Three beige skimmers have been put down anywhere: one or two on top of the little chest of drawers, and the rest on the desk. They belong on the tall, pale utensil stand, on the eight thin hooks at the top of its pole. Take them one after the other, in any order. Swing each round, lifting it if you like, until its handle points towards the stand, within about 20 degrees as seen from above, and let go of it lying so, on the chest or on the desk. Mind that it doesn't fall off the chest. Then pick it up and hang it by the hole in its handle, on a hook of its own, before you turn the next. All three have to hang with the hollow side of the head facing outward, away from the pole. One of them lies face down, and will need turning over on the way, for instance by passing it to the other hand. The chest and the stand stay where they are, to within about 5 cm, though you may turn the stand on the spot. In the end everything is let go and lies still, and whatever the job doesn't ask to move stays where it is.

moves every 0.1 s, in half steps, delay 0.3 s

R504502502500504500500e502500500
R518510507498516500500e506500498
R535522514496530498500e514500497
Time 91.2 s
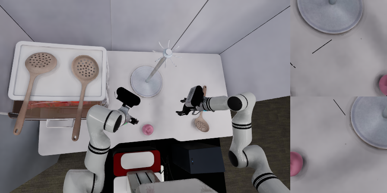C574 R586689275478597507545504589063e617623221 L517685259528596508584480450063e481627207

R557534517494544496500e522500495
R573542520494554496500e526502491
R589548518494562494500e531502490
R599550517494568494500e533502488
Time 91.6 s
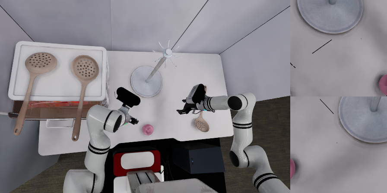C574 R589691276479597508555505584063e618623220 L517685259528596508584480450063e481627207

R610550511496568494500e535500488
R614550506498568494500e535500484
R616548500498568494500e535500486
R610542493498562494500e531498488
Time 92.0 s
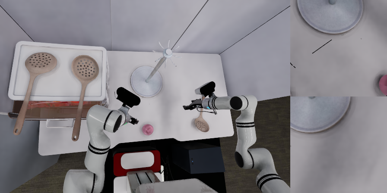C574 R608702281487598512589506545063e624624218 L517685259528596508584480450063e481627207

R601536491500554492500e529498487
R587528488502546494500e523498487
R567520489502534496500e516500491
R542512492500520496500e510498497
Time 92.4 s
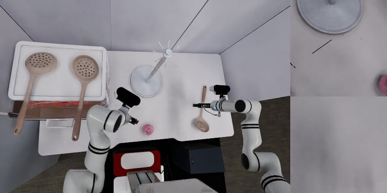C574 R630711281498599515600502498063e630623216 L517685259528596508584480450063e481627207

R518504497500506498500e504498500
R506502498
hold
hold
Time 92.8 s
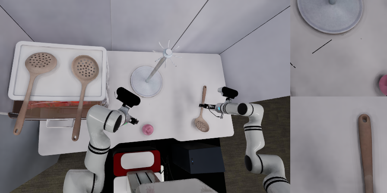C574 R641715279504599516598500478063e634623214 L517685259528596508584480450063e481627207

hold
R496508502e502496504
R488524503500498502500e503490512
R488540503498498504500e507484520
R504544504e509480524
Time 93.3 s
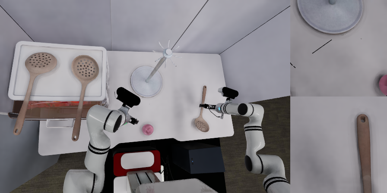C574 R641715279504599516597500478063e634623214 L517685259528596508584480450063e481627207

R522534505502504498500e509482520
R524518505502506496500e507488510
R512506503e504494506
R502498506
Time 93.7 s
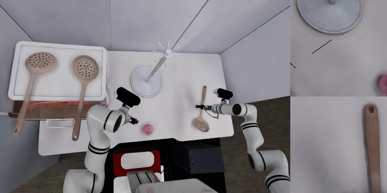C574 R640723279502599514598501479063e635621217 L517685259528596508584480450063e481627207

R500498504
hold
hold
hold
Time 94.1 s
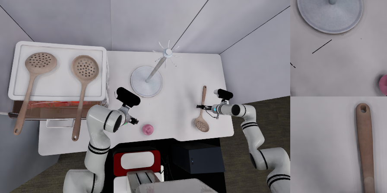C574 R642725279504599515597500477063e636619219 L517685259528596508584480450063e481627207

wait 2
R500500500500500500460
R500500500500500500460
R500500500500500500460
R500500500500500500468
R500500500500500500480
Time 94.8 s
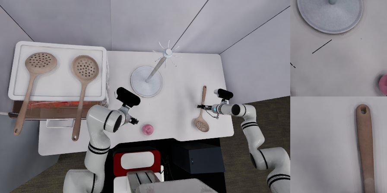C574 R642725279504599515597500476042e636619219 L517685259528596508584480450063e481627207

R500500500500500500487
R500500500500500500487
R498490506502488500487e508498496
R485472511502462500490e526492493
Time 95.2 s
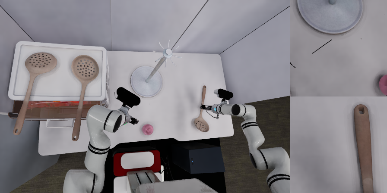C574 R642725279504599515597500476014e636619219 L517685259528596508584480450063e481627207

R466458500500436500490e545482490
R449460469494422502490e553476487
R447474437488426503490e549476484
R467486440490450503490e535482488
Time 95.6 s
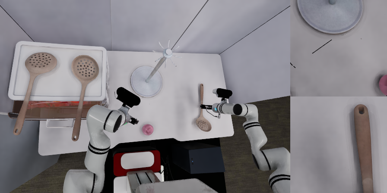C574 R639721281501599517600500497014e639618218 L517685259528596508584480450063e481627207

R489494471496480502490e516492493
R502500492
hold
hold
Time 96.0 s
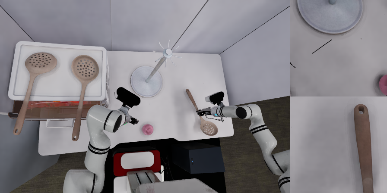C574 R630717272493599510592503540014e647614216 L517685259528596508584480450063e481627207

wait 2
R495510486502484498490e504502490
R478534453508448496490e520508463
R454550414510426500490e529512441
R452540412506442504490e525510447
R478516457502476504490e513504473
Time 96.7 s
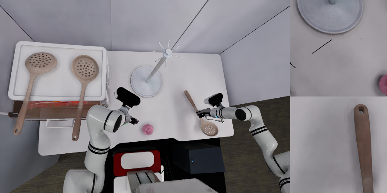C574 R629718269492599511586501551014e648614214 L517685259528596508584480450063e481627207

R498502496
R502498504
hold
hold
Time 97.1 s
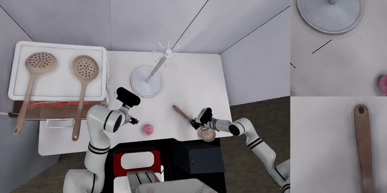C574 R622725256487599511564500576014e652616206 L517685259528596508584480450063e481627207

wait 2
R500500500500500500525
R500500500500500500525
R500500500500500500520
R500500500500500500505
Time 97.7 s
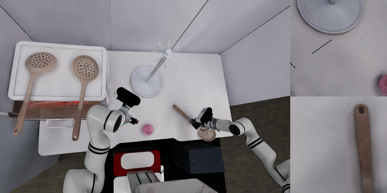C574 R622725256487599511565500576015e652616206 L517685259528596508584480450063e481627207

hold
hold
hold
R494492504498500496500
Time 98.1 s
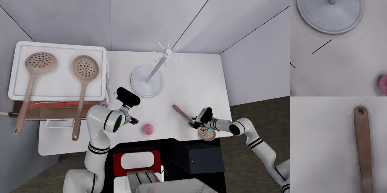C574 R622724256487599511565500576037e652616206 L517685259528596508584480450063e481627207

R488484507494500492500
R483480515493496490500
R481480515492496492500
R483482513492498492500
R483482511493498490500
R483482513493498490500
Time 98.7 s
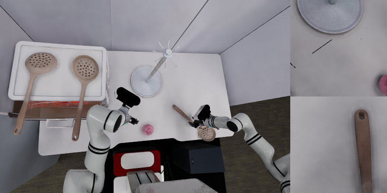C574 R620721258492600506565500576037e649615211 L517685259528596508584480450063e481627207

R483482513493498490500
R490490507496500494500
R492496504
hold
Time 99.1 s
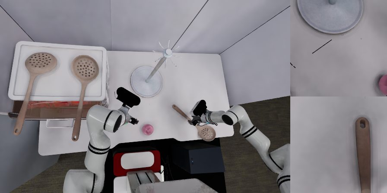C574 R617718260499600501564500577037e645613218 L517685259528596508584480450063e481627207

hold
hold
R498506502e492502506
R494516508496500498500e475504515
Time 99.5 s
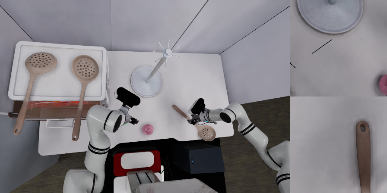C574 R616716261501600500564500577037e642613221 L517685259528596508584480450063e481627207

R487528513494500496500e453508524
R479532513494500496500e441510527
R480532509494500496500e439508525
R484526505494500494500e445506521
R488516501e461502512
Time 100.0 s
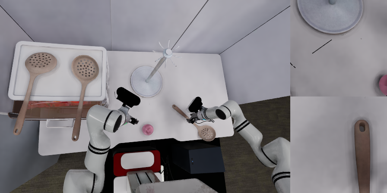C574 R616720262504600497564500577037e638614224 L517685259528596508584480450063e481627207

R490506500e486502503
hold
hold
hold
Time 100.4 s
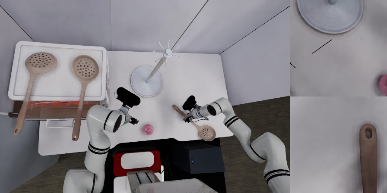C574 R613725263507600494564500577037e627615228 L517685259528596508584480450063e481627207

hold
R500500500500500500463
R500500500500500500463
R500500500500500500476
R500500500500500500483
R500500500500500500483
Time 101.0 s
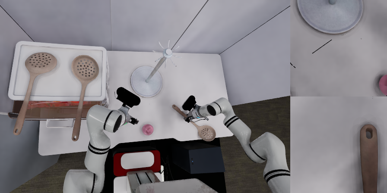C574 R613725263507600494564500577025e627615228 L517685259528596508584480450063e481627207

R500500500500500500483
R496496500500500504490e506498500
R484484503499498516490e526494495
R473462511500496532490e553488489
R473436523506496542490e575482480
R478410535514492545490e588474470
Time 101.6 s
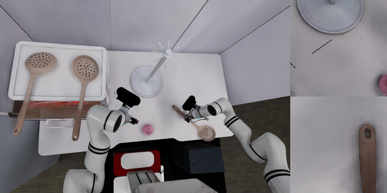C574 R612724263504600493563502578017e629614227 L517685259528596508584480450063e481627207

R486388541520488545490e590468464
R494374540526484541490e584464460
R504378532528484531490e572464460
R507400520523486521490e554468467
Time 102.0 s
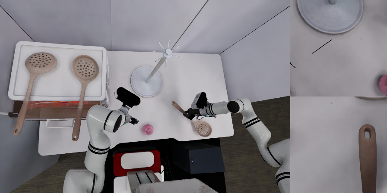C574 R604709269473596499554516583017e643611223 L517685259528596508584480450063e481627207

R507438510513490513490e531478480
R504474502506496504490e512490493
R502494498
hold
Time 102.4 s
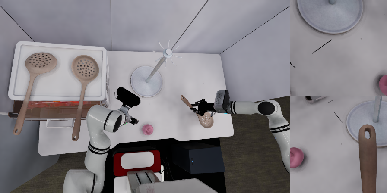C574 R603687275453587511540510591017e656605216 L517685259528596508584480450063e481627207

hold
hold
hold
hold
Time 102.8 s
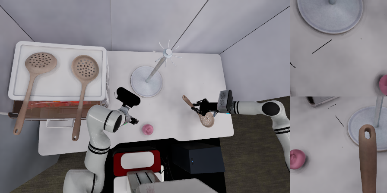C574 R603685275452587512539509592017e657604215 L517685259528596508584480450063e481627207

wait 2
R488500499502498504490e498504498
R456500498505496514490e494516492
R412498494511494527490e487534481
R378490492516492539490e479550471
R356476497524496547490e470560460
R349456507527506553490e462566450
R357438517531514556490e455568442
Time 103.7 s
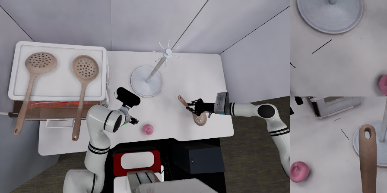C574 R591684275441579516534507594017e655608212 L517685259528596508584480450063e481627207

R380424532531524552490e445566437
R414418546528534547490e439560435
R447418557526542543490e433552435
R481430563520546535490e431544438
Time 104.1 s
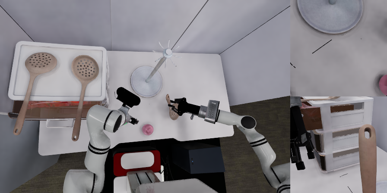C574 R566676277420552531535499594017e649619203 L517685259528596508584480450063e481627207

R505446558513548529490e433534445
R521462551507546522490e438524451
R526480539499538516490e446518461
R525488527497528512490e457510472
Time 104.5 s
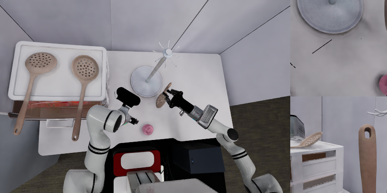C574 R555659290425517564564494577017e635631189 L517685259528596508584480450063e481627207

R515494515500516506490e475506485
R506498506500506504490e488502493
hold
hold
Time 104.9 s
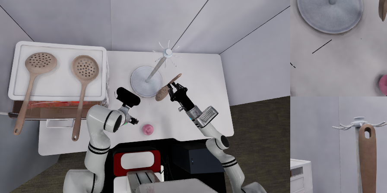C574 R559655297441510580580499560017e626634182 L517685259528596508584480450063e481627207

R496498498
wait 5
R491488512e505498514
R475464529500498502490e518496541
R468454534e521494551
R481472519e512496531
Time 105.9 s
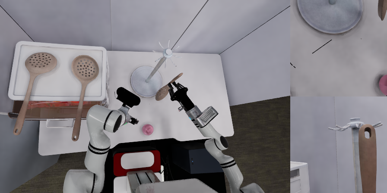C574 R560655298443509582582501557017e625634182 L517685259528596508584480450063e481627207

R498494506
hold
hold
hold
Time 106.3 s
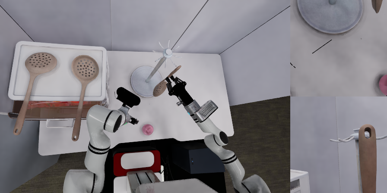C574 R555649303442508581581502558017e627634188 L517685259528596508584480450063e481627207

R493504514e491500514
R478512531e472502533
R470510533e466502534
R477502517e481502519
R490498503
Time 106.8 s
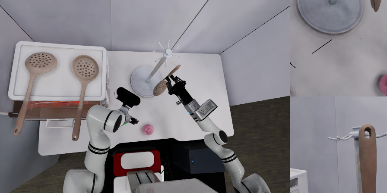C574 R555650305442509581582500558017e626634189 L517685259528596508584480450063e481627207

hold
hold
hold
R500500500500498500521
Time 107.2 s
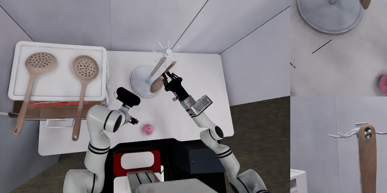C574 R552651308442508581581501558017e623634193 L517685259528596508584480450063e481627207

R500500500500498500521
R502500500500500500518
hold
hold
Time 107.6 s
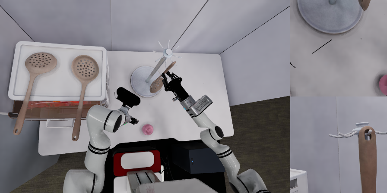C574 R552651308441508581581501559020e623634193 L517685259528596508584480450063e481627207

hold
hold
R513500489e513500489
R536496460e534498458
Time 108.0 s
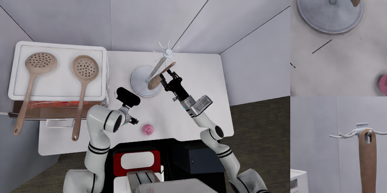C574 R552650308441508581581501559038e623634193 L517685259528596508584480450063e481627207

R551496434e547494432
R545500442e539492438
R523502471e518496469
R506500492
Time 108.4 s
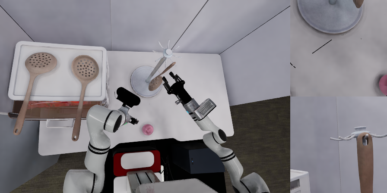C574 R554649304441508580581502559038e626634190 L517685259528596508584480450063e481627207

hold
hold
hold
L500496502502504500500e496498502
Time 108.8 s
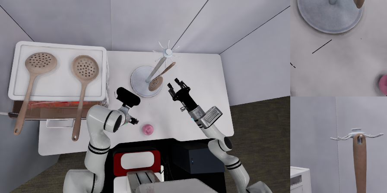C574 R560649297442508581581501558038e631633182 L517685259528596508584480450063e481627207

L496486506506516500500e487492511
L493470514510532502500e475480521
L489456517514546505500e462468532
L485444519518558505500e454458538
L479436517518564505500e450448540
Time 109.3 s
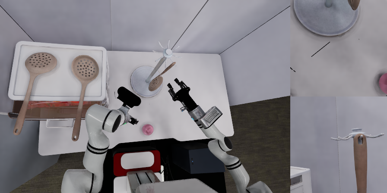C574 R560649297442508581581501559038e631633182 L517683260528596508579482442063e479626208

L479426513518568507500e448438541
L478422505518572509500e448430539
L476420499518572509500e452426536
L474422495516568509500e457424528
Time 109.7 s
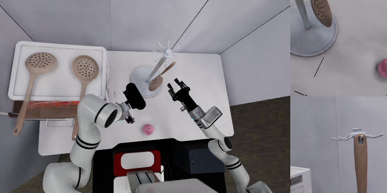C574 R560649297442508581581501559038e631633182 L514671264529595508546494411063e470617216

L476426491514564509500e461426524
L479434487512556507500e469432516
L481444487510546506500e475442511
L485458489506534504500e482454507
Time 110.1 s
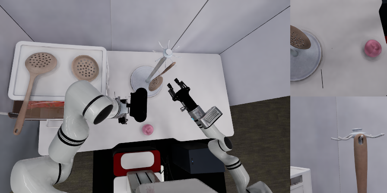C574 R560649297442508581581501559038e631633182 L510655263527596505494507400063e461602223

L492474494504520502500e490472503
L496490496500506502500e496488502
hold
hold
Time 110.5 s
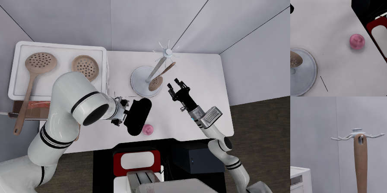C574 R560649297442508581581501559038e631633182 L507645261525597503464512407063e456592225

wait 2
L498500500e498500498
L494500502502504502500e496498498
L488500503504512502500e494496498
L484500505506516502500e492496496
L478502507506518504500e490494496
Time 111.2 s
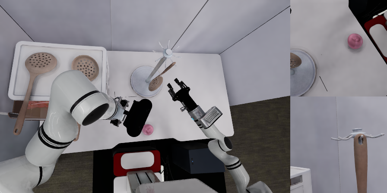C574 R560649297442508581581501559038e631633182 L506644260524597503463512408063e456590225

L474500509506522506500e490490496
L470500508508526506500e488490495
L466500508508530506500e486490493
L460500508508530508500e486488491
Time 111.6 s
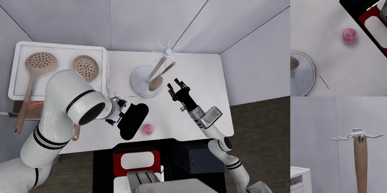C574 R560649297442508581581501559038e631633182 L503644261522597503451514414063e455589225

L457500510508532508500e486486491
L455500510508536508500e486484491
L455498510508536508500e486484491
L454498508505536510500e486484491
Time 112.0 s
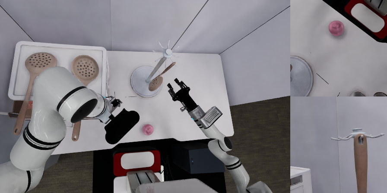C574 R560649297442508581581501559038e631633182 L495644262517598504430515431063e452586223

L454498508505536510500e486484491
L454496508505534510500e487484489
L454496506505534510500e487484489
L456496504504534508500e487486489
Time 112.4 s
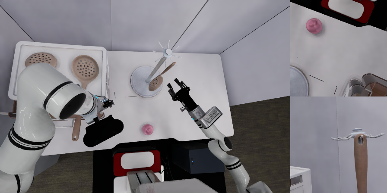C574 R560649297442508581581501559038e631633182 L487644264512599504414513451063e449584222

L456496504502532508500e488486491
L460496504502530508500e490486492
L464494504502526508500e490488492
L468494502502522506500e492490492
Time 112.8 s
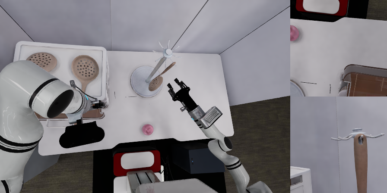C574 R560649297442508581581501559038e631633182 L477643265506600505402507481063e447580219

L472496501502520506500e492492492
L476498501502516504500e494494494
L482498501502512504500e496494496
L490498502e498496498
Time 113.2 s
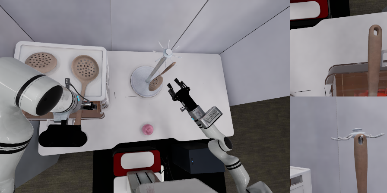C574 R560649297442508581581501559038e631633182 L470642265502600505400502501063e445578218

L496500502e500498500
hold
hold
hold
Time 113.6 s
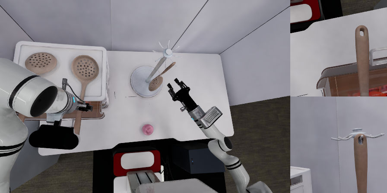C574 R560649297442508581581501559038e631633182 L467642265500600505400500508063e444577217

hold
L496530500e498514496
L494584496e493542484
L499596488e493550480
L504552490e497528490
L504512500
hold
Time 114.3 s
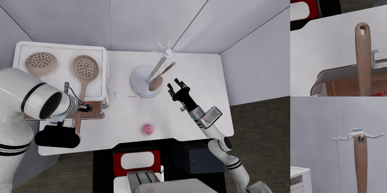C574 R560649297442508581581501559038e631633182 L466652264500600506400499508063e443581215

hold
hold
L502500500500502498460
L502500500500502498460
L502500500498498500460
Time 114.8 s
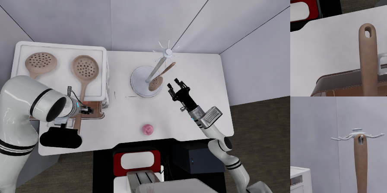C574 R560649297442508581581501559038e631633182 L466656264500600505400499508063e443584214

L500500500500500500469
L500500498500502500482
L500500500500500500484
L500500500500500500484
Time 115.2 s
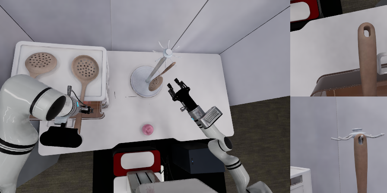C574 R560649297442508581581501559038e631633182 L466656264500600505400500508018e443584214

L500500500500500500484
L500498500e500498502
L504498500500496500490e502498502
L506496500500490498490e502498504
L512492501500488498490e504498504
L516490501500484498490e504496506
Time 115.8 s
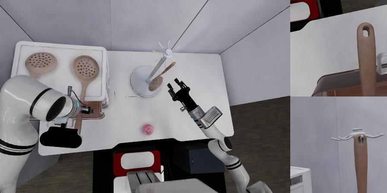C574 R560649297442508581581501559038e631633182 L466656264500600505400500508018e443584214

L520488501500482496490e506494508
L522488499498480496490e506494508
L524486499498476496490e505494510
L526484501500472496490e505494510
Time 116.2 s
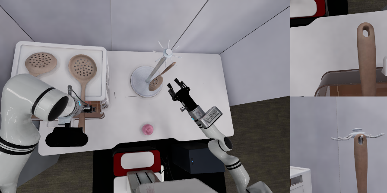C574 R560649297442508581581501559038e631633182 L468654264501600505400501496018e443583215

L526484497500470496490e505492510
L530482497498470496490e507492510
L528480497498468496490e509490512
L530480497498466496490e509490512
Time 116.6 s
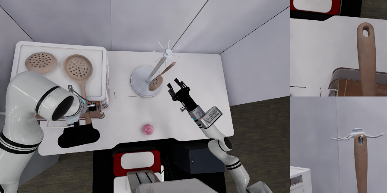C574 R560649297442508581581501559038e631633182 L473652263503600505403504476018e444582216

L530480494498464498490e509490512
L530480494498464498490e509490512
L530480492496464498490e509490512
L528480491496462498490e509490512
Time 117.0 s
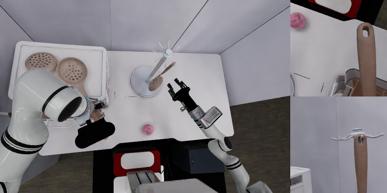C574 R560649297442508581581501559038e631633182 L479648262505600504413506451018e446580219

L528480491496462498490e509490510
L529482489496464498490e509490510
L527482487496464498490e509490510
L525482487496464498490e510490508
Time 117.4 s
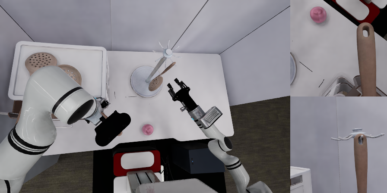C574 R560649297442508581581501559038e631633182 L485644261505600503432506427018e448578221

L523482489498466500490e510490508
L523482489498466500490e509490510
L519482487496468500490e510490508
L517482489496470500490e510490508
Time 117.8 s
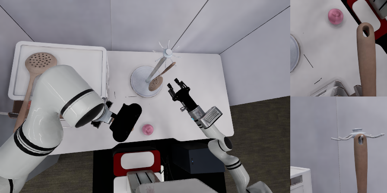C574 R560649297442508581581501559038e631633182 L490640258506600502457504410018e450576223

L517484489498470500490e510490508
L517486489498472502490e508490506
L512488491498476502490e508490506
L508488492498480502490e506492504
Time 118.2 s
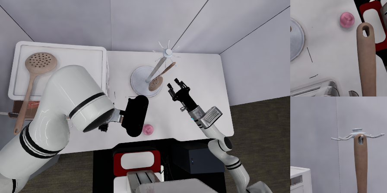C574 R560649297442508581581501559038e631633182 L494637256506600500481501402018e452574225

L506490492498482502490e506494504
L506492492500484500490e504496502
L506494492500488500490e502498502
L504496496500492502490e504496502
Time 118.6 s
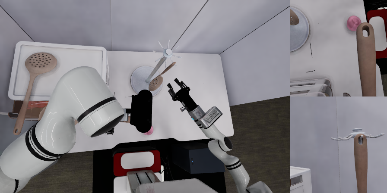C574 R560649297442508581581501559038e631633182 L496634254505600500500500400018e453572226

L502496498e502496502
Le500500500
hold
hold
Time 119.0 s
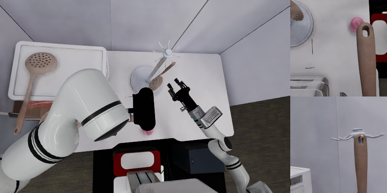C574 R560649297442508581581501559038e631633182 L497633253504600500508500400018e454571227

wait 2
L504510500498494500490e504510502
L514538501490478500490e515530511
L528574495482462501490e533556520
L539602486478452507490e549576522
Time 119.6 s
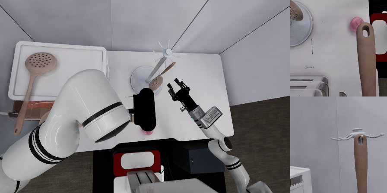C574 R560649297442508581581501559038e631633182 L497633253504600500509499400018e455572228

L545618472475448511490e561586519
L546620460475450517490e568588511
L540610452477456519490e568578505
L532588454483468517490e554562499
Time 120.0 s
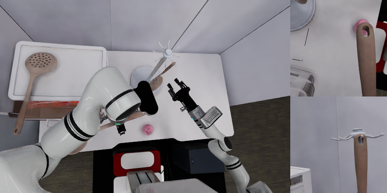C574 R560649297442508581581501559038e631633182 L503649251502599488539488409018e462583231

L520554469491482512490e534538496
L509522486496494504490e516516499
L502506498
hold
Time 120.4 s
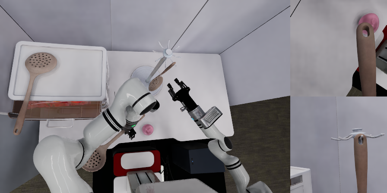C574 R560649297441508581581501559038e631633182 L510669243495597474565484426018e474597232

hold
hold
L506510504502498500490e502504498
L517534517504490496490e506516494
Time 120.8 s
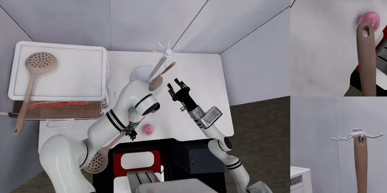C574 R560649297441508581581501559038e631633182 L511671242495596473567483427018e475599232

L526566531508482492490e513534487
L528596543510476493490e517546479
L524618547512474495490e525554473
L512632545516476499490e530558467
L498636532516480503490e532558464
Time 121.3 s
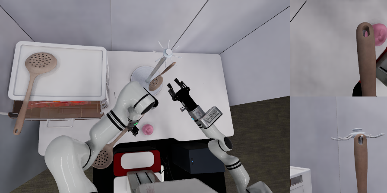C574 R560649297441508581581501559038e631633182 L515680247500597477573484433018e477604230

L487634519516484507490e532552462
L480622505514490509490e530546461
L480600495512498507490e528538463
L484574491510500506490e521528471
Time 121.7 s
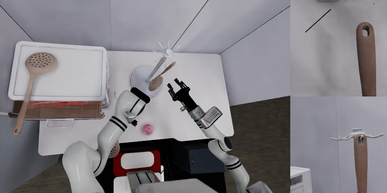C574 R560649297441508581581501559038e631633182 L516704255503599488582490443018e482613224

L490544492506500504490e513516483
L498518496e506506494
L498504498
L500502500
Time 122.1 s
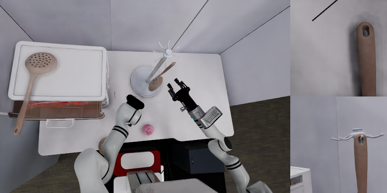C574 R560649297441508581581501559038e631633182 L512726255498600497584500446018e488621217

hold
hold
hold
hold
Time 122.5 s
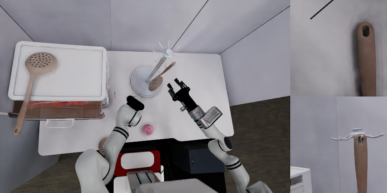C574 R560649297441508581581501559038e631633182 L512727255497600497584501446018e488622216

L498502500500500500522
L498502500500500500522
L500502498500500500518
L508506492498500498507
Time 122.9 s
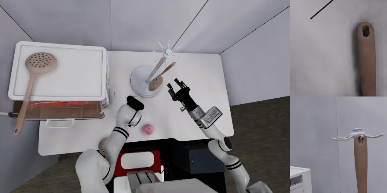C574 R560649297441508581581501559038e631633182 L512727255497600497584501446019e488622216

L510506491
L510506491
L510508491
L510508491
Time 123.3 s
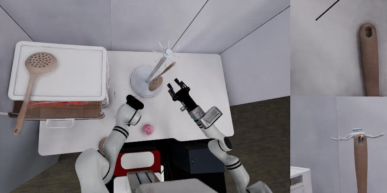C574 R560649297441508581581501559038e631633182 L510726256496600498584502445036e488622217

L509498488
L507490484496496498500
L497482488494498502500
L490480496
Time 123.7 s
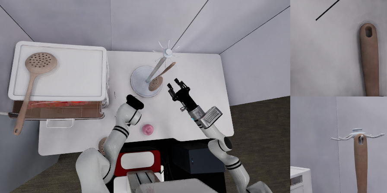C574 R560649297441508581581501559038e631633182 L510726256496600498584502445036e489621217

L494478496498498502500
L492480492496498502500e483486513
L492480494496498502500e483484515
L492478498496498502500
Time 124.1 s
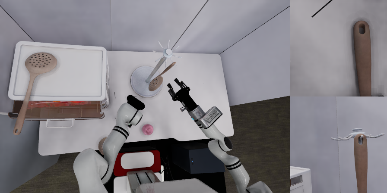C574 R560649297441508581581501559038e631633182 L511723254496600495584501446038e487621217

L494486498
L498496500
hold
hold
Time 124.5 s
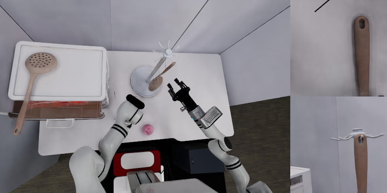C574 R560649297441508581581501559038e631633182 L510719252495600492585500447038e485619219

L500510500e506500500
L500536500e520502501
L500554498e532504500
L500544498e526504499
L502518500e512502501
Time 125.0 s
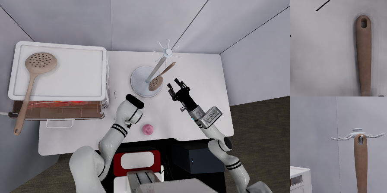C574 R560649297441508581581501559038e631633182 L509719252495600492585500448038e485619219

L502512500e506502498
L502508498
L498516498
L500510498e504502498
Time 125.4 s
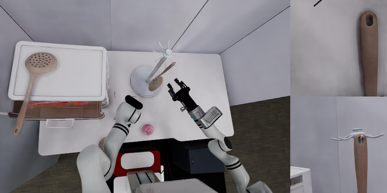C574 R560649297441508581581501559038e631633182 L509726252495599491585500447038e489619219

L498520498e508504496
L502508496
L500516496
L500508496
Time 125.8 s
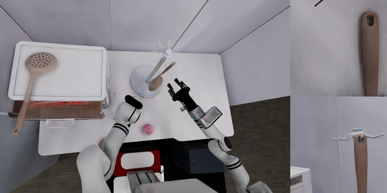C574 R560649297441508581581501559038e631633182 L509726253495599491585500448038e489619220

L498516496
L502508496
L498516496
L500508496
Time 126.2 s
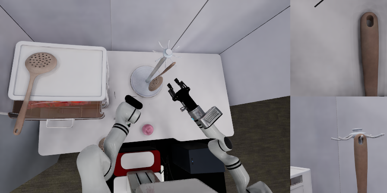C574 R560649297441508581581501559038e631633182 L509726253495600492585500448038e489619219

L498518494e508502498
L502508496
L498516496
L500508496
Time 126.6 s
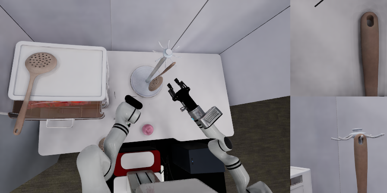C574 R560649297441508581581501559038e631633182 L509726253495600492585500448038e489619219

L498516496
L500508496
L498516496
L502508496
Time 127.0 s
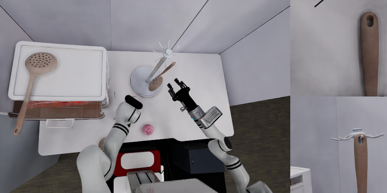C574 R560649297441508581581501559038e631633182 L509726253495600492585500448038e489619219

L498516494
L502510496e504502498
L498520494e508502498
L502508494
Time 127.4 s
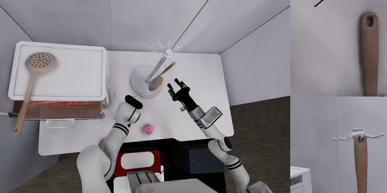C574 R560649297441508581581501559038e631633182 L509726253495600492585500448038e489620219

L500516494
L500508494
L498516494
L500508494
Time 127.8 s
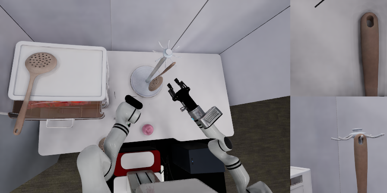C574 R560649297441508581581501559038e631633182 L509726253495600492585500448038e489620219

L498516494
L502508496
L498516494
L502508496
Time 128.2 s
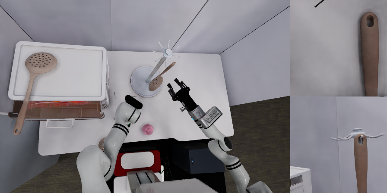C574 R560649297441508581581501559038e631633182 L509726253495600492585500448038e489620219

L498516494
L502510494
L498520494
L502508496
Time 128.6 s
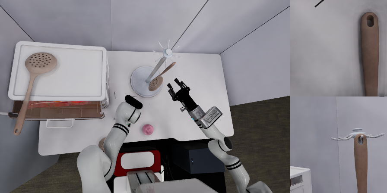C574 R560649297441508581581501559038e631633182 L509726253495600492585500448038e489620219

L498518494
L502508496
L500516496
L502508496
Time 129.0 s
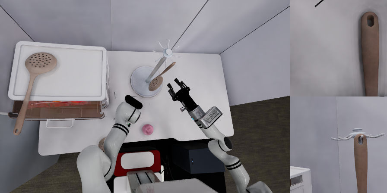C574 R560649297441508581581501559038e631633182 L509726253495600492585500448038e489620219

L498516494
L502500498e500502498
L502490498e492500500
L506464500e476496501
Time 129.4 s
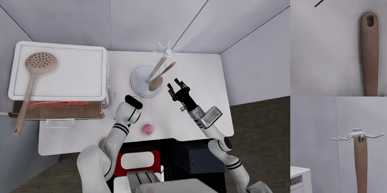C574 R560649297441508581581501559038e631633182 L509726253495600492585500448038e489620219

L500446504e468492502
L492448502e468492502
L490464500e478494501
L494486498e488498499
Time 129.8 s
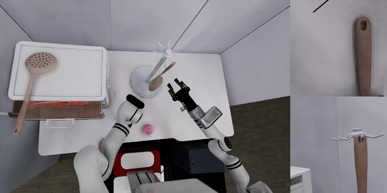C574 R560649297441508581581501559038e631633182 L511722253495600492585500448038e487619219

L496498498
hold
hold
hold
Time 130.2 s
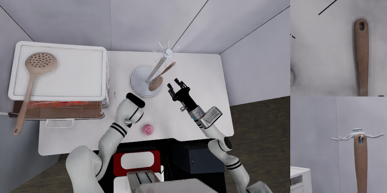C574 R560649297441508581581501559038e631633182 L510715253495600492585500448038e483618220

L500516500e506502500
L502548498e524506497
L502570494e536510496
L500558494e532508496
L502526496e516504497
L506506500
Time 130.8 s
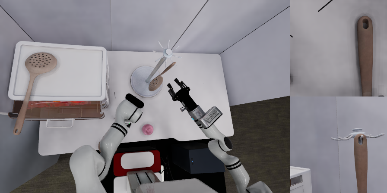C574 R560649297441508581581501559038e631633182 L509721253495599491585500448038e485619220

L506504500
L506504500
L506504500
L506504500
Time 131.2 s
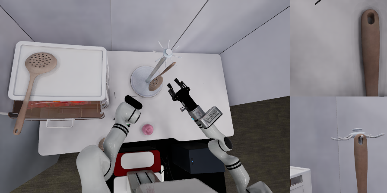C574 R560649297441508581581501559038e631633182 L508726252494599491585500448038e489619219

L506504500
L506504500
L506504500
L506504500
L506504500
L506504500
L506504500
L506504500
L506502500e500502498
L506500500e498502498
L506500500e496502498
Le498500500
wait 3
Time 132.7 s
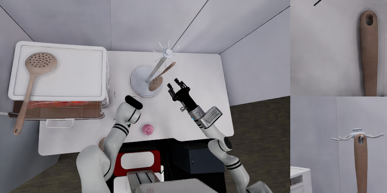C574 R560649297441508581581501559038e631633182 L509726252495599491585500448038e489620219

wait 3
L500500500500500500462
L500498500500500500462
L500498500500500500476
L498500498500500500486
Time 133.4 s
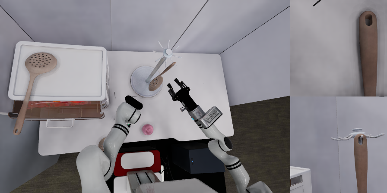C574 R560649297441508581581501559038e631633182 L509726252495599491585500448032e488620219

L496500498500500500486
L498500500500500500486
hold
hold
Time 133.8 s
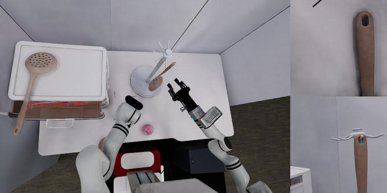C574 R560649297441508581581501559038e631633182 L509726252495600492585500448016e488620219

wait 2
L508494498498502496490e498500500
L532480498497508486490e484498501
L556458493495514474490e466494500
L573432488496524462490e450492498
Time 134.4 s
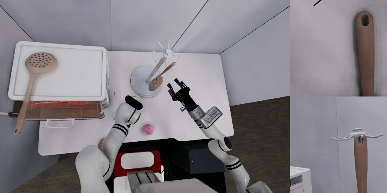C574 R560649297441508581581501559038e631633182 L509726252496600492585499447016e487619219

L577410478496532456490e440490493
L572396468498536456490e440488491
L560392457500538458490e442486489
L542400452502538464490e448486489
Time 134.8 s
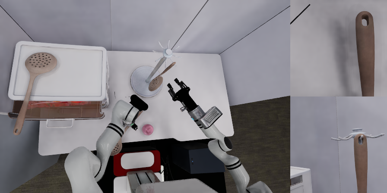C574 R560649297441508581581501559038e631633182 L523715250516598488573480435016e481618219

L524420455501532472490e460488490
L511450471501520484490e476492493
L503480488500506494490e490496498
L500496498
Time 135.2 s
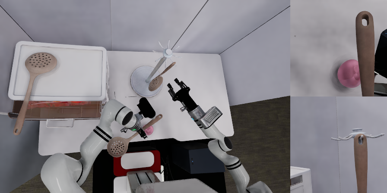C574 R560649297441508581581501559038e631633182 L535694242539590481543464417016e470616217

hold
hold
hold
L506496500500500496490e496500498
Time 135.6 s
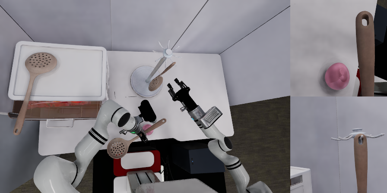C574 R560649297441508581581501559038e631633182 L535689239542588479537462415016e467615216

L518482501501500484490e489502489
L530464505503498470490e475506477
L537444516508494458490e464508464
L537424530515490449490e458508452
L526406547523486445490e455506444
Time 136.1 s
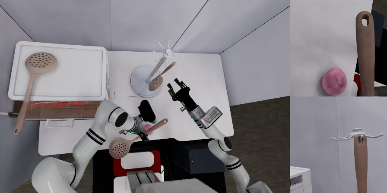C574 R560649297441508581581501559038e631633182 L537688239546586479534461415016e466615215

L507396562529480447490e455502440
L486390571532476452490e457500438
L468390575534474460490e461498438
L454398572534472468490e467494442
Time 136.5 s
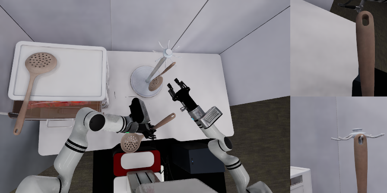C574 R560649297441508581581501559038e631633182 L544673245574567491524461411016e458617206

L449414562529474475490e475494449
L454436546521480483490e482494461
L471460527512488491490e489496475
L488484509506494496490e495498488
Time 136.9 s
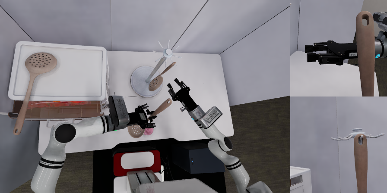C574 R560649297441508581581501559038e631633182 L539650260590540519530477407016e450616193

L498496502
hold
hold
hold
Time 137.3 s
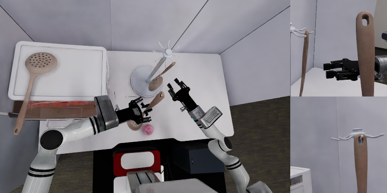C574 R560649297441508581581501559038e631633182 L532642266590530532537485409016e448615188

L502498506500498498490e502502502
L499496526506496494490e510508506
L498498550510490491490e519516515
L496500572515484489490e527520519
L496506584517480487490e535524524
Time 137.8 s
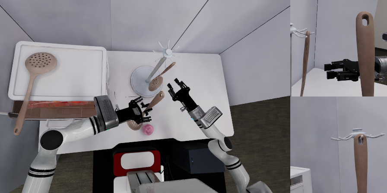C574 R560649297441508581581501559038e631633182 L532642267590529533538486409016e448616188

L494516590515478487490e543526528
L492530588514476491490e547526528
L492540584512474495490e549524526
L494550572508476496490e549522522
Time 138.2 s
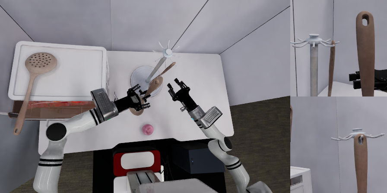C574 R560649297441508581581501559038e631633182 L531643283587518546548493412016e454620192

L497556556504478500490e545518520
L500554542500482502490e537514516
L503546528500488502490e531510514
L503532514500492502490e520506507
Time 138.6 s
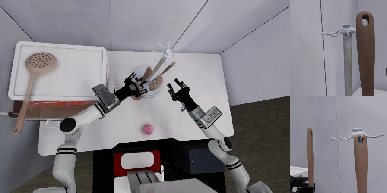C574 R560649297441508581581501559038e631633182 L528651298579511561561500421016e462624197

L500500500500500500490
L500500500500500500490
L498512498
L502504498
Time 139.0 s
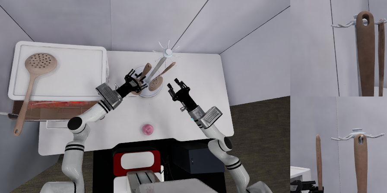C574 R560649297441508581581501559038e631633182 L528654304573509567567504426016e467626199

L502496498
hold
hold
hold
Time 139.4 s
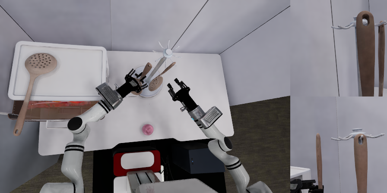C574 R560649297441508581581501559038e631633182 L528654304573510568568504427016e467626199

hold
R504500500 L500490498498500502490
R508500500 L500478498496498504490
R510502500 L498470498498498506490
R512502501 L496474498498498506490
R512502501 L496474500498498506490
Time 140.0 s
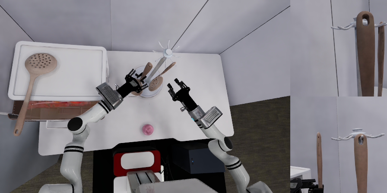C574 R560649297441508581581501559038e631633182 L529653304573511568568503427016e465626198

R510502500 L496484500
R510502500 L497500490500490502490
R514502501 L499514480498484502490
R516502501 L505516474498482500490
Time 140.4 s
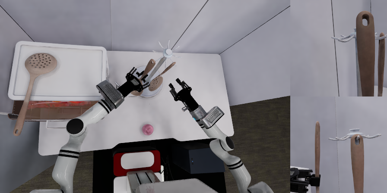C574 R562649297441508581581501559038e632632182 L529647303572515568569503427016e460623195

R514502501 L501510482498484500490
R514502501e516494503 L505512482498484500490
R516502499e518494503 L507512482500482502490
R516502501 L511516479498482500490
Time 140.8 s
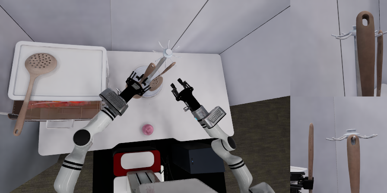C574 R564649297441508581581501559038e633632182 L529649300564516575576503435016e459625188

R510502500 L507510486498486500490
R512502501 L511510489498484500490
R514502501 L515510489500482500490
R516502501 L521512487498484500490
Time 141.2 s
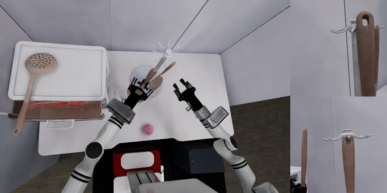C574 R567649297441508581581501559038e636631182 L531652296555517582583503444016e461627181

R514502501 L514508491498486500490
R514502501 L514506497500486500490
R512502501 L514508499500486498490
R510502500 L516508497498488498490
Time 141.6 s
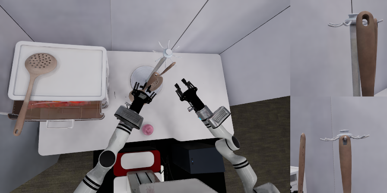C574 R569649297441508581581501559038e637630182 L534654293545519587589503454016e465630178

R510502500 L512510499498490500490e524508501
R510502500 L512506499500490500490
R510502500 L512504499500492502490
R508502500 L510504498e507502510
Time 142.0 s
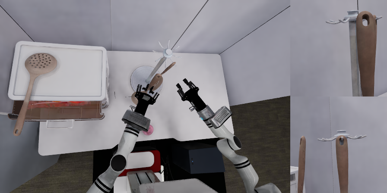C574 R571649297441508581581501559038e638630182 L536656292537519591592502462016e472633176

R508502500 L506504502500494500490
R506502498 L506506502502494502490
R506502500 L510506500500494500490e505502516
R506502500 L508506500500494500490e495498526
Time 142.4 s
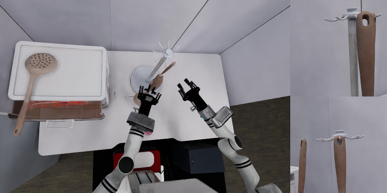C574 R572649297441508581581501559038e639630182 L538657292533520592594502466016e475634176

R506502500 L504502504
R506500500 L502504504500496502490
R506502500 L506502502
R506502500 L508502500500496500490e499498522
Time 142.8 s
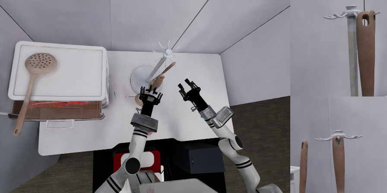C574 R573649297441508581581501559038e639630182 L540658292529519594595502470016e477634179

R504502500 L506504500e495496528
R504500500 L504502502500498502490
R504500500 L500504502500496502490
R504500500 L504504500
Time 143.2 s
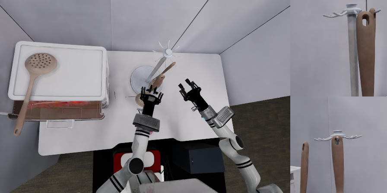C574 R573649297441508581581501559038e639629182 L540658292526520594596501473016e478634181

R504500500 L508502500500498500490e499496524
R504500500 L506502502500496500490e497496530
L504502502
R504502500 L502504502500496500490
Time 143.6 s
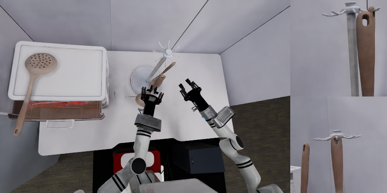C574 R574649297441508581581501559038e639629182 L541659293525520595597502474016e478634182

R504502500 L506502500
R504502500e510496502 L506498500e499496524
Re510496502 Le495494526
hold
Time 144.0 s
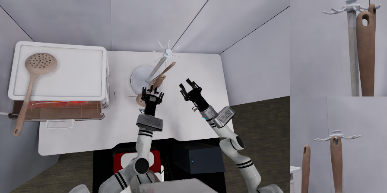C574 R574649297441508581581501559038e639629181 L542660293522520595597502477016e479634186

hold
hold
hold
hold
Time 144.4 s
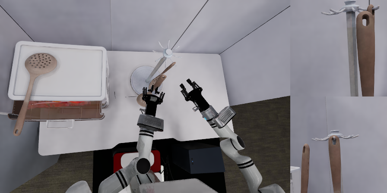C574 R575650297442508581581501558038e641629182 L542660293522520595597502477016e478633189

L501486512502498500490e505500510
L502460532504496498490e509496526
L504452536504498496490e506494530
L505472518e503496516
L504496504
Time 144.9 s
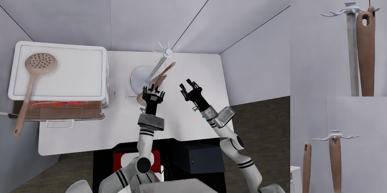C574 R575650297441508581581501559038e641629182 L542658295521519596598503478016e478633190

hold
hold
hold
hold
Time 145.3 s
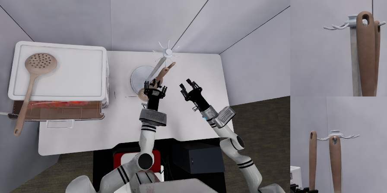C574 R575650297441508581581501559038e641629182 L543653298521517596598502479016e479632193

L503504514e505498510
L506510540e516494531
L508510546e520492537
L507504524e513496521
L506500504
hold
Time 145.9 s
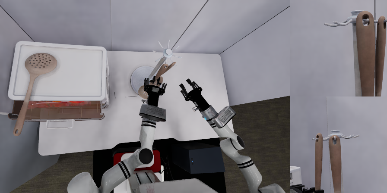C574 R575650297441508581581501559038e641629182 L543655304520518596598501479016e481632196

hold
hold
hold
hold
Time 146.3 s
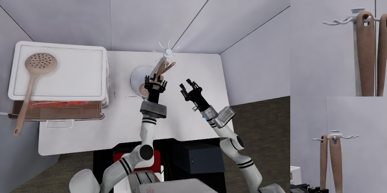C574 R575650297441508581581501559038e641629182 L544655305521518596598501479016e482631198

L500500500500498502521
L500498500500498502521
L500500500500500500516
Le493494514
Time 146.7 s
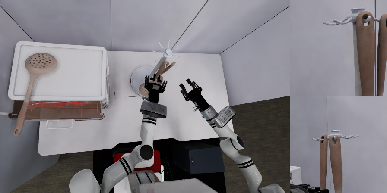C574 R575650297441508581581501559038e641629182 L544655305521518596598502479017e482631198

Le493494512
hold
hold
L497498484e492502492
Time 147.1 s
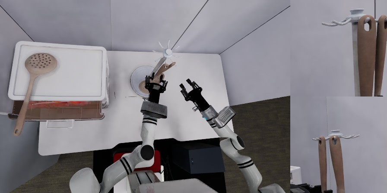C574 R575650297441508581581501559038e641629182 L544655305521517596598502479035e482631199

L491492447e476506469
L482486421e464506452
L479490433e470504458
L486496469e485502481
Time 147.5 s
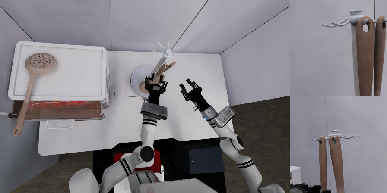C574 R575650297441508581581501559038e641629182 L544654304521518596598502479035e481631199

L494500494
hold
hold
hold
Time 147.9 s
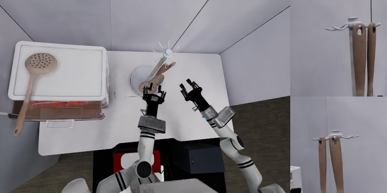C574 R575650297441508581581501559038e641629182 L541652292520518596598502479035e476632191

L496498502e496498502
L488492505506500504500e490496505
L477484513513500511500e482492509
L465476518519502519500e471486515
L457466522525504525500e461480518
L455456524529506529500e453474520
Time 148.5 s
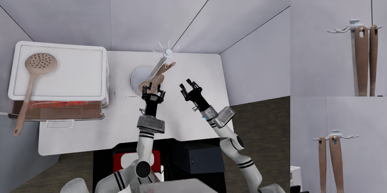C574 R575650297441508581581501559038e641629182 L540651293520515597598504479035e474631192

L455448524534510534500e449468523
L459440522538514538500e445460525
L465438516538516544500e443454527
L474436509540520546500e443446527
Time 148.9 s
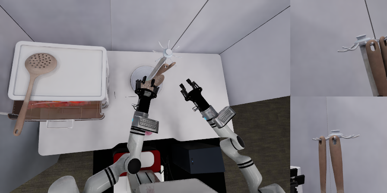C574 R575650297441508581581501559038e641629182 L531643298522501598594526479035e466627195

L478440503540524548500e443438527
L482450497537526554500e445432525
L486460491535528556500e449426523
L485476487531528558500e453420522
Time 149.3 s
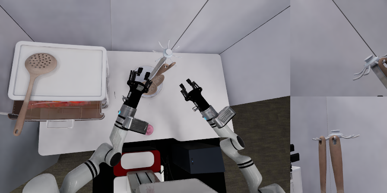C574 R575650297441508581581501559038e641629182 L524630300537482591579558479035e455617201

L479490485529528562500e457416518
L469500482523528561500e461414512
L457510484519526563500e468414506
L444520489515522563500e474414503
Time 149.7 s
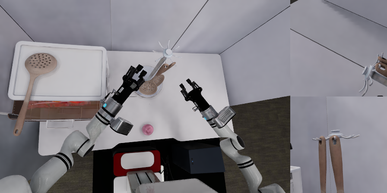C574 R575650297441508581581501559038e641629182 L521623298562482576545588484035e445602205

L430526493511516561500e480418499
L420524494509512559500e484422495
L412520498505510556500e488426491
L408516501504506550500e492434492
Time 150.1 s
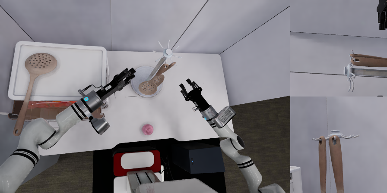C574 R575650297441508581581501559038e641629182 L514625295577501564506599490035e439586206

L410510504504504544500e497444490
L418504502500502538500e498452490
L432498501501500530500e498460490
L448498501501498522500e500470492
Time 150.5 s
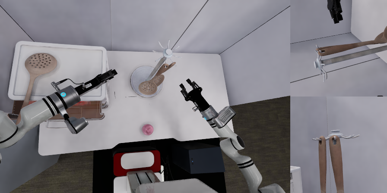C574 R575650297441508581581501559038e641629182 L494630295574532559463593495035e436570205

L468500500499498512500e500484496
L486498501e500494498
hold
hold
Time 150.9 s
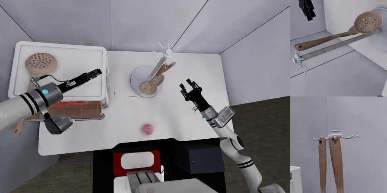C574 R575650297441508581581501559038e641629182 L481631295567546559446584495035e436563203

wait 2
L500500500502502502500e500500500
L500504496502506506500e502498502
L500510492501512512500e504496506
L499516486501516520500e505496510
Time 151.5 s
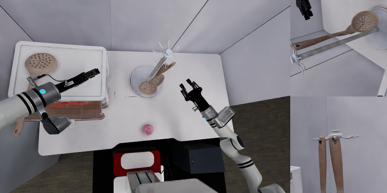C574 R575650297441508581581501559038e641629182 L480631295566547559445584495035e436563203

L497522482499520524500e505494510
L487524481499524528500e509494514
L477530481498524534500e509492516
L467534476496524538500e511490515
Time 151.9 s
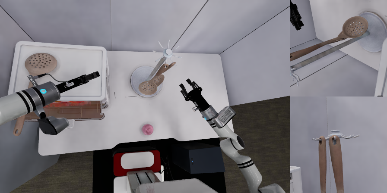C574 R575650297441508581581501559038e641629182 L480633293566552555438579500035e436562204

L451532478496526540500e511490517
L435528481496524542500e513490519
L425528478492520544500e513488517
L413522480490516546500e513486517
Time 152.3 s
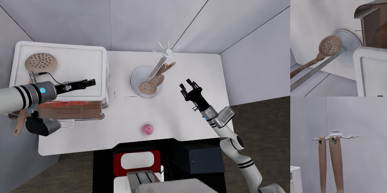C574 R575650297441508581581501559038e641629182 L474639288558570541420559512035e439560207

L405512483490514546500e515488517
L403502485490510544500e513488515
L403494485490506542500e513488515
L405486487490504538500e513490513
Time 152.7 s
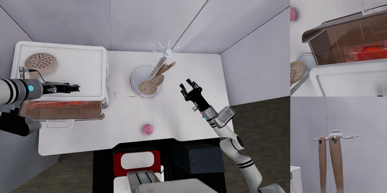C574 R575650297441508581581501559038e641629182 L459644285540586531409536520035e441558210

L409480487490502534500e513490513
L425480486493500530500e511492511
L440482489493500524500e508492506
L452482492495500518500e508496506
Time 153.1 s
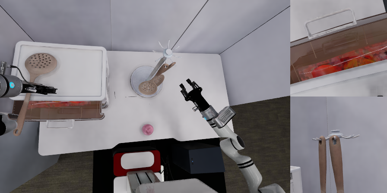C574 R575650297441508581581501559038e641629182 L436642281511597522403506523035e444555213

L474490495498500510500e504498504
L492498498e502500502
hold
hold
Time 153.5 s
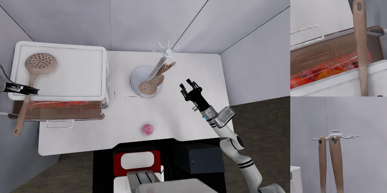C574 R575650297441508581581501559038e641629182 L424638279496598518403492522035e446554215

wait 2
L500528504e498518506
L498580510500498498500e493552512
L496596508e491560512
L498556500e496534506
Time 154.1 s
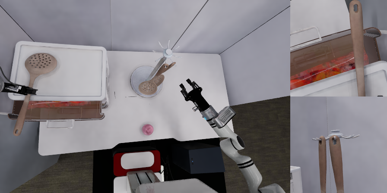C574 R575650297441508581581501559038e641629182 L423638279495598518403491522035e446553215

L498512502
hold
hold
hold
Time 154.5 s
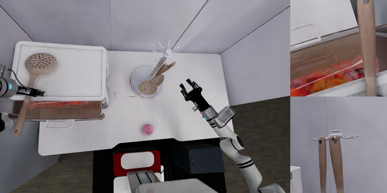C574 R575650297441508581581501559038e641629182 L423651281496598518403492521035e445562217

hold
L498476502e502488500
L498428500e510468500
L502412500e510462500
L500450500e506480500
L500488498
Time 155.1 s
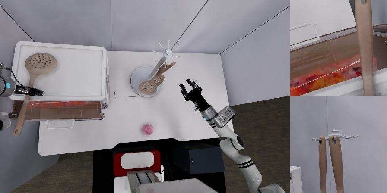C574 R575650297441508581581501559038e641629182 L423648281496598518403492522035e445561217

hold
hold
hold
L498526498e494516500
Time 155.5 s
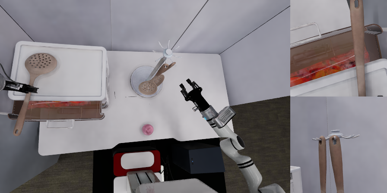C574 R575650297441508581581501559038e641629182 L423639281496598518403492522035e446558217

L496574496e482542493
L498588494e482550491
L500550494e490528496
L502512500
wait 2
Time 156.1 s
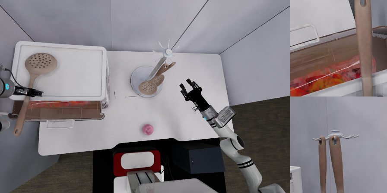C574 R575650297441508581581501559038e641629182 L422651280495598518403492521035e444563216

hold
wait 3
L500500500500500500466
L500500500500500500466
L500500500500500500479
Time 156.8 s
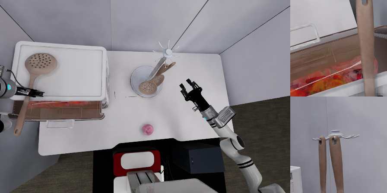C574 R575650297441508581581501559038e641629182 L422651280495598518403492521035e443564216

L500500500500500500487
L500500500500500500487
L500500500500500500487
L510492502500508500490e500494498
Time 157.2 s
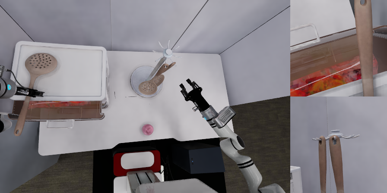C574 R575650297441508581581501559038e641629182 L422651280495598518403492521014e443563215

L538474510500526502490e504482500
L571448518500548506490e508464500
L595424519500570510490e512452501
L606406507497586514490e516442497
L607398491497596520490e518436491
L599398475497600526490e517434483
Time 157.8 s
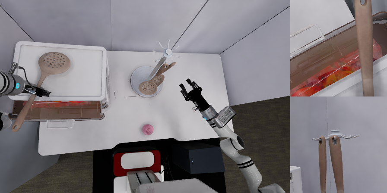C574 R575650297441508581581501559038e641629182 L433645282497598518412489547014e444559215

L582402462496598532490e517436477
L562410455498592534490e515442473
L542422454498582536490e511450471
L524438457496568534490e511460475
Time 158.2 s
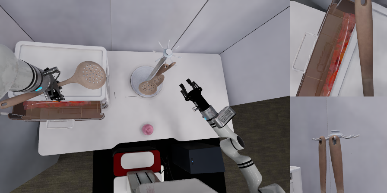C574 R575650297441508581581501559038e641629182 L455625279495598518468482593014e448546213

L514454467499550526490e509470478
L503472480499528516490e503482484
L498486492500510508490e502494494
L498496498
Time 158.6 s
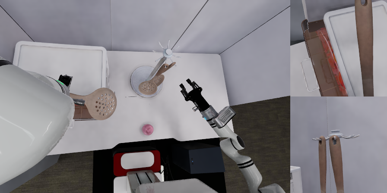C574 R575650297441508581581501559038e641629182 L464611270482596522528484595014e450537208

hold
hold
hold
L502502502500502500490e500502502
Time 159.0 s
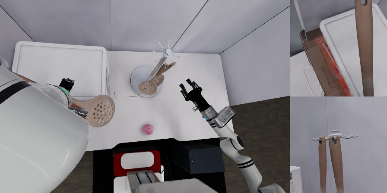C574 R575650297441508581581501559038e641629182 L464608268479595523537486592014e450535206

L510512502496510502490e503504512
L520528501490522505490e509510524
L532540502484534507490e516516537
L542552502480544509490e522522547
L550562498477552511490e527528553
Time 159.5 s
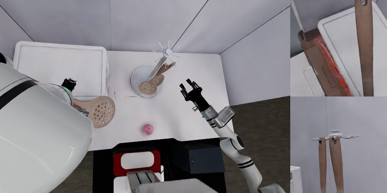C574 R575650297441508581581501559038e641629182 L465610268479595522542488590014e451536208

L558570495475560513490e533534558
L565574489471566513490e541538560
L567580483469570512490e549542561
L569582475469574512490e553546557
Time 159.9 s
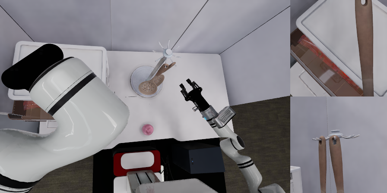C574 R575650297441508581581501559038e641629182 L472619268479596516567502574014e455540216

L572582470467576510490e557550553
L570580463467576510490e562552549
L566578457469576510490e562554541
L562574453470574508490e562554533
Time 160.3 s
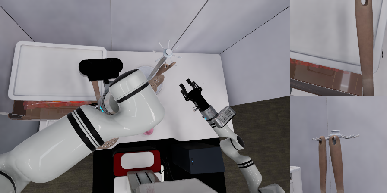C574 R575650297441508581581501559038e641629182 L486635265475597507593522528014e464549228

L557568449470570508490e561550527
L551562450474564507490e559548519
L544554452476558505490e551542513
L536544456480552505490e546536508
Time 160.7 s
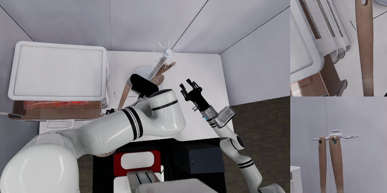C574 R575650297441508581581501559038e641629182 L501653256470595499588527461014e478561237

L528536463484540503490e538530506
L519526471488530503490e528522503
L511516485492518502490e516514501
L504506494498506500490e506506500
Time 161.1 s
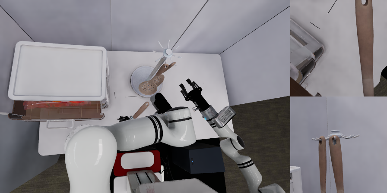C574 R575650297441508581581501559038e641629182 L510663246466594497563520425014e488569240

hold
hold
hold
hold
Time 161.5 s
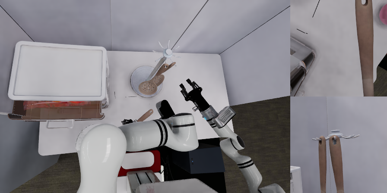C574 R575650297441508581581501559038e641629182 L512666244465594496555517418014e491571240

L502506500498498500490e500504500
L508522498494496496490e500514500
L518544493489490489490e496528500
L526564493485484485490e494542498
L530580497485480481490e494552496
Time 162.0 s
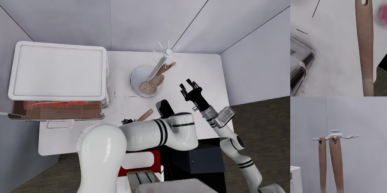C574 R575650297441508581581501559038e641629182 L512667244466594496555516418014e491573240

L530594503487478477490e492558492
L521602511491476478490e491564488
L511606521495476480490e493568484
L499606524499476484490e497568480
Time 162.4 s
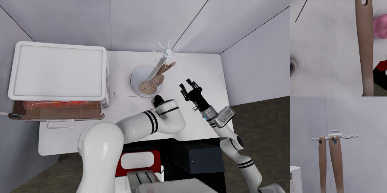C574 R575650297441508581581501559038e641629182 L517678244476596485564504423014e490579240

L485602527503476488490e497564478
L473596525506480490490e497558476
L463584522508484494490e497550476
L463570516506488496490e501542478
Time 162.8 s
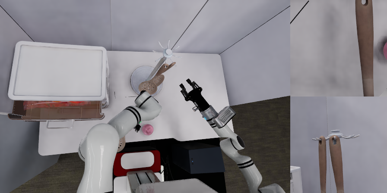C574 R575650297441508581581501559038e641629182 L519700249494598479575491434014e489593237

L469552512506490498490e503530484
L482530505504492500490e500518490
L496510500e500508496
hold
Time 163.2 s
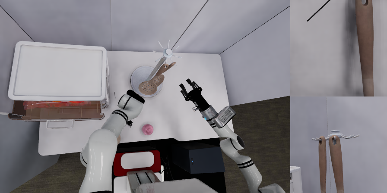C574 R575650297441508581581501559038e641629182 L511719255501599485582491443014e488604232

hold
hold
hold
L500500500500500500525
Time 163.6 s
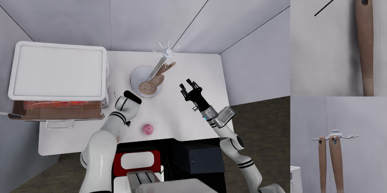C574 R575650297441508581581501559038e641629182 L509721255501599486583492445014e488605231

L500500500500500500525
L500500500500500500520
L500500500500500500505
hold
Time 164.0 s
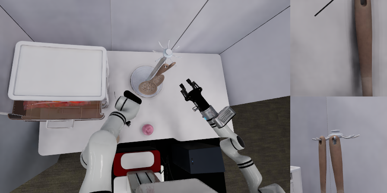C574 R575650297441508581581501559038e641629182 L509721255501599486583492445018e488605231

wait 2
L500492502506500498500
L500482504514502499500
L494476508516504499500
L494476508516502499500e444486493
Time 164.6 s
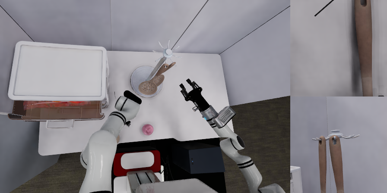C574 R575650297441508581581501559038e641629182 L510721255501599487583492445038e486605231

L494476508516502501500e449496487
L492476506516504501500
L494486504510502500500
L494496504
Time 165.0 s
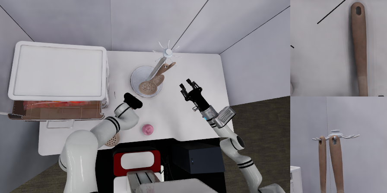C574 R575650297441508581581501559038e641629182 L510716256502600498583497445038e476600231

L496500502
L498502500
hold
L500518502e504518492
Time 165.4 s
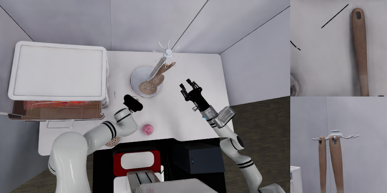C574 R575650297441508581581501559038e641629182 L509714256502600503583500444038e472600230

L502552504e517550479
L500560494e521556473
L503534488e511530485
L504508496
L504500502
hold
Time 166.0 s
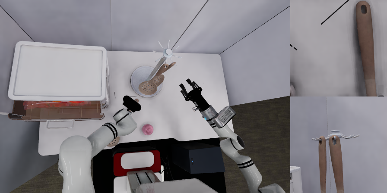C574 R575650297441508581581501559038e641629182 L509722257502600503582501443038e474607227

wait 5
L500500500500500500462
L500500500500500500463
L500500500500500500476
L500500500500500500487
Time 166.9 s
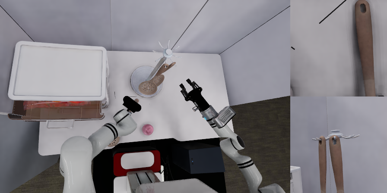C574 R575650297441508581581501559038e641629182 L509722256502600503583500444038e475608226

L500500500500500500487
L500500500500500500487
L506496496498500498490e498500500
L518488491494504494490e496500498
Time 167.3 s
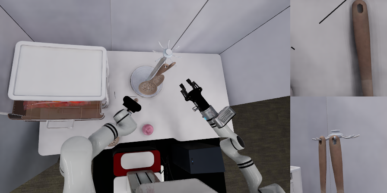C574 R575650297441508581581501559038e641629182 L509722256502600503583500444014e475608226

L537474482491506488490e492502496
L553458475487510483490e488502495
L565442473485514477490e488502493
L573424474485518471490e484502493
L575408476488524465490e482500491
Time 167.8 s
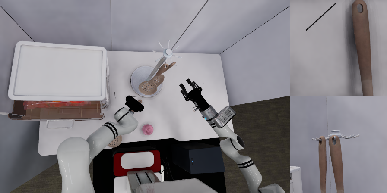C574 R575650297441508581581501559038e641629182 L515718254509600499580492440014e474608226

L573394480492528462490e482500491
L565386483496528462490e484502491
L555382487500530460490e486502491
L543384488504530462490e486502491
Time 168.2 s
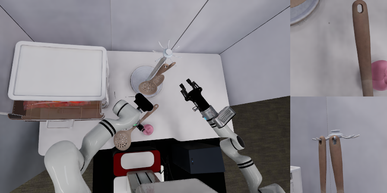C574 R575650297441508581581501559038e641629182 L532701250530594487563470429014e471608225

L528392491508528466490e486500493
L516410493509524470490e488500493
L506432494509518478490e490502494
L502460494505510488490e494500496
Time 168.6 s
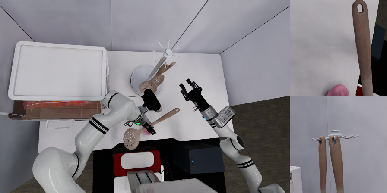C574 R575650297441508581581501559038e641629182 L543677248552583480535458416014e469609223

L500484496e496500498
L498498498
hold
hold
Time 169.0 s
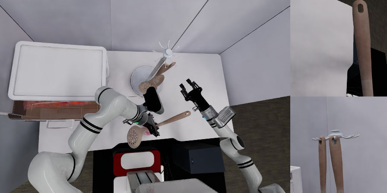C574 R575650297441508581581501559038e641629182 L545665248560577478520459411014e467609222

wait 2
L508490502502502494490e500502498
L531462514505502478490e504510494
L559426527510502456490e510518491
L570398542517500441490e515526487
L563378557523496435490e517528483
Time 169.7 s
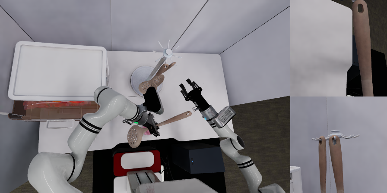C574 R575650297441508581581501559038e641629182 L546664248561576478518460410014e467609222

L545370566527490435490e519528483
L523376565525486439490e517526483
L505402554520486453490e515520487
L500440534513490471490e510512493
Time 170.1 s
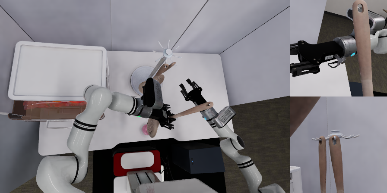C574 R575650297441508581581501559038e641629182 L559641258589545488502471404014e470614219

L501476512505496488490e504504496
L502494502
hold
hold
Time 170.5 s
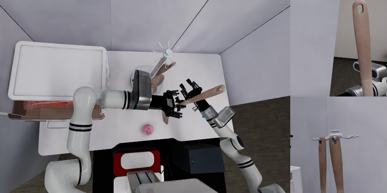C574 R575650297441508581581501559038e641629182 L560624268598519500503484401014e473617217

hold
R498492498500496502500e508496504
R494474492500488506500e525486515
R491452482502476508500e549472528
R488430469502464510500e564454541
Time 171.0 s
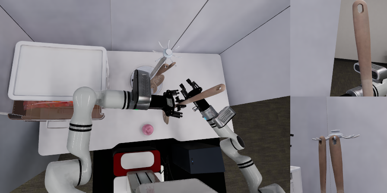C574 R575649297441508580581502559038e642628182 L560624268598518500503484401014e473618217

R490418457498454510500e574438552
R495408448494450508500e575424558
R499406438490450503500e569410558
R504408428486450497500e561404553
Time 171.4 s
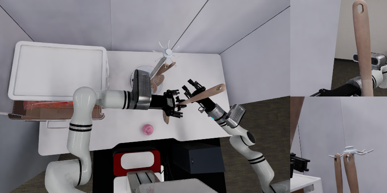C574 R572638292426503567567509574038e651621188 L560623268598518500503484401014e473618217

R510416428484454493500e548404546
R511428434486462491500e534414538
R513448449490472492500e523430525
R510468468494482494500e513456515
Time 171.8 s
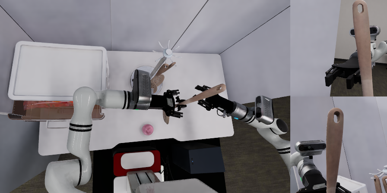C574 R572619278407506535536520591038e664605199 L560623268598518500503484401014e473618217

R505488488498494496500e504482506
hold
hold
hold
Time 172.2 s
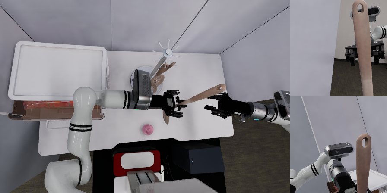C574 R574610269402512518521526594038e668592204 L560623268598518500503484401014e473618217

hold
R472504507e491508514
R417508514500498500500e476522539
R399502509e470526547
R442494501e481514527
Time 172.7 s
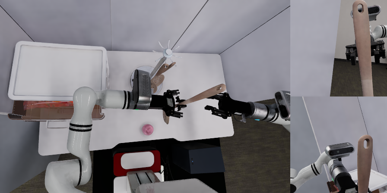C574 R574610269402512518521525595038e669592204 L560623268598518500503484401014e473618217

R484496499
R496500500
hold
hold
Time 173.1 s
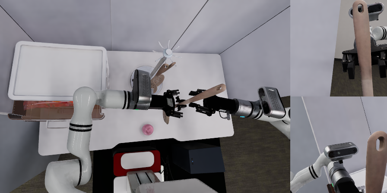C574 R560611271402512517520525595038e665595209 L560623268598518500503484401014e473618217

hold
hold
hold
R500500500500498500462
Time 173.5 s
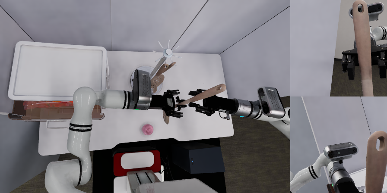C574 R560611271402512517520525595038e665596210 L560623268598518500503484401014e473618217

R500500500500498500462
R502500502500500500475
R500498500500500500483
R500498500500500500483
R500500500500500500483
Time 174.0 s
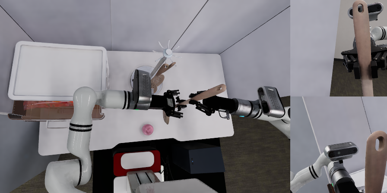C574 R560611271402512517519525595018e664595210 L561623268598518500503484401014e473618217

L498502500500500500525
L498502500500500500525
L500500500500500500520
L500500500500500500505
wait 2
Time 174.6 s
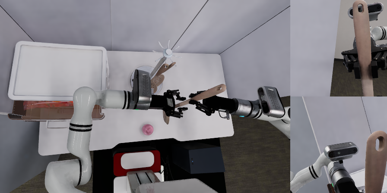C574 R560611271402512517519525595018e665595210 L561623268598518500503484401033e473618217

hold
L468496500e486492501
L412486502e460478500
L398482501e452474500
L446490499e474484499
L488498497
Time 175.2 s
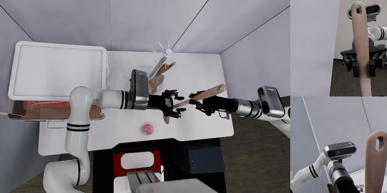C574 R560611271402512517519525595018e665595210 L556622268598518500503484401038e471617217

hold
hold
hold
R502504508502500498490e498502504
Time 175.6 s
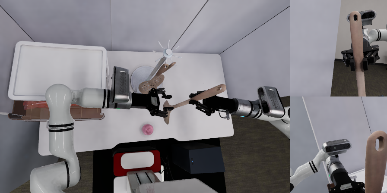C574 R560611271402512517519525595018e664596210 L546621268598518500503484401038e466614216

R505516530508502492490e489508513
R509530561515506487490e479514527
R512542587517510481490e470516537
R515554603519512477490e460518546
R515564609515512473490e449518552
R515574607511512473490e443518553
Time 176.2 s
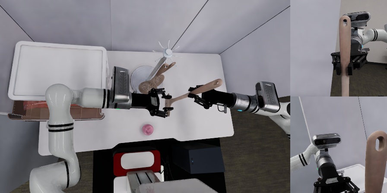C574 R562616280404519521524517596018e661597214 L546621268598518500503484401038e466614216

R511578595505512472490e439514553
R510586577499510472490e438512547
R505584556495506476490e440508543
R498576536491504480490e446504535
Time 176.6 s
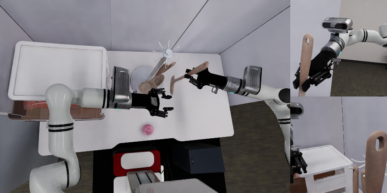C574 R566631302412535533535501594018e652601224 L546621268598518500503484401038e466614216

R495558518493502486490e459502524
R494534508496500492490e475502513
R498514502e490500505
hold
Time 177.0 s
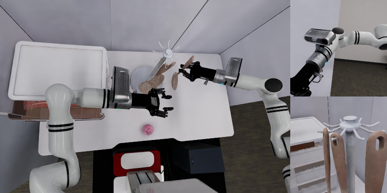C574 R568647313421550535540498592018e641602231 L546621268598518500503484401038e466614216

hold
hold
hold
R486494503e494498504
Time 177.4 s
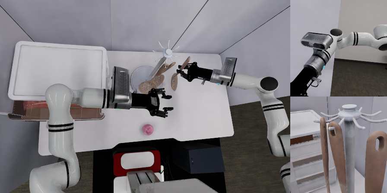C574 R568650313422553535540498592018e638602233 L546621268598518500503484401038e466614216

R462488506498500504490e484500509
R454484506498500506490e480502509
R474492503e490502503
R494498502
R498500500
hold
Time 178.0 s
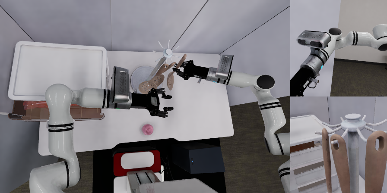C574 R562648314421551534540500592018e636602234 L546621268598518500503484401038e466614216

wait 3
R486504503e490502503
R460514506e471504511
R452516506e465504512
R470510499e480500507
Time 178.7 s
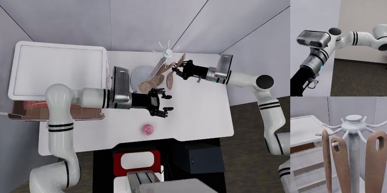C574 R561648315421551534540500592018e635602234 L546621268598518500503484401038e466614216

R494504500
hold
hold
hold
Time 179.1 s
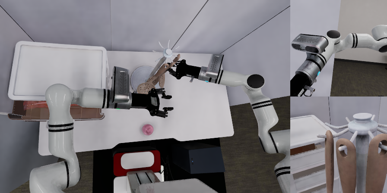C574 R555651315421551534540501592018e631603235 L546621268598518500503484401038e466614216

hold
R500500502500498500518
R500500502500498500518
R496498500500500500515
hold
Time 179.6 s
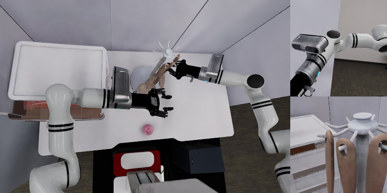C574 R555651315421551534540500592019e631603235 L546621268598518500503484401038e466614216

R502504498
R502504498
R502502498
hold
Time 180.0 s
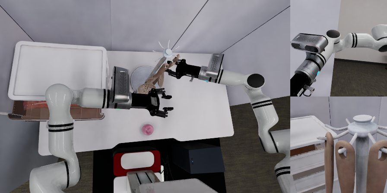C574 R554650315421551534540500592035e631603236 L546621268598518500503484401038e466614216

hold
R514490497e512498497
R545468486e543498482
R569456475e566496471
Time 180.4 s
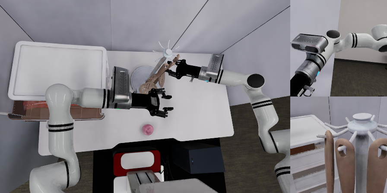C574 R555650315421551534540500592035e631603236 L546621268598518500503484401038e466614216

R561468477e559494473
R533488488e529496485
R508498496
hold
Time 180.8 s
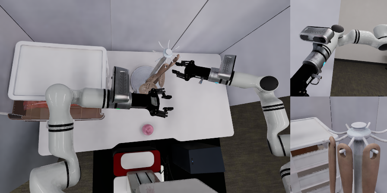C574 R562645312421551534539500592035e638602233 L546621268598518500503484401038e466614216

hold
hold
hold
hold
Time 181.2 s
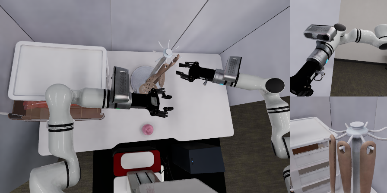C574 R566644311421551534540500592035e642602231 L546621268598518500503484401038e466614216

hold
hold
hold
hold
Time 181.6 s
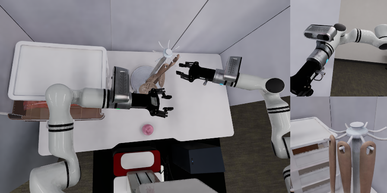C574 R566644311421551534540500592035e642602231 L546621268598518500503484401038e466614216

hold
hold
hold
hold
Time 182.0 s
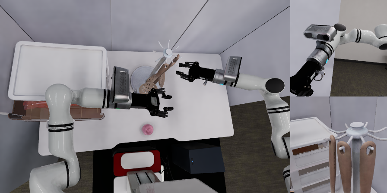C574 R566644311421551534540500592035e642602231 L546621268598518500503484401038e466614216

done
